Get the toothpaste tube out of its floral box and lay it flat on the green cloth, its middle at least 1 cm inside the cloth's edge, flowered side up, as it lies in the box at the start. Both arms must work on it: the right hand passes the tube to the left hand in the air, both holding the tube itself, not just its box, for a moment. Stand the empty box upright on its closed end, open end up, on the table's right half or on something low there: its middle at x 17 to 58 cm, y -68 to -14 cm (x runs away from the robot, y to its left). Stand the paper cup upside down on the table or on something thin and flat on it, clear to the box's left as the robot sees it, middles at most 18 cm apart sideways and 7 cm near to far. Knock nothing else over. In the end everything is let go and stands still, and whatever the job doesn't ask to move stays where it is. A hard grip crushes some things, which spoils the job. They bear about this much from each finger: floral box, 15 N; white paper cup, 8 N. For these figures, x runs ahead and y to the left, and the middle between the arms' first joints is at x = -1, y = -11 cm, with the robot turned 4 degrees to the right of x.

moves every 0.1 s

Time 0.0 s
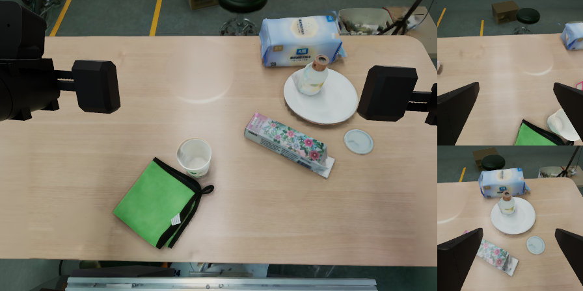C564 R569572304504564576600500494087 L446572311510566574599498489087

L501502499
L504507498500502500500
L510513496501504500500
L514519493502506500500
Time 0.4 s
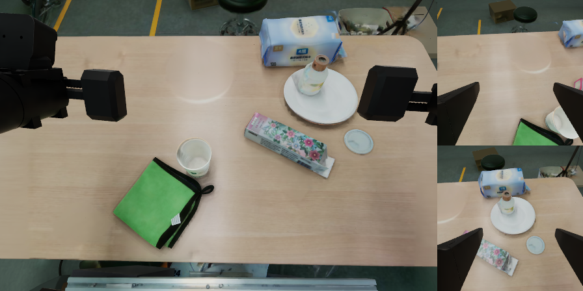C564 R569572304504564576600500494087 L449576310512566574599498486087

L518525489502508500500
L520530486502509500500
L522535483502510500500
L523539481503510499500
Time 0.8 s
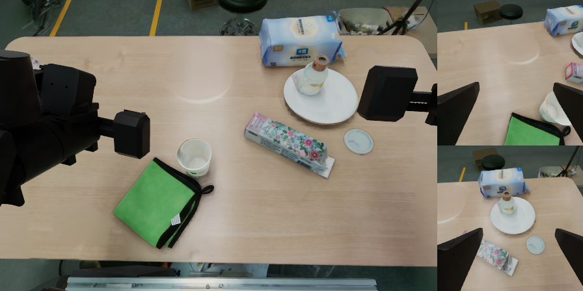C564 R569572304504564576600500494087 L457589304522564574596498473087

L522541478503511499500
L521543475503512499500
L519543473503511500500
L517543472503511500500
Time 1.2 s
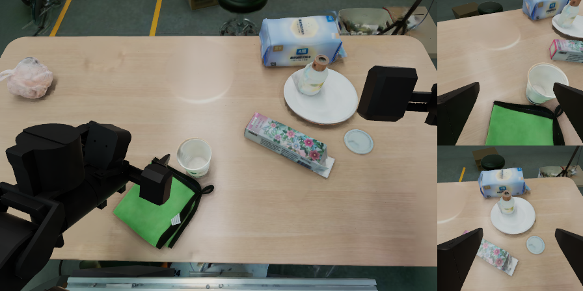C564 R569572304504564576600500494087 L465606293535561572591498458087

L515540472503510499500
L512536474503509499500
L510532477502508499500
L506526481502507500500
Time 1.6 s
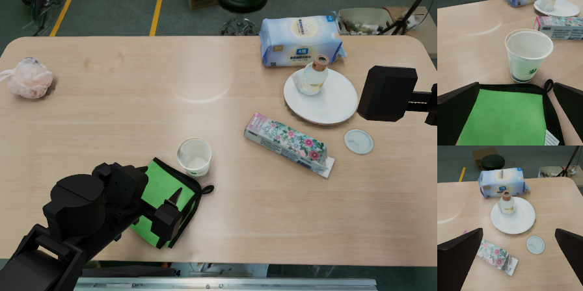C564 R569572304504564576600500494087 L470620283544558569585498447087

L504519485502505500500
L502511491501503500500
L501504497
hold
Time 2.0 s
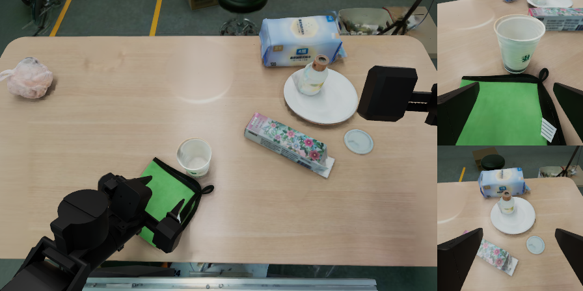C564 R569572304504564576600500494087 L471624280547557567583499444087

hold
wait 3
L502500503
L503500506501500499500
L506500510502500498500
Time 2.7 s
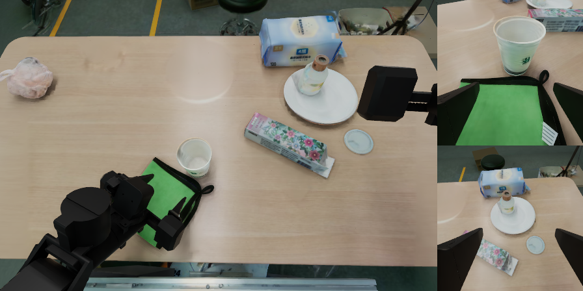C564 R569572304504564576600500494087 L472624281547556568582499443087

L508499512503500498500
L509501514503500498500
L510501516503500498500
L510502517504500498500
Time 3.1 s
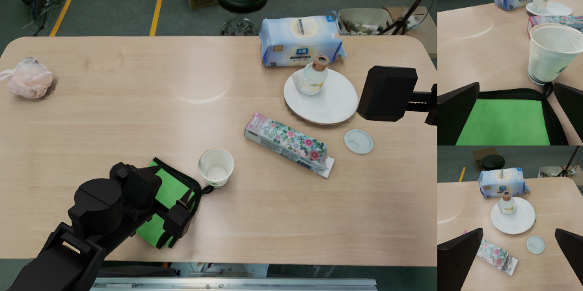C564 R569572304504564576600500494087 L476625287549552570582500443087

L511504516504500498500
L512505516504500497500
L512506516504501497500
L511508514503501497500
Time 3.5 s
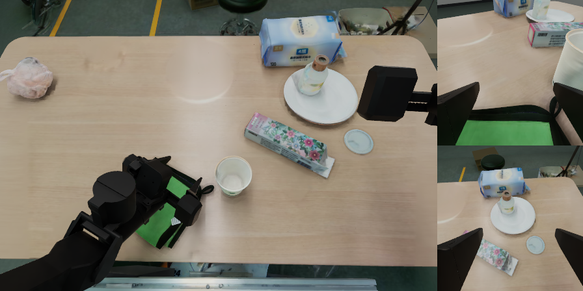C564 R569572304504564576600500494087 L479627293551547572582500443087

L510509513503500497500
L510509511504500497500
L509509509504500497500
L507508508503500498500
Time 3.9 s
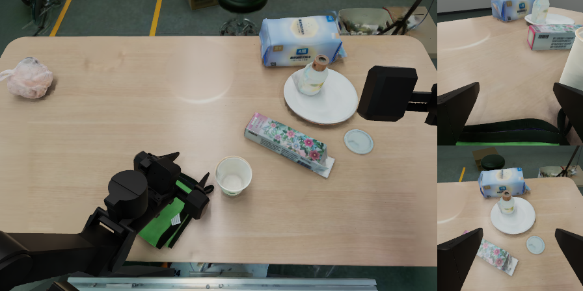C564 R569572304504564576600500494087 L484631297553541574581499442087

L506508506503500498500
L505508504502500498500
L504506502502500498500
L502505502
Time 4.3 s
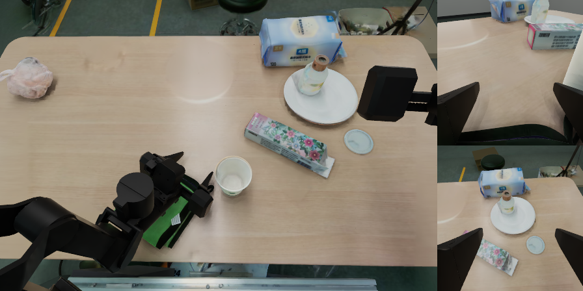C564 R569572304504564576600500494087 L485634299554538575581499442087

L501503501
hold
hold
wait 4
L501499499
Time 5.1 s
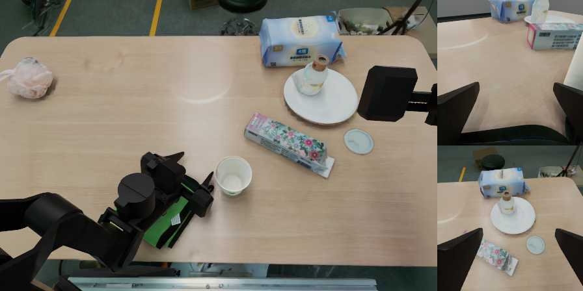C564 R569572304504564576600500494087 L486634299554538575581499442087

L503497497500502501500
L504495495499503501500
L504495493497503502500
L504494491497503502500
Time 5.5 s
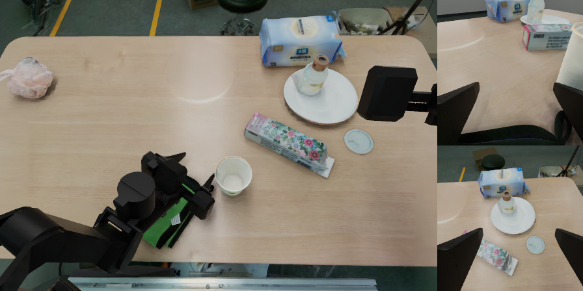C564 R569572304504564576600500494087 L487632297556540573580499440087

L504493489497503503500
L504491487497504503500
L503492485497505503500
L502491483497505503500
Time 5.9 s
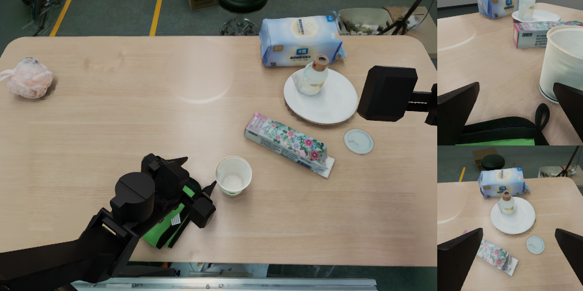C564 R569572304504564576600500494087 L488629292558545568576499435087

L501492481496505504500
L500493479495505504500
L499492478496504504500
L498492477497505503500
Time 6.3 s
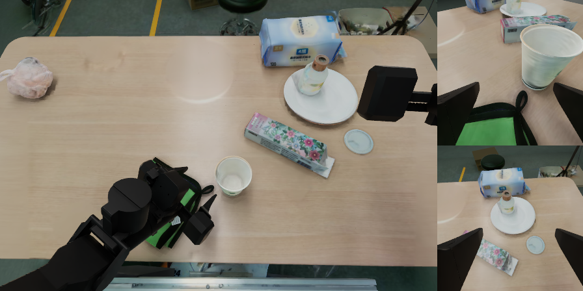C564 R569572304504564576600500494087 L489626284560551561572499431087

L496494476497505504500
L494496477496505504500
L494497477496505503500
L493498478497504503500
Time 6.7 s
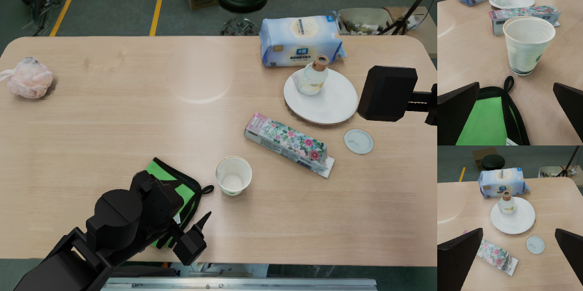C564 R569572304504564576600500494087 L486624274561558554567499426087

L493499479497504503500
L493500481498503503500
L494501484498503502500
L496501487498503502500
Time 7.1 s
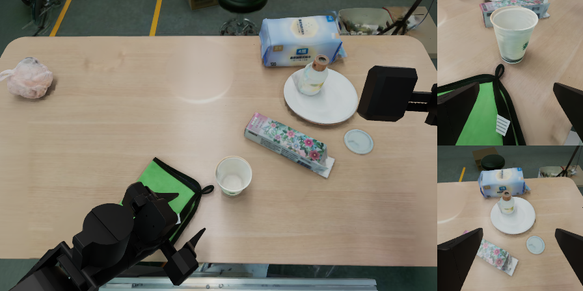C564 R569572304504564576600500494087 L484624268561561550564499423087

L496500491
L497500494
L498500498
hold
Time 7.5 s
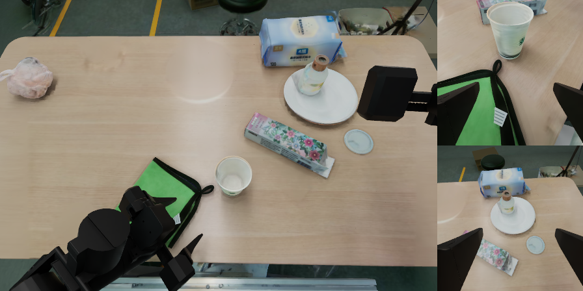C564 R569572304504564576600500494087 L483624265561562549563499422087

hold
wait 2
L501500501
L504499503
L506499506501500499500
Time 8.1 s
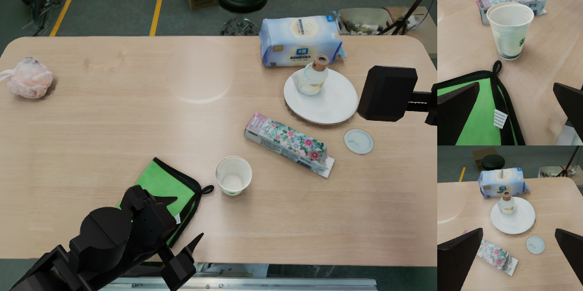C564 R569572304504564576600500494087 L484624266561562549563499422087

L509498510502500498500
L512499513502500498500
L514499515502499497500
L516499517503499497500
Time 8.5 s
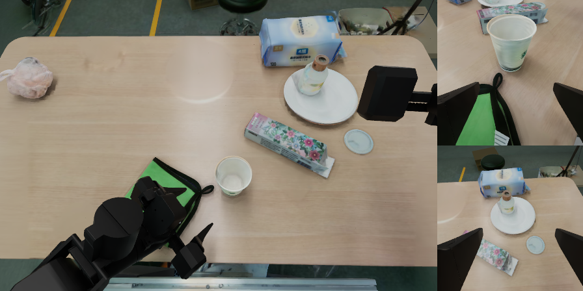C564 R569572304504564576600500494087 L489623271564558551563499422087

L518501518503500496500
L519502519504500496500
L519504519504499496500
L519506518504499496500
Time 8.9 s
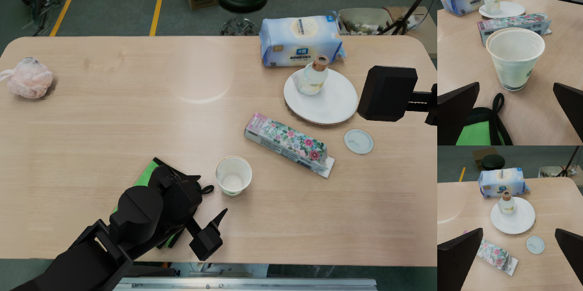C564 R569572304504564576600500494087 L496624278566552554563500422087

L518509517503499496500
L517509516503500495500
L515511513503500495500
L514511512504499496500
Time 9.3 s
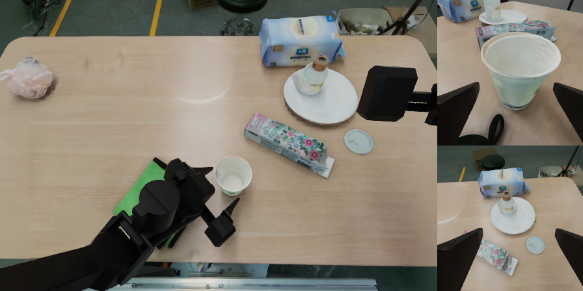C564 R569572304504564576600500494087 L503628284569545556563500423087

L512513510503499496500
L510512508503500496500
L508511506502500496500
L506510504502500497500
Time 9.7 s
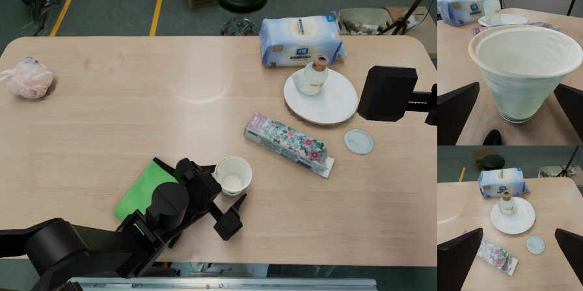C564 R569572304504564576600500494087 L507633287571540558564499423087

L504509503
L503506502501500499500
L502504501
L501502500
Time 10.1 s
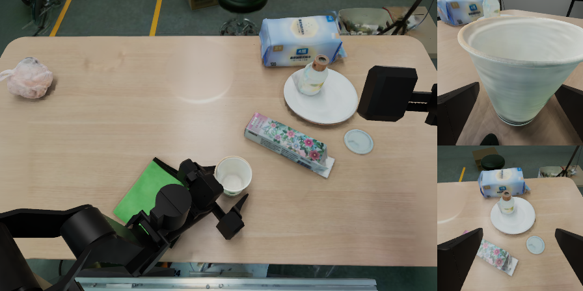C564 R569572304504564576600500494087 L508635288572538559564499423087

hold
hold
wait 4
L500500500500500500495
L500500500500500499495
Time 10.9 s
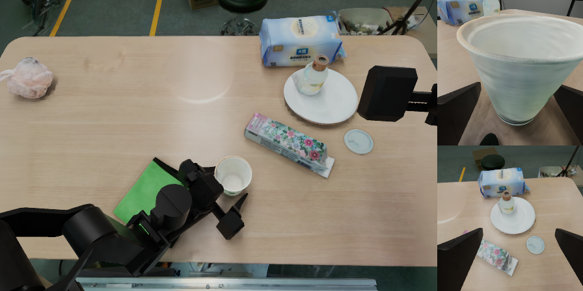C564 R569572304504564576600500494087 L508635288572538559564499423081

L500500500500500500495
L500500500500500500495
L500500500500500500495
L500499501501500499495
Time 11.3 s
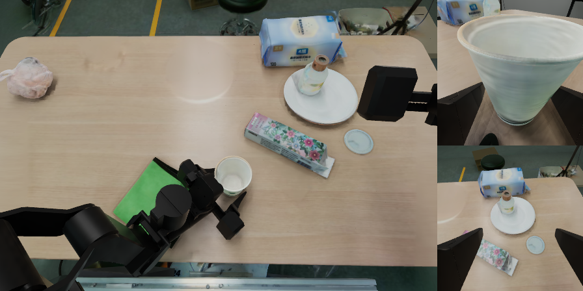C564 R569572304504564576600500494087 L508635288572537559564499423072

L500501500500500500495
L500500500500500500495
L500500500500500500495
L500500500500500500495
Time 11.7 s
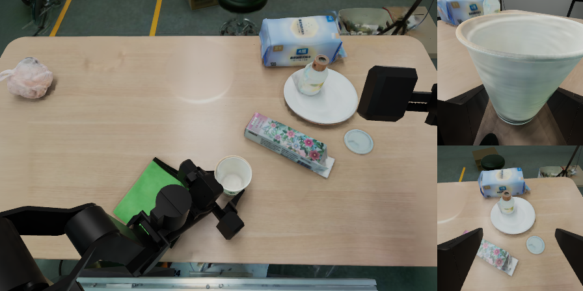C564 R569572304504564576600500494087 L508635288572537559564499423061

L500500500500500500495
L500500500500500500495
L500500500500500500495
L500500500500500500495
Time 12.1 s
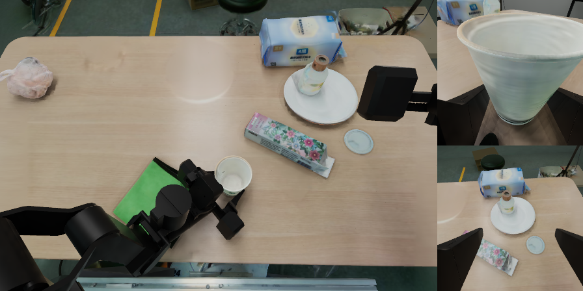C564 R569572304504564576600500494087 L508635288572537559564499423059

L500499500500500500495
L500500500500500500509
hold
hold
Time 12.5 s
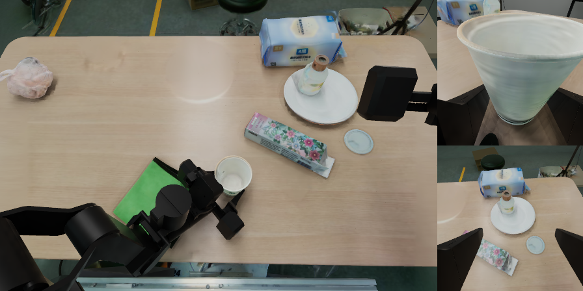C564 R569572304504564576600500494087 L508635288572537559564499423059

L499491506501499499500
L497484511502497498500
L493475525504494496500
L491471536506492494500
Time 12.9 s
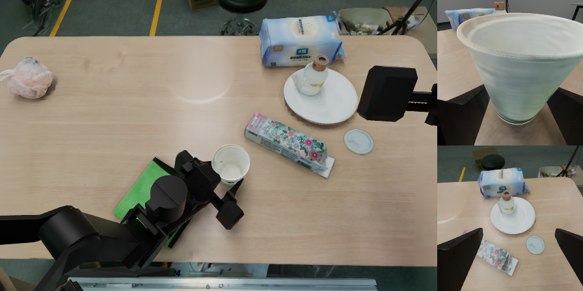C564 R569572304504564576600500494087 L506628295569532564568500427059

L489469542507491493500
L489471542507491493500
L491476535506493494500
L493482527504495496500
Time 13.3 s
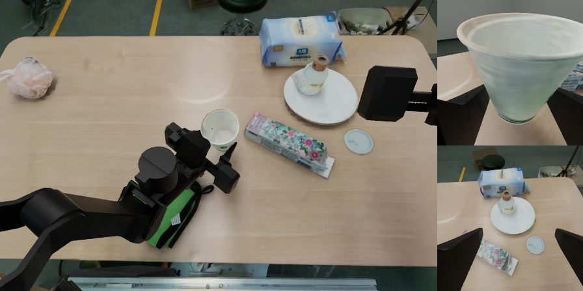C564 R569572304504564576600500494087 L502618309564521574576500435059

L497491514488494481500
L499497505473492465500
L500500500465491456500
L500500500465491457500
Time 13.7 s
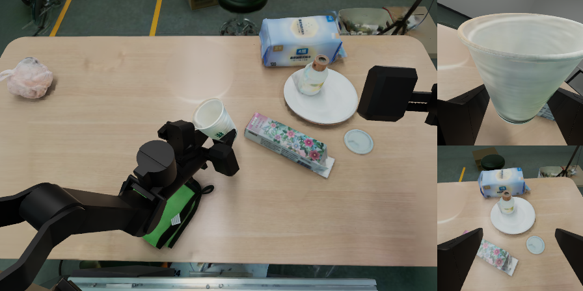C564 R569572304504564576600500494087 L502616313563518575570444455059

L500501500465491458500
L500500499465491458500
L500500500465491457500
L500499500465491457500
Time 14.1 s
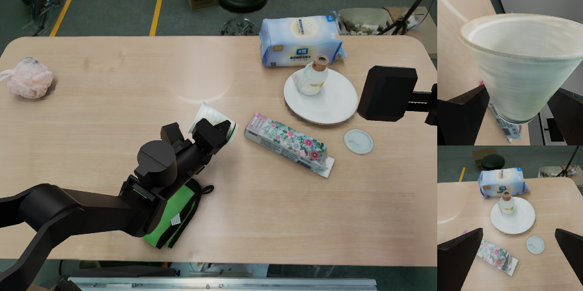C564 R569572304504564576600500494087 L502617312563518575526403502059

L500500500465491457500
L500500500465491457500
L500500500465491457500
L499500501465491458500
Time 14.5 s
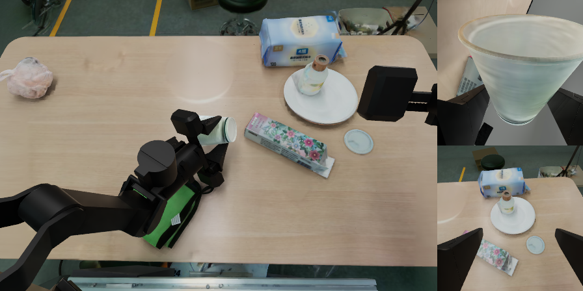C564 R569572304504564576600500494087 L502617312563518575473414543059

L500500500466491458500
L500499500466491457500
L500500500465491457500
L500500500465492457500
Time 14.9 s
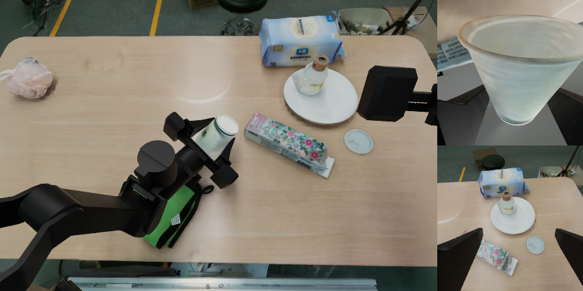C564 R569572304504564576600500494087 L502617312563518576427482565059

L500500500480495474500
L500500500494498492500
hold
hold
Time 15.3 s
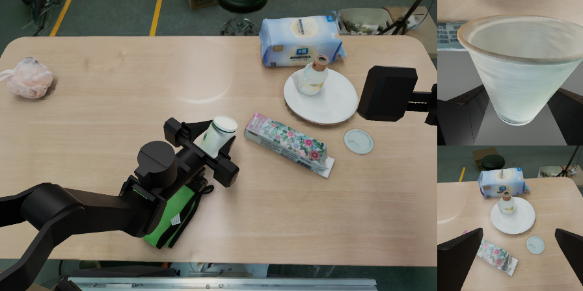C564 R569572304504564576600500494087 L502617311563518576423500564059

hold
hold
L500499508500499500500
L497498527500496500500
L492497549500492500500
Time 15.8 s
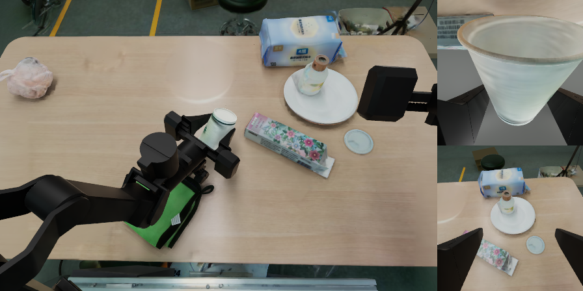C564 R569572304504564576600500494087 L502616319560518578421500561059

L487498564500489500500
L483499566500489500500
L482499557500490500500
L486499538500493500500
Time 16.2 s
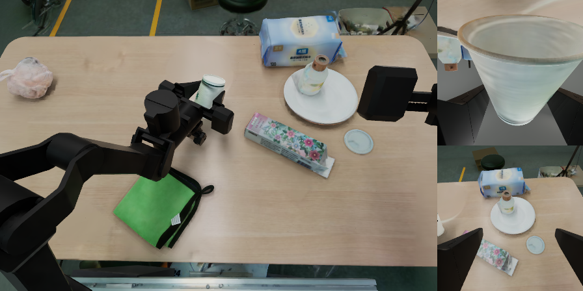C564 R569572304504564576600500494087 L495616343548518586413500549059

L493501516500497500500
L499501503
hold
hold
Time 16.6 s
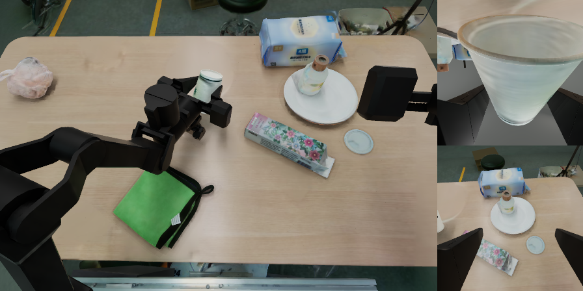C564 R569572304504564576600500494087 L494616345547518587412500547059

hold
L500505499
L500508499
L500510499
L499509499
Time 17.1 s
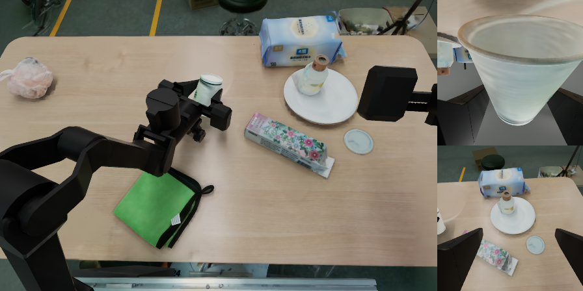C564 R569572304504564576600500494087 L494619345547518587412500548059

L500509499
L500510499
L500509499
L500508499
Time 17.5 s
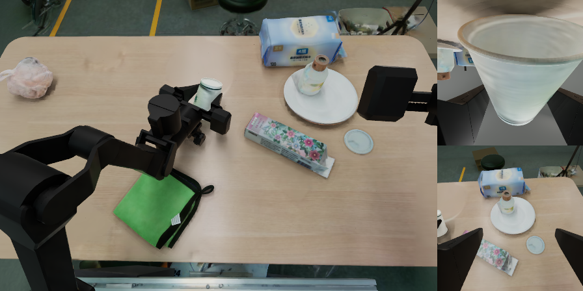C564 R569572304504564576600500494087 L494623344547517587412500548059

L499506497498500500500
L496503494
L496504492497500502500
L496503492497500502500
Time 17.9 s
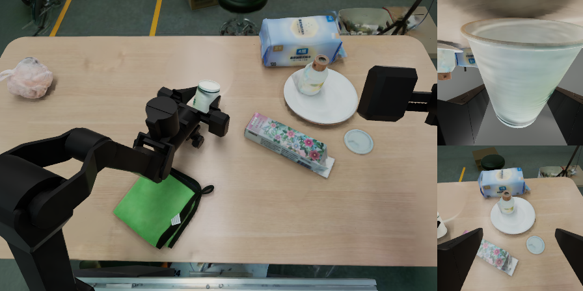C564 R569572304504564576600500494087 L493623342547519586412501547059

L498504494497500501500
L497504495498500501500
L497504494498500501500
L497504494498500502500
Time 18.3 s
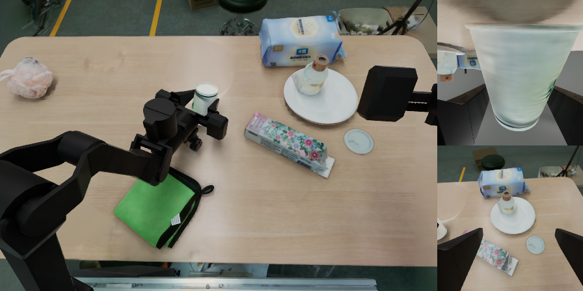C564 R569572304504564576600500494087 L492623340546522586412501547059

L498504495497500501500
L498504495
L497504495498500501500
L498504496
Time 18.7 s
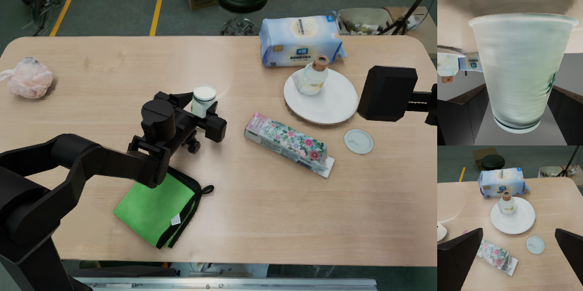C564 R569572304504564576600500494087 L491624339546524586412501547059

L498504496498500501500
L498504495
L498505495498500501500
L498504496498500501500
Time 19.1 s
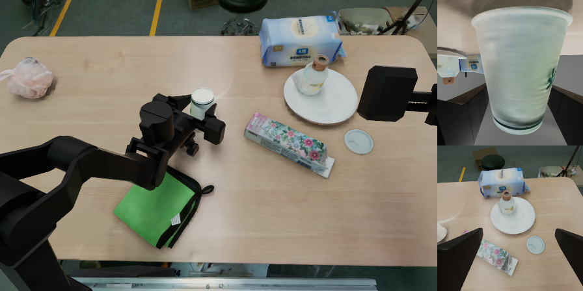C564 R569572304504564576600500494087 L490624337546525585412501547059

L498504496498500502500
L498504496
L498504496498500501500
L498505495
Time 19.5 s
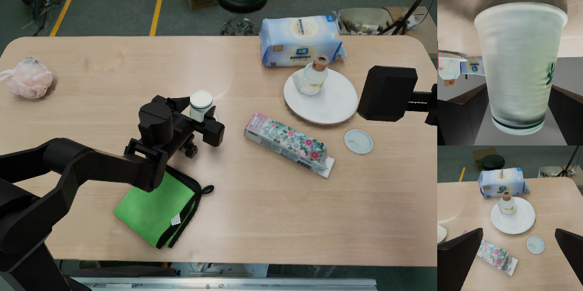C564 R569572304504564576600500494087 L490625336545527585412501547059

L499504497
L499503499
L500503499
L500502499
L500502499
L499503499
L500502499
hold
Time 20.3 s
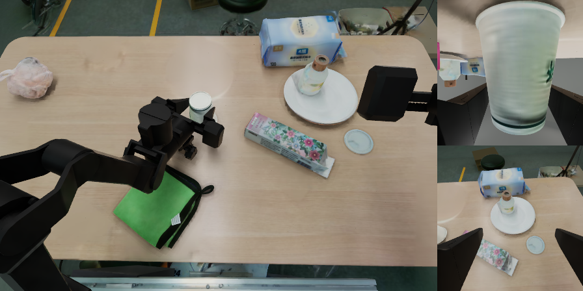C564 R569572304504564576600500494087 L490625335545528585412501547059

L500501500499501500528
L499501500499500500528
L500500500500500500516
L500498501
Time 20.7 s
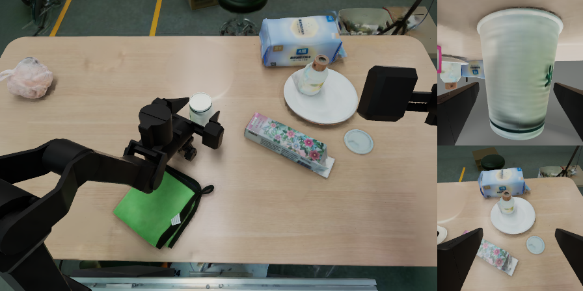C564 R569572304504564576600500494087 L489627335545529584412501547087

L500498501
hold
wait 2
L496494492
L492489484
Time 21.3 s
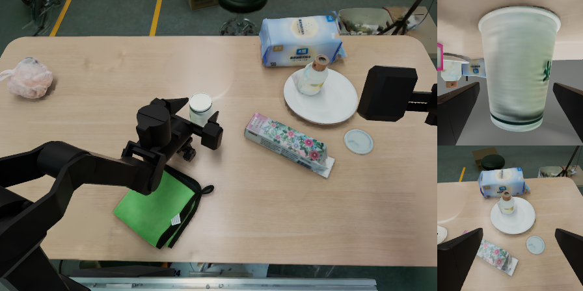C564 R569572304504564576600500494087 L488625333545529584412501547086

L489482475498503502500
L488476470497504504500
L491476469494508507500
L494478471493510509500
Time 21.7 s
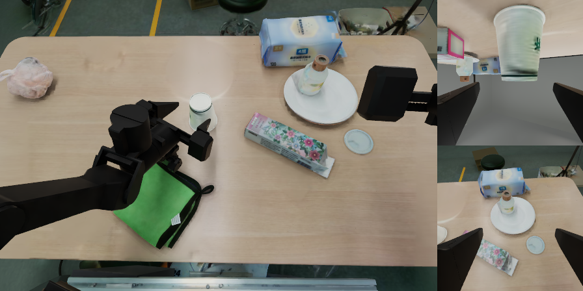C564 R569572304504564576600500494087 L484616322550537579416498554086

L496479472491513511500
L497478473491513511500
L498479473491513511495
L497479473491513511495
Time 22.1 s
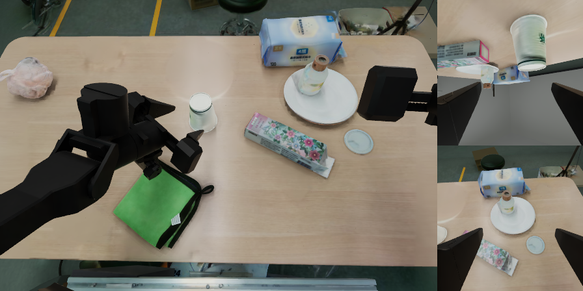C564 R569572304504564576600500494087 L483607311556554563428495569081

L497479472491513511500
L496478473492513511500
L496479473492512511500
L497479472491512511500
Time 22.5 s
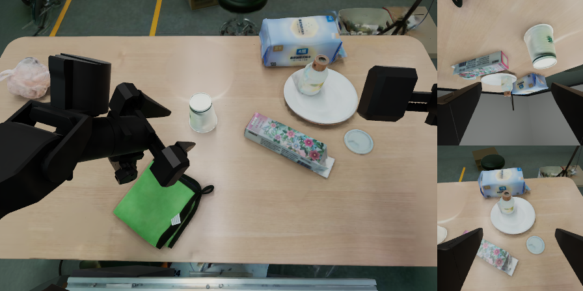C564 R569572304504564576600500494087 L481599300556569546442493581081

L497480472491513511495
L497479472491513510495
L497480473491513510500
L496480474491512510500
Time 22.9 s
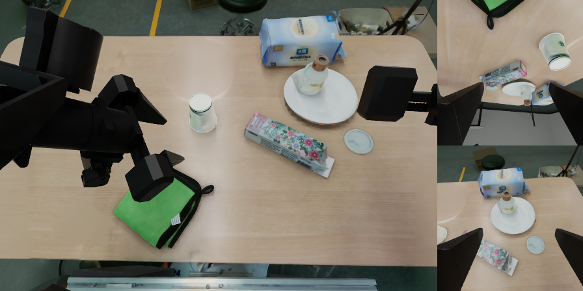C564 R569572304504564576600500494087 L480591291553580529456497590077

L497485479493510508500
L498489484495508507500
L499494492497504504500
L499498497
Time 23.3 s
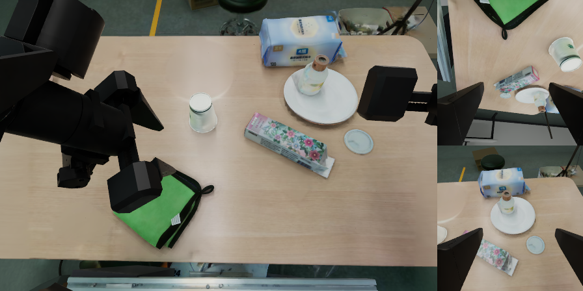C564 R569572304504564576600500494087 L479586284547586517467500594076

hold
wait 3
R499503501499499499500
R496510505497494497500
R491520509493488495500
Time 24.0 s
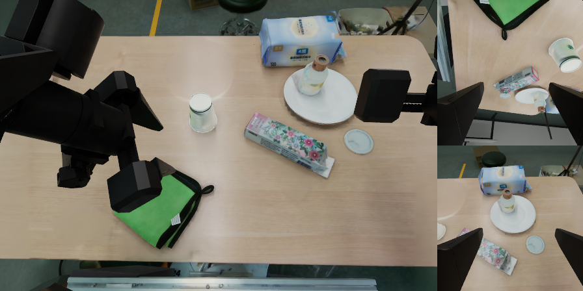C564 R568575305502567574600498499087 L479586284547586517466500594076

R486530512490483493500
R482537513489479492500
R479543513488475492500
R477549512488471493500
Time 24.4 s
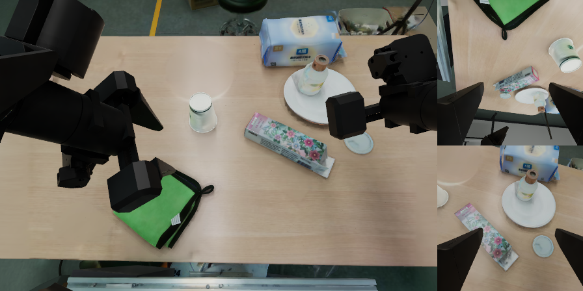C564 R560591310488578561595490531087 L479586284547586517466500594076

R476551509488469494500
R475551505489469495500
R476548502491470496500
R477545499492472498500
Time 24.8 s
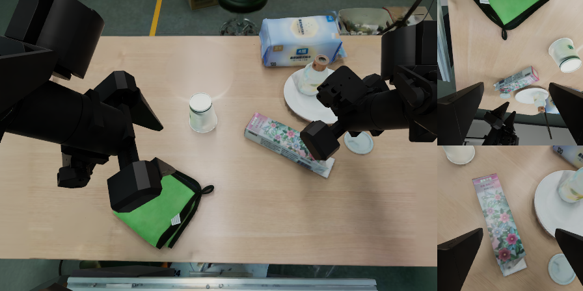C564 R551611312471587540572492569087 L479586284547586517466500594076

R480540497493475500500
R483533496495480500500
R488524496497485501500
R492514498498491501500
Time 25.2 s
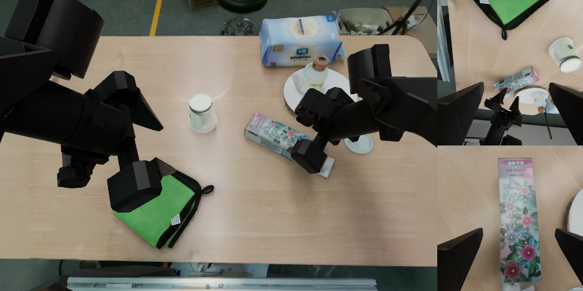C564 R545623310463589526554498584087 L479586284547586517466500594076

R497505499499496501500
hold
hold
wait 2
R498508503
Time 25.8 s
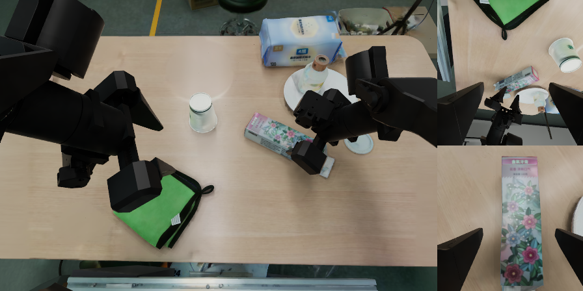C564 R544624310461589524551499586087 L479586284547586517466500594076

R493526508
R488542510
R490537507
R495518502
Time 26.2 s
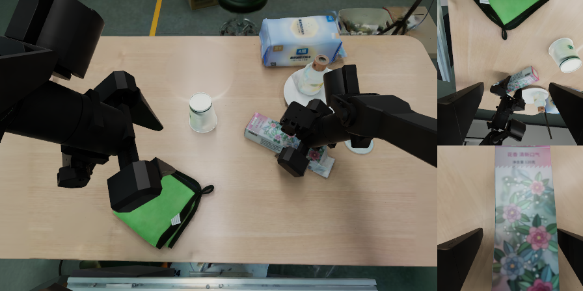C564 R540637312461589524551499586087 L479586284547586517466500594076

R499503501
hold
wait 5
R500500499500499500495
R500501499500499500495
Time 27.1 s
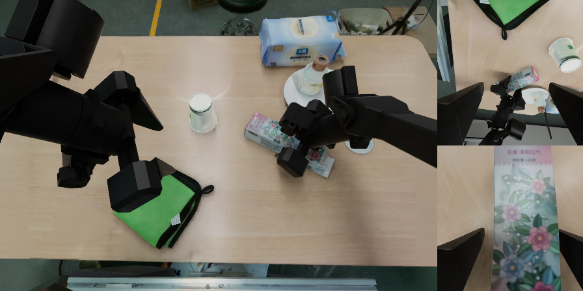C564 R540637312461589524550499586081 L479586284547586517466500594076

R499500500501500500495
R499500500500500500495
R500500500500500500495
R501499501500500500495
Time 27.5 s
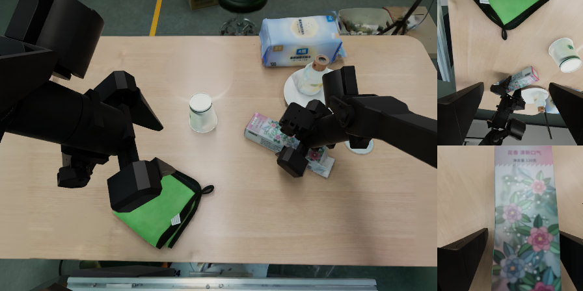C564 R540637313461589524550499586072 L479586284547586517466500594076

R500501500500500500495
R499501500500500500495
R500501500500500500495
R500499500500500500495
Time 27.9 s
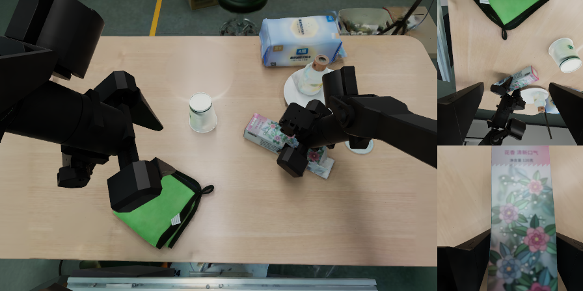C564 R540637313461589524550499586059 L479586284547586517466500594076

R501500499500500500495
R500500500500500500495
R500500500500500500495
R500500500500500500495
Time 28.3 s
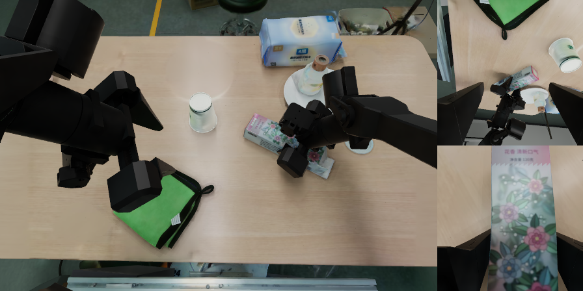C564 R540637312461589524550499586056 L479586284547586517466500594076

R500500500500500500495
R500500500500500500495
R500500500500500500508
hold
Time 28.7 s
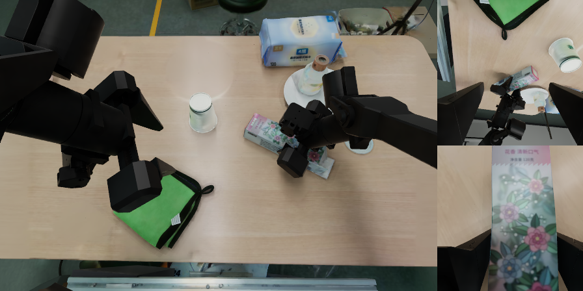C564 R540637312461589524550499586056 L479586284547586517466500594076

R500495500501501500500
R499490500502502501500
R499487500504507504500
R498486500507511507500
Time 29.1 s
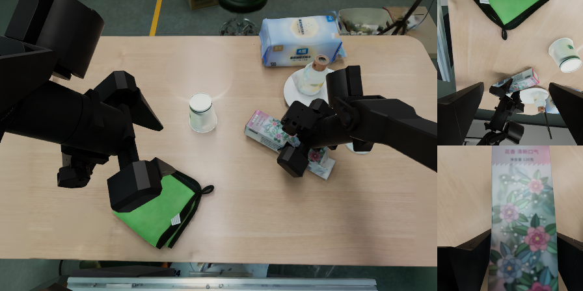C564 R540635312461588528554497584056 L479586284547586517466500594076

R497486500509514509500
R498486500509514509500
R498487500509514509500
R497487499509514509500
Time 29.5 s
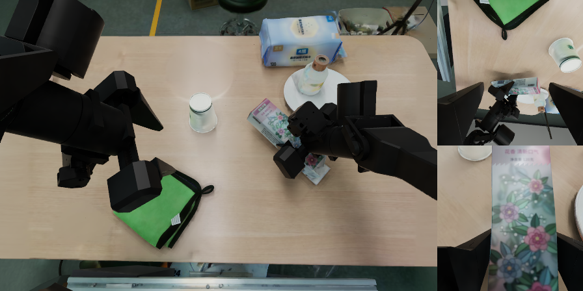C564 R539629312458578546570495572056 L479586284547586517466500594076

R497487499509514509500
R498487500510514508500
R498487499510514508500
R498486500510515509500
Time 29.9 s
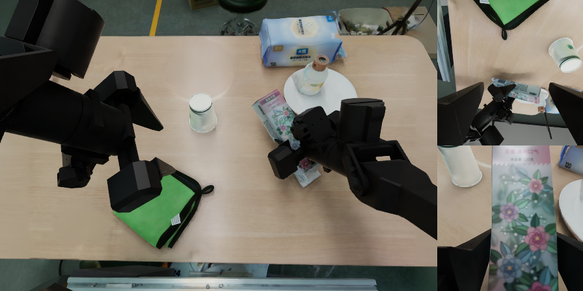C564 R538624312462564566585496553056 L479586284547586517466500594076

R498487499509512509500
R499488498509510507500
R501490497509505505500
R502491495508502504500
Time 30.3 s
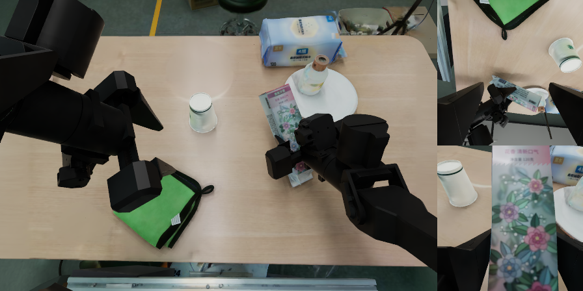C564 R538619311465552578591498542056 L479586284547586517466500594076

R503491495508500504500
R502492494508500504500
R503492494508500504500
R502492494508500504500
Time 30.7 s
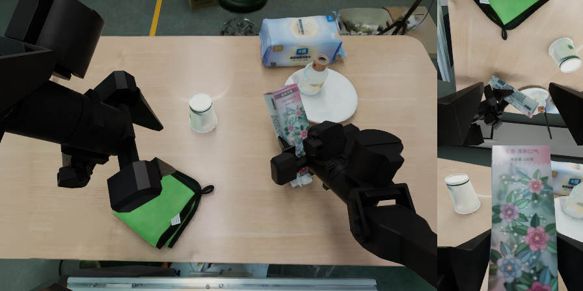C564 R539617309463543582591498542056 L479586284547586517466500594076

R502493496507499503500
R501494496506499503500
R501496498503500501500
hold
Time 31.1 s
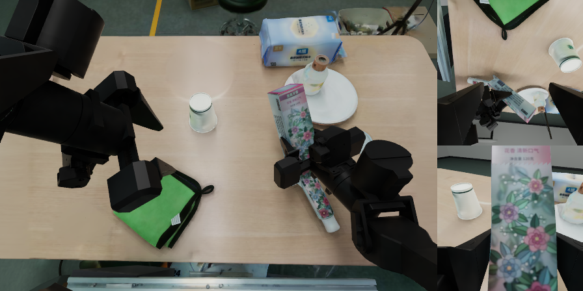C564 R540614308461535585590498543056 L479586284547586517466500594076

hold
hold
R498499504
R495498514
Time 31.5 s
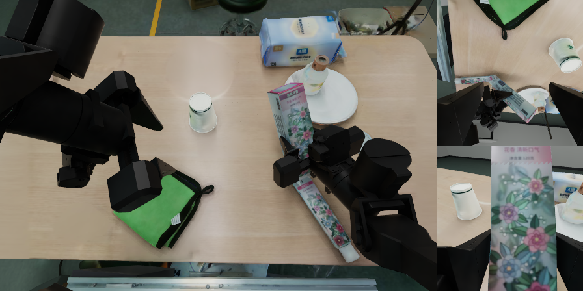C564 R539614309461535585590498543056 L479586284547586517466500594076

R491496528498500500500
R487496539496500499500
R482497546496500499500
R479501547496500499500
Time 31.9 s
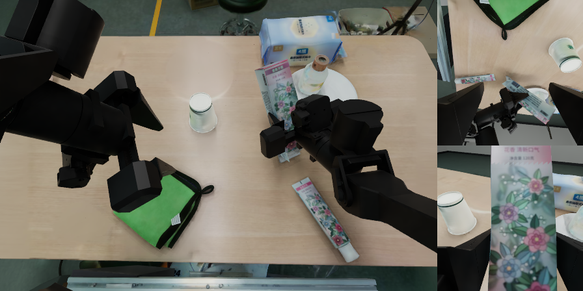C564 R533613325461539583590499543056 L479586284547586517466500594076

R478502545496500499500
R479504540496500498500
R482505531497500499500
R489504519
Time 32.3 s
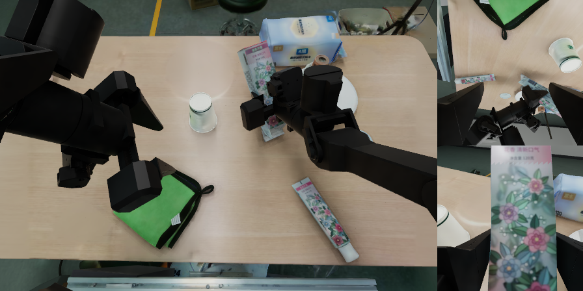C564 R525615339462544581590499543056 L479586284547586517466500594076

R496502507
hold
hold
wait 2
R498493499501503500500
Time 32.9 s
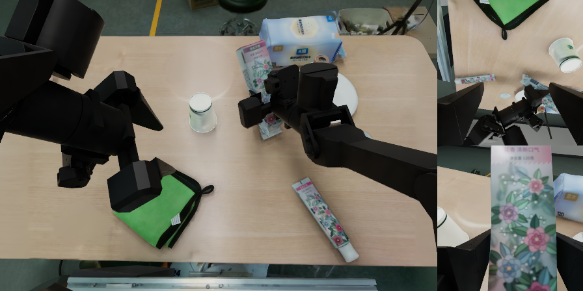C564 R525615340462544581590499543056 L479586284547586517466500594076

R496485498502505500500
R494481497503506500500
R495482497503506501500
R497489499495513520500
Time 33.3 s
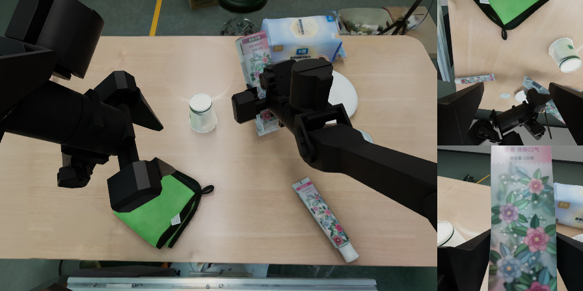C564 R523609339468541585593498536056 L479586284547586517466500594076

R499497499486518539500
R500501500482521549500
R500500500483521549500
R500499500483521549500
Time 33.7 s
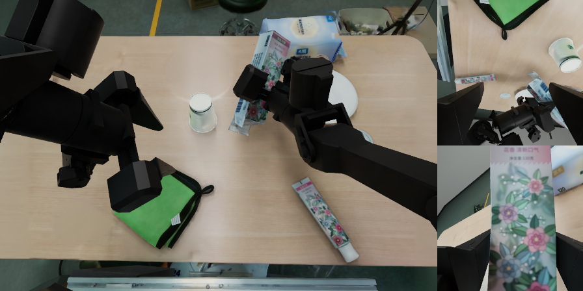C564 R523608339469540586577564498056 L479586284547586517466500594076

R499500500483521549500
R500500500483521549500
R500500500483521549500
R499499500483521549500
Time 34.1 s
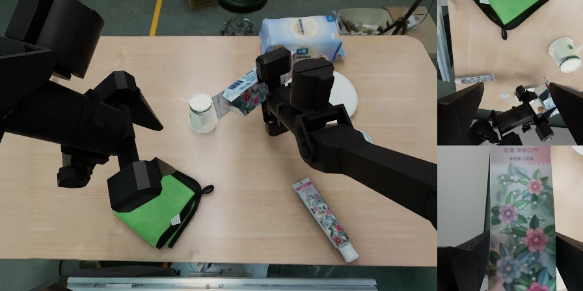C564 R523608339469539586515592463056 L479586284547586517466500594076

R499500500483521549500
R500501500483521548500
R500501500483520548500
R500501500482520549500
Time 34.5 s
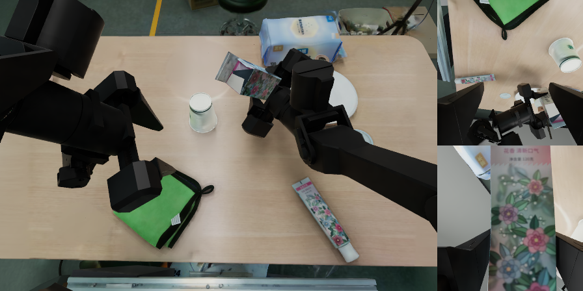C564 R522608338469539587444567450056 L479586284547586517466500594076

R499500500482521549500
R500500500483521549500
R500499501483521549500
R500500501490513529500
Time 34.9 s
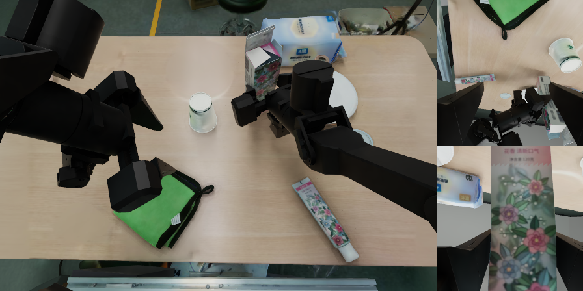C564 R522608338469539587407505464056 L479586284547586517466500594076

R500500500497504509500
hold
hold
hold
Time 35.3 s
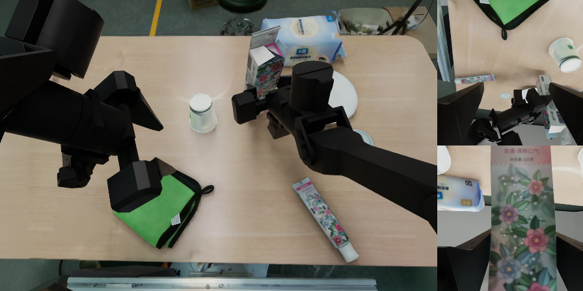C564 R522608338470539587406503466056 L479586284547586517466500594076

hold
R499508500
R500522502
R500527500499501500500
R500516500
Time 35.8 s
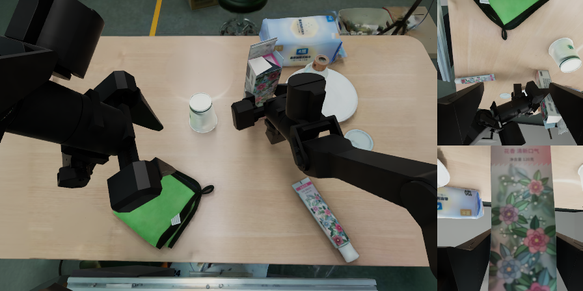C564 R522615339470540587406502466056 L479586284547586517466500594076

R501503500
hold
hold
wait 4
R499500500500500500530
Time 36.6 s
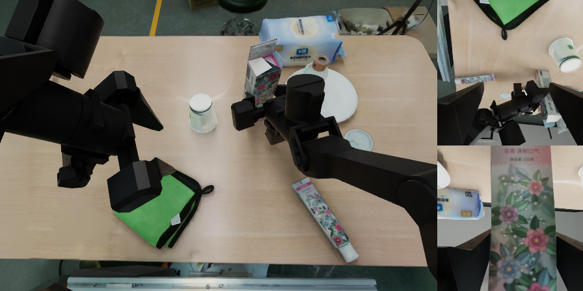C564 R522616339470540587406502466062 L479586284547586517466500594076

R500500500500500500530
R500500500500500500519
hold
hold
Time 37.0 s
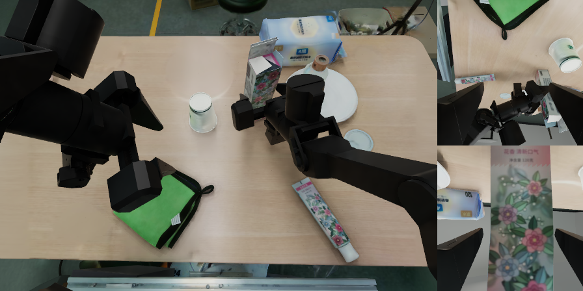C564 R522616339470540587406502466086 L479586284547586517466500594076

hold
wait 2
R503495492497500499500
R506490483495500498500
R510482471491500497500
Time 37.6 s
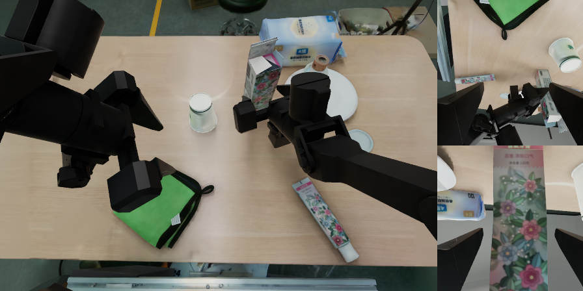C564 R524613334471545584406502466086 L479586284547586517466500594076

R513479463487500495500
R514476460485500495495
R514476461485499495495
R511481469488500496495
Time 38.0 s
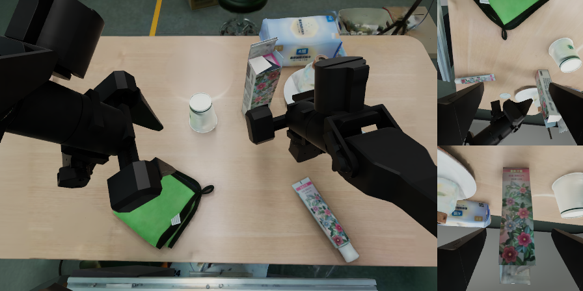C564 R529603319475562574406502466079 L479586284547586517466500594076

R508486476490500496495
R503493488495500498495
R501497496498500499496
R500500500500500500495
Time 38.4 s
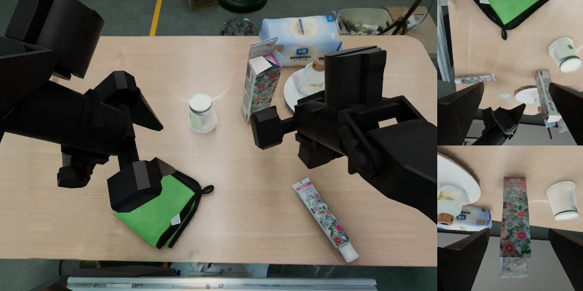C564 R531600314476568570406502466067 L479586284547586517466500594076

hold
R499500500500499500506
hold
hold
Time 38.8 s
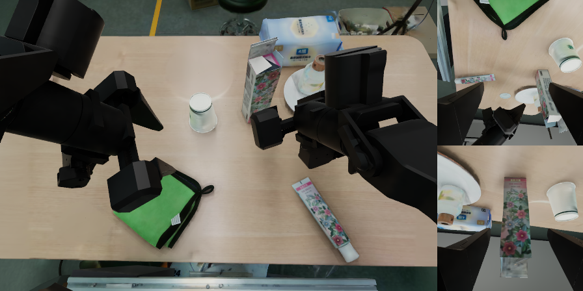C564 R531600314476568570406502466068 L479586284547586517466500594076

hold
R507503495499500499500
R525510481496500495500
R544521461491499491500
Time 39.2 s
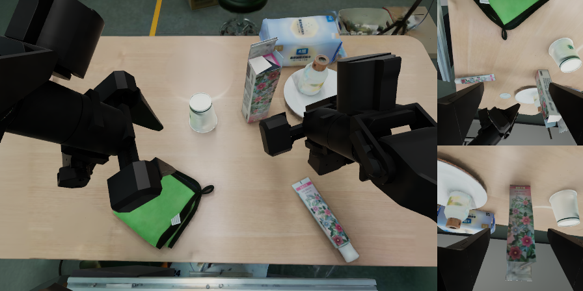C564 R538603309479571567406505466068 L479586284547586517466500594076

R556531441487497489500
R556538425484496490500
R546542416483495492500
R532541417485495495500
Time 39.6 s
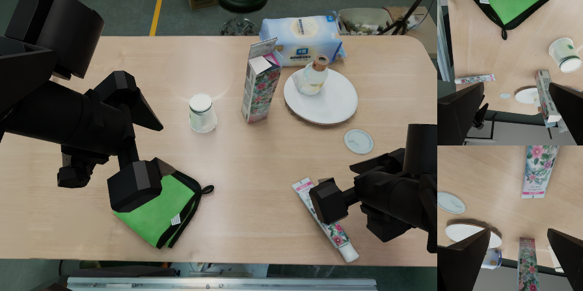C564 R558617279486586549409508459068 L479586284547586517466500594076

R518538426487495499500
R507530442490496501500
R502518465494498501500
R500507486
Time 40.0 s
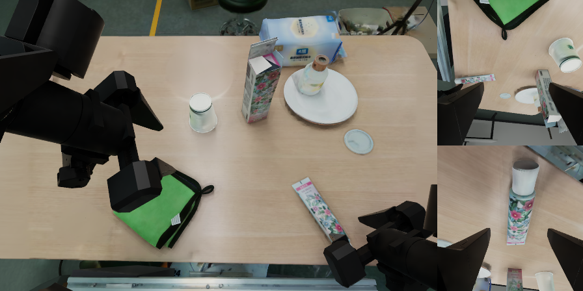C564 R562627259484591538411503455068 L479586284547586517466500594076

R500501498
hold
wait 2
R500508500
R499525499
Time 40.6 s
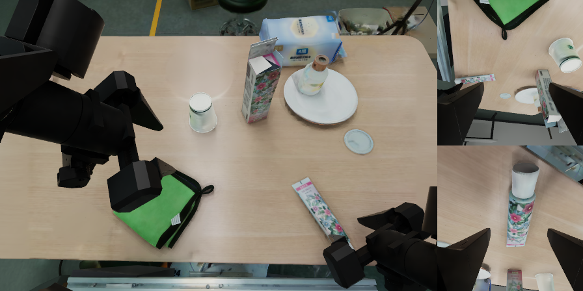C564 R562630259484591538411503455068 L479586284547586517466500594076

R498538496500501500500
R498532496
R499515498
R500503500
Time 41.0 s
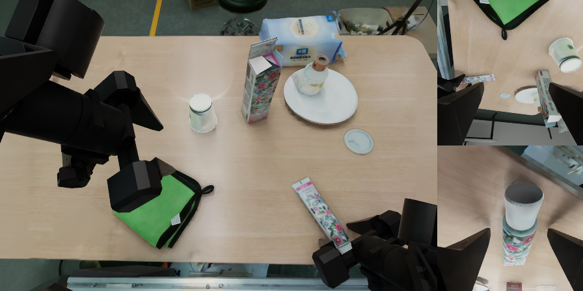C564 R561639258484591539410503455068 L479586284547586517466500594076

hold
hold
hold
R500501500500500500460
R500500500500500500460
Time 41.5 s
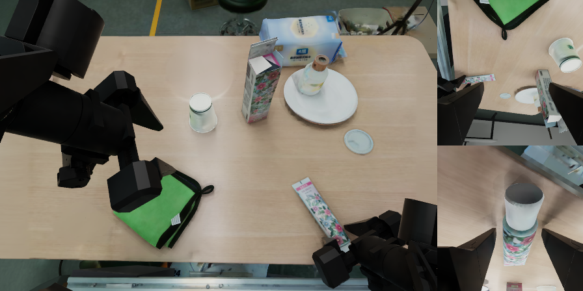C564 R561639258484591539410503456044 L479586284547586517466500594076

R500500500500500500473
R500500500500500500493
R499500499500500500495
R499501499500500500495
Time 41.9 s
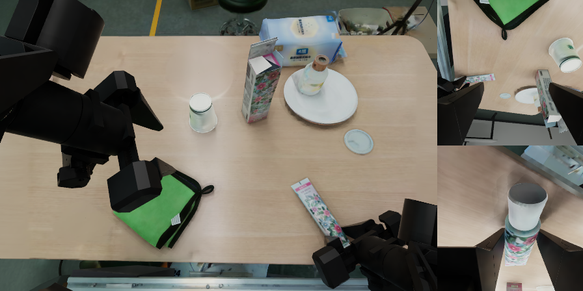C564 R561639258484591539411503455033 L479586284547586517466500594076

R500501499500501500495
R498498500500501500504
R497494501
R492493503500499500500
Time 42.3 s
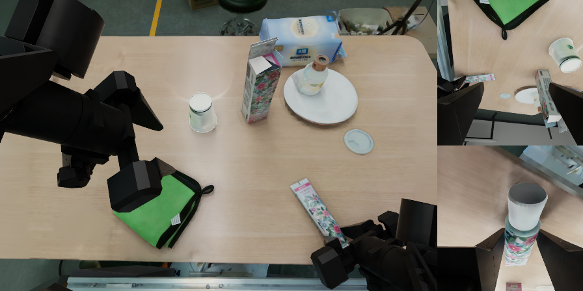C564 R560638258484591538410503456033 L479586284547586517466500594076

R488494506501498500500
R490496505
R491494504501497500500
R489492504500495500500
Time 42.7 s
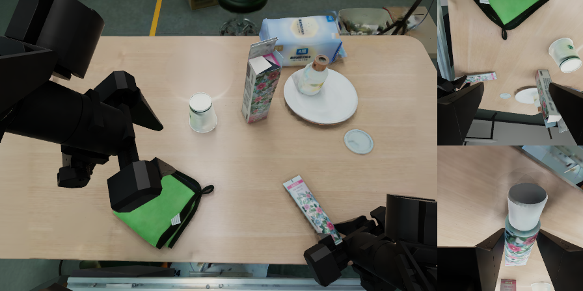C564 R556637259483591538411503454033 L479586284547586517466500594076

R487491505500494501500
R488491505501494501500
R488491505501495500500
R488492504500495500500
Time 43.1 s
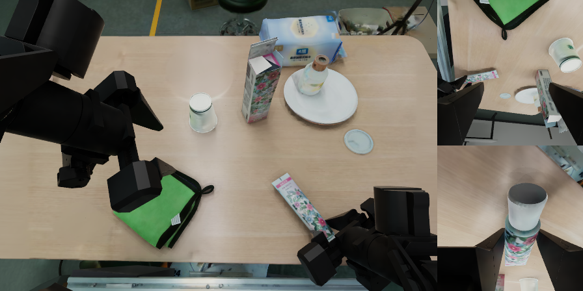C564 R551634261479591536416503445033 L479586284547586517466500594076

R478485508500490500500
R466478511501484500500
R459473513501480500500
R461474513501481500500
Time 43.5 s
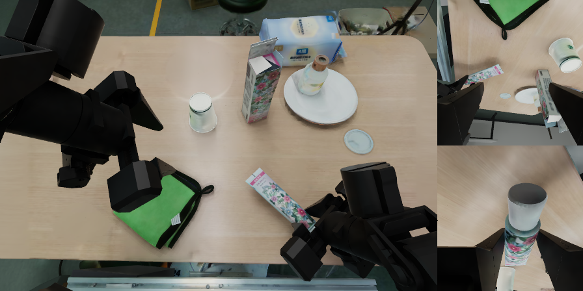C564 R538626265472591530430503429033 L479586284547586517466500594076

R462474512501481500500
R461474512501481500500
R461474512500481500500
R461474512500481500500
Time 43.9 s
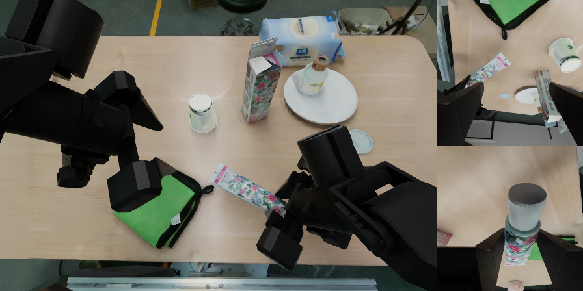C564 R522616269465591522451503413033 L479586284547586517466500594076

R461473512501481500500
R461473512501481500500
R461474511501481500500
R462474511500481500500
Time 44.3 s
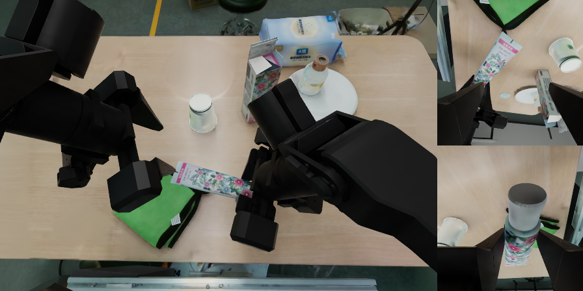C564 R507606274461591512476503403033 L479586284547586517466500594076

R467477509500483500500
R473480508501486501500
R485489504501493501500
R495496501
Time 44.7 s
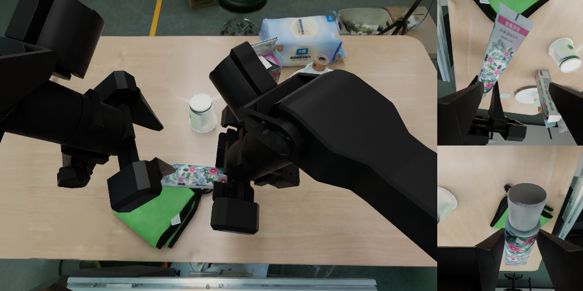C564 R498600277459591506492503400033 L479586284547586517466500594076

hold
hold
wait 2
L503505499500504501500
L508517495500513505500
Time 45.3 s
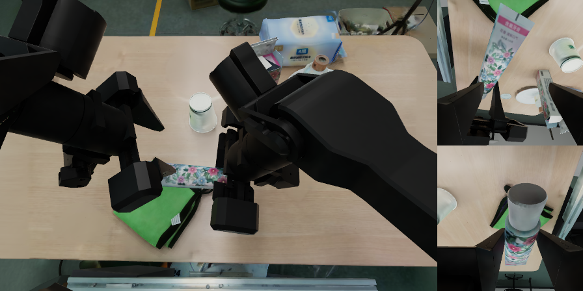C564 R498601277459591506492503400033 L480587284547587515470500595076

L513530489500524510500
L515537485500530512500
L513535484499529510500
L508524488499520507500
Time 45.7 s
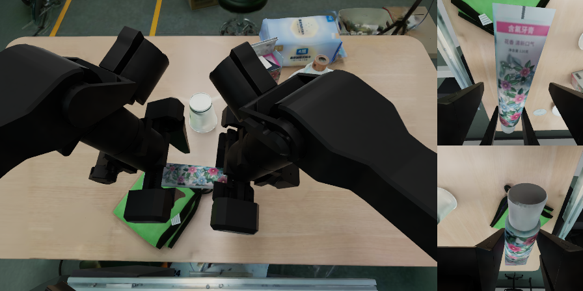C564 R498600277459591506492503400033 L485600278537593498508499600076

L503509495500509503500
hold
hold
hold
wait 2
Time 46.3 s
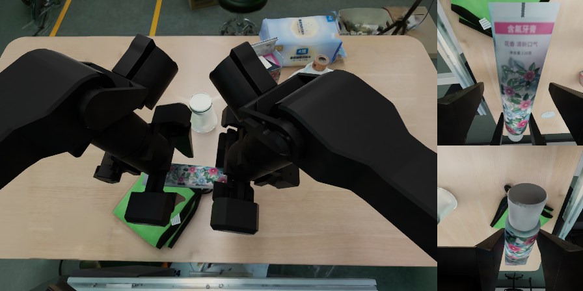C564 R498600277459591506492503400033 L485602278536593497512499599076

L500500500500500500460
L500500500500500500460
L500500500500500500471
L500500500500500500492
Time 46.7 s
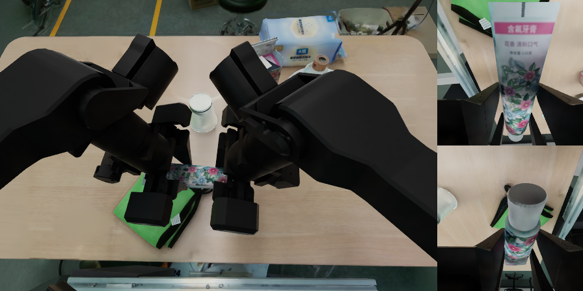C564 R498600277459591506491503400033 L485602278536593497512499599038

L500501500500500500494
L500500500500500500494
L499500500500500500494
L500500500500500500504
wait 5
R500500500500500500528
R500499500500500500528
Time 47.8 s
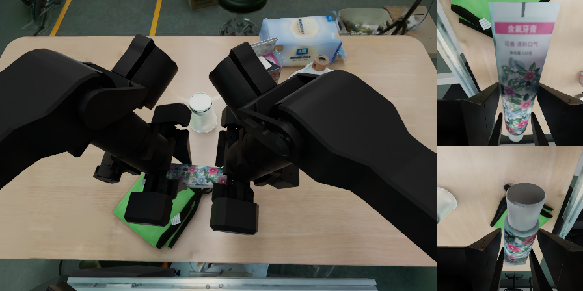C564 R498600277459591506492503400042 L485602278536593497512499599038

R500500500500500500518
hold
hold
hold
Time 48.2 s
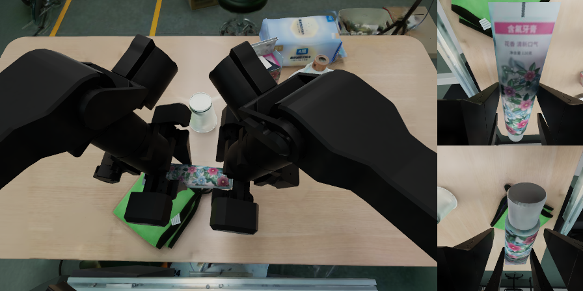C564 R498600277459591506492503400059 L485602278536593497512499599038

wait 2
R507496499500503500500
R514492498500506501500
R524485497500509502500
R530481497500512503500
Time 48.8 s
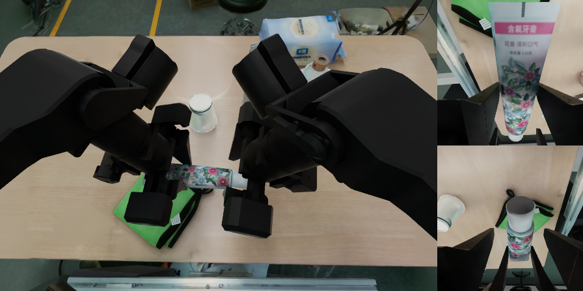C564 R505596276458590511482503402059 L485602277536593496512499599038

R533479496500513503500
R532479496500513503500
R526484497501511502500
R520488497501509502500
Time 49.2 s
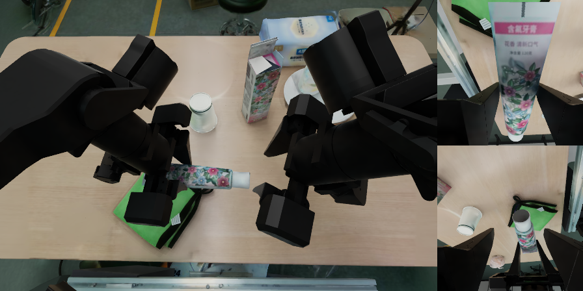C564 R516588275457588518466503406059 L485602277536593496512499599038

R510493498500504501500
R503498500
hold
hold
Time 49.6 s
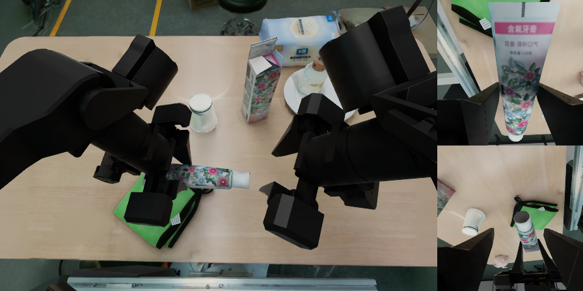C564 R518587275457588519464502407059 L485602277536593496512499599038

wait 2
L496505502
L486520507
L473538510500500501500
L462552509
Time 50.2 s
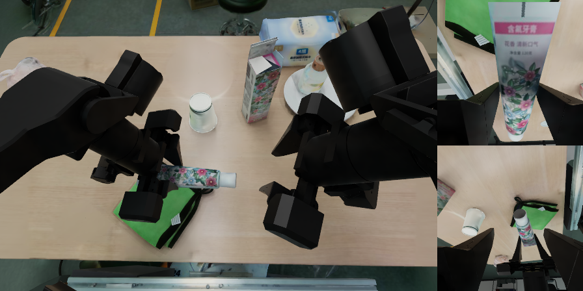C564 R518587275457588519464502407059 L477612280535594497512499599038

L455559503
L454559495
L459553487
L469541485
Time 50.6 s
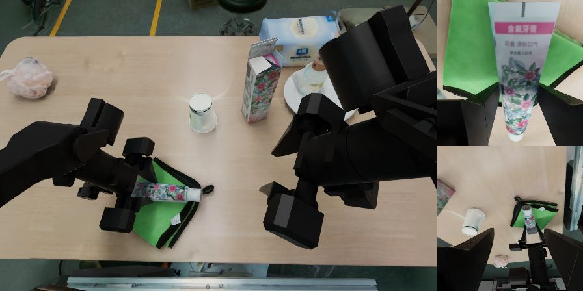C564 R518587275457588519464502407059 L460634277535593497512499599038

L481526488
L493510495
L498503498
hold
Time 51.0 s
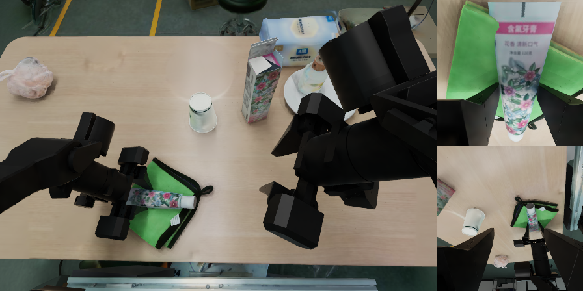C564 R518587275457588519464503407059 L458638276537593497512498599038

hold
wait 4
L500500500500500501525
L500500500500500501525
L500500500500500500517
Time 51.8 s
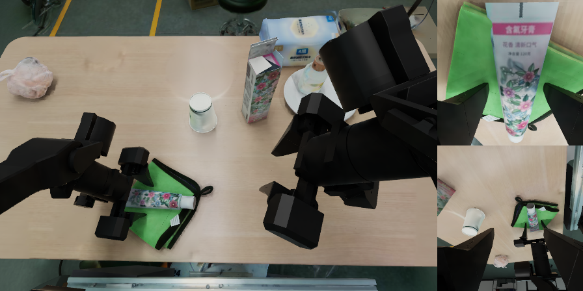C564 R518587275457588519464503407059 L457638276536593497512498599064

hold
hold
hold
L499490500
L498481500
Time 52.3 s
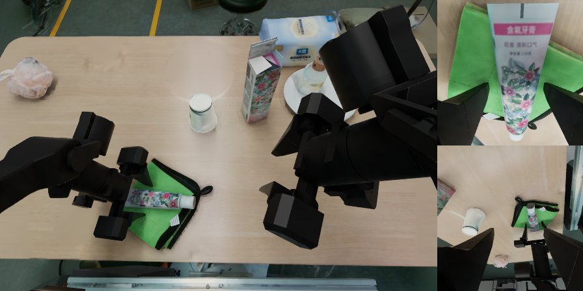C564 R518587275457588519464503407059 L457636275535593497512499599063

L491469501
L485463502
L478461503
L475463503
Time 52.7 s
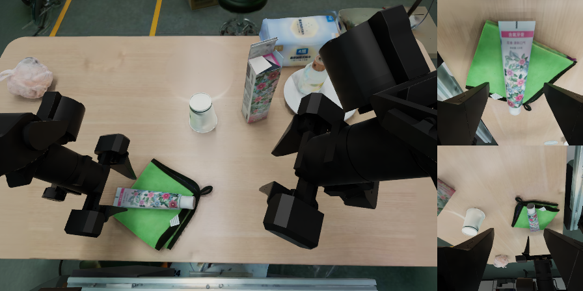C564 R518587275457588519464503407059 L452624276536593496512500599063

L478470503
L483477502
L491488501
L497496501
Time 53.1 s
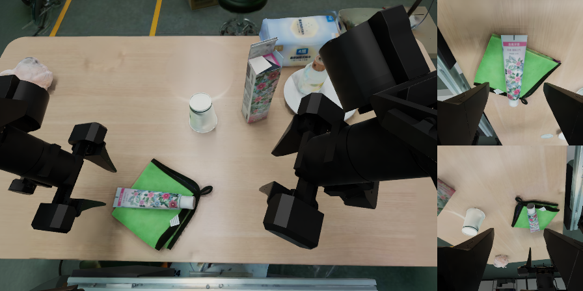C564 R518587275457588519464503407059 L445614277536593497512499599063

hold
hold
hold
hold
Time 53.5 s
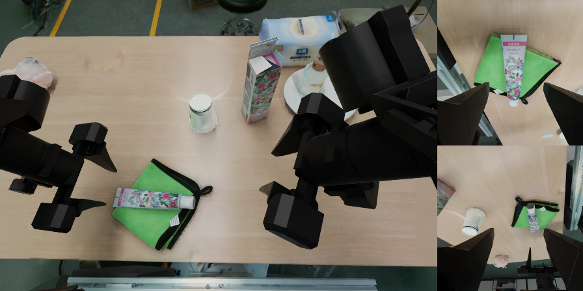C564 R518587275457588519464503407059 L445614277536593497512499599063

hold
hold
hold
hold
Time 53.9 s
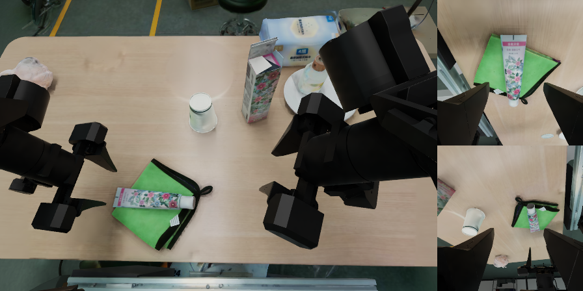C564 R518587275457588519464503407059 L445614277536593497512499599063

hold
hold
hold
hold
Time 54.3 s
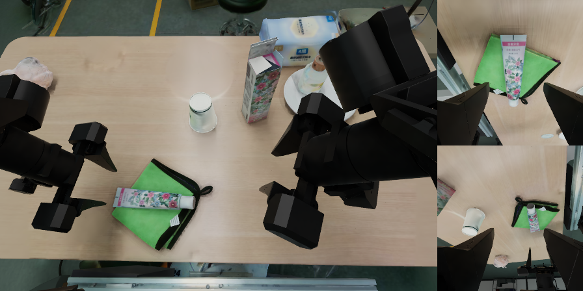C564 R518587275457588519464503407059 L445614277536593497512499599063

done
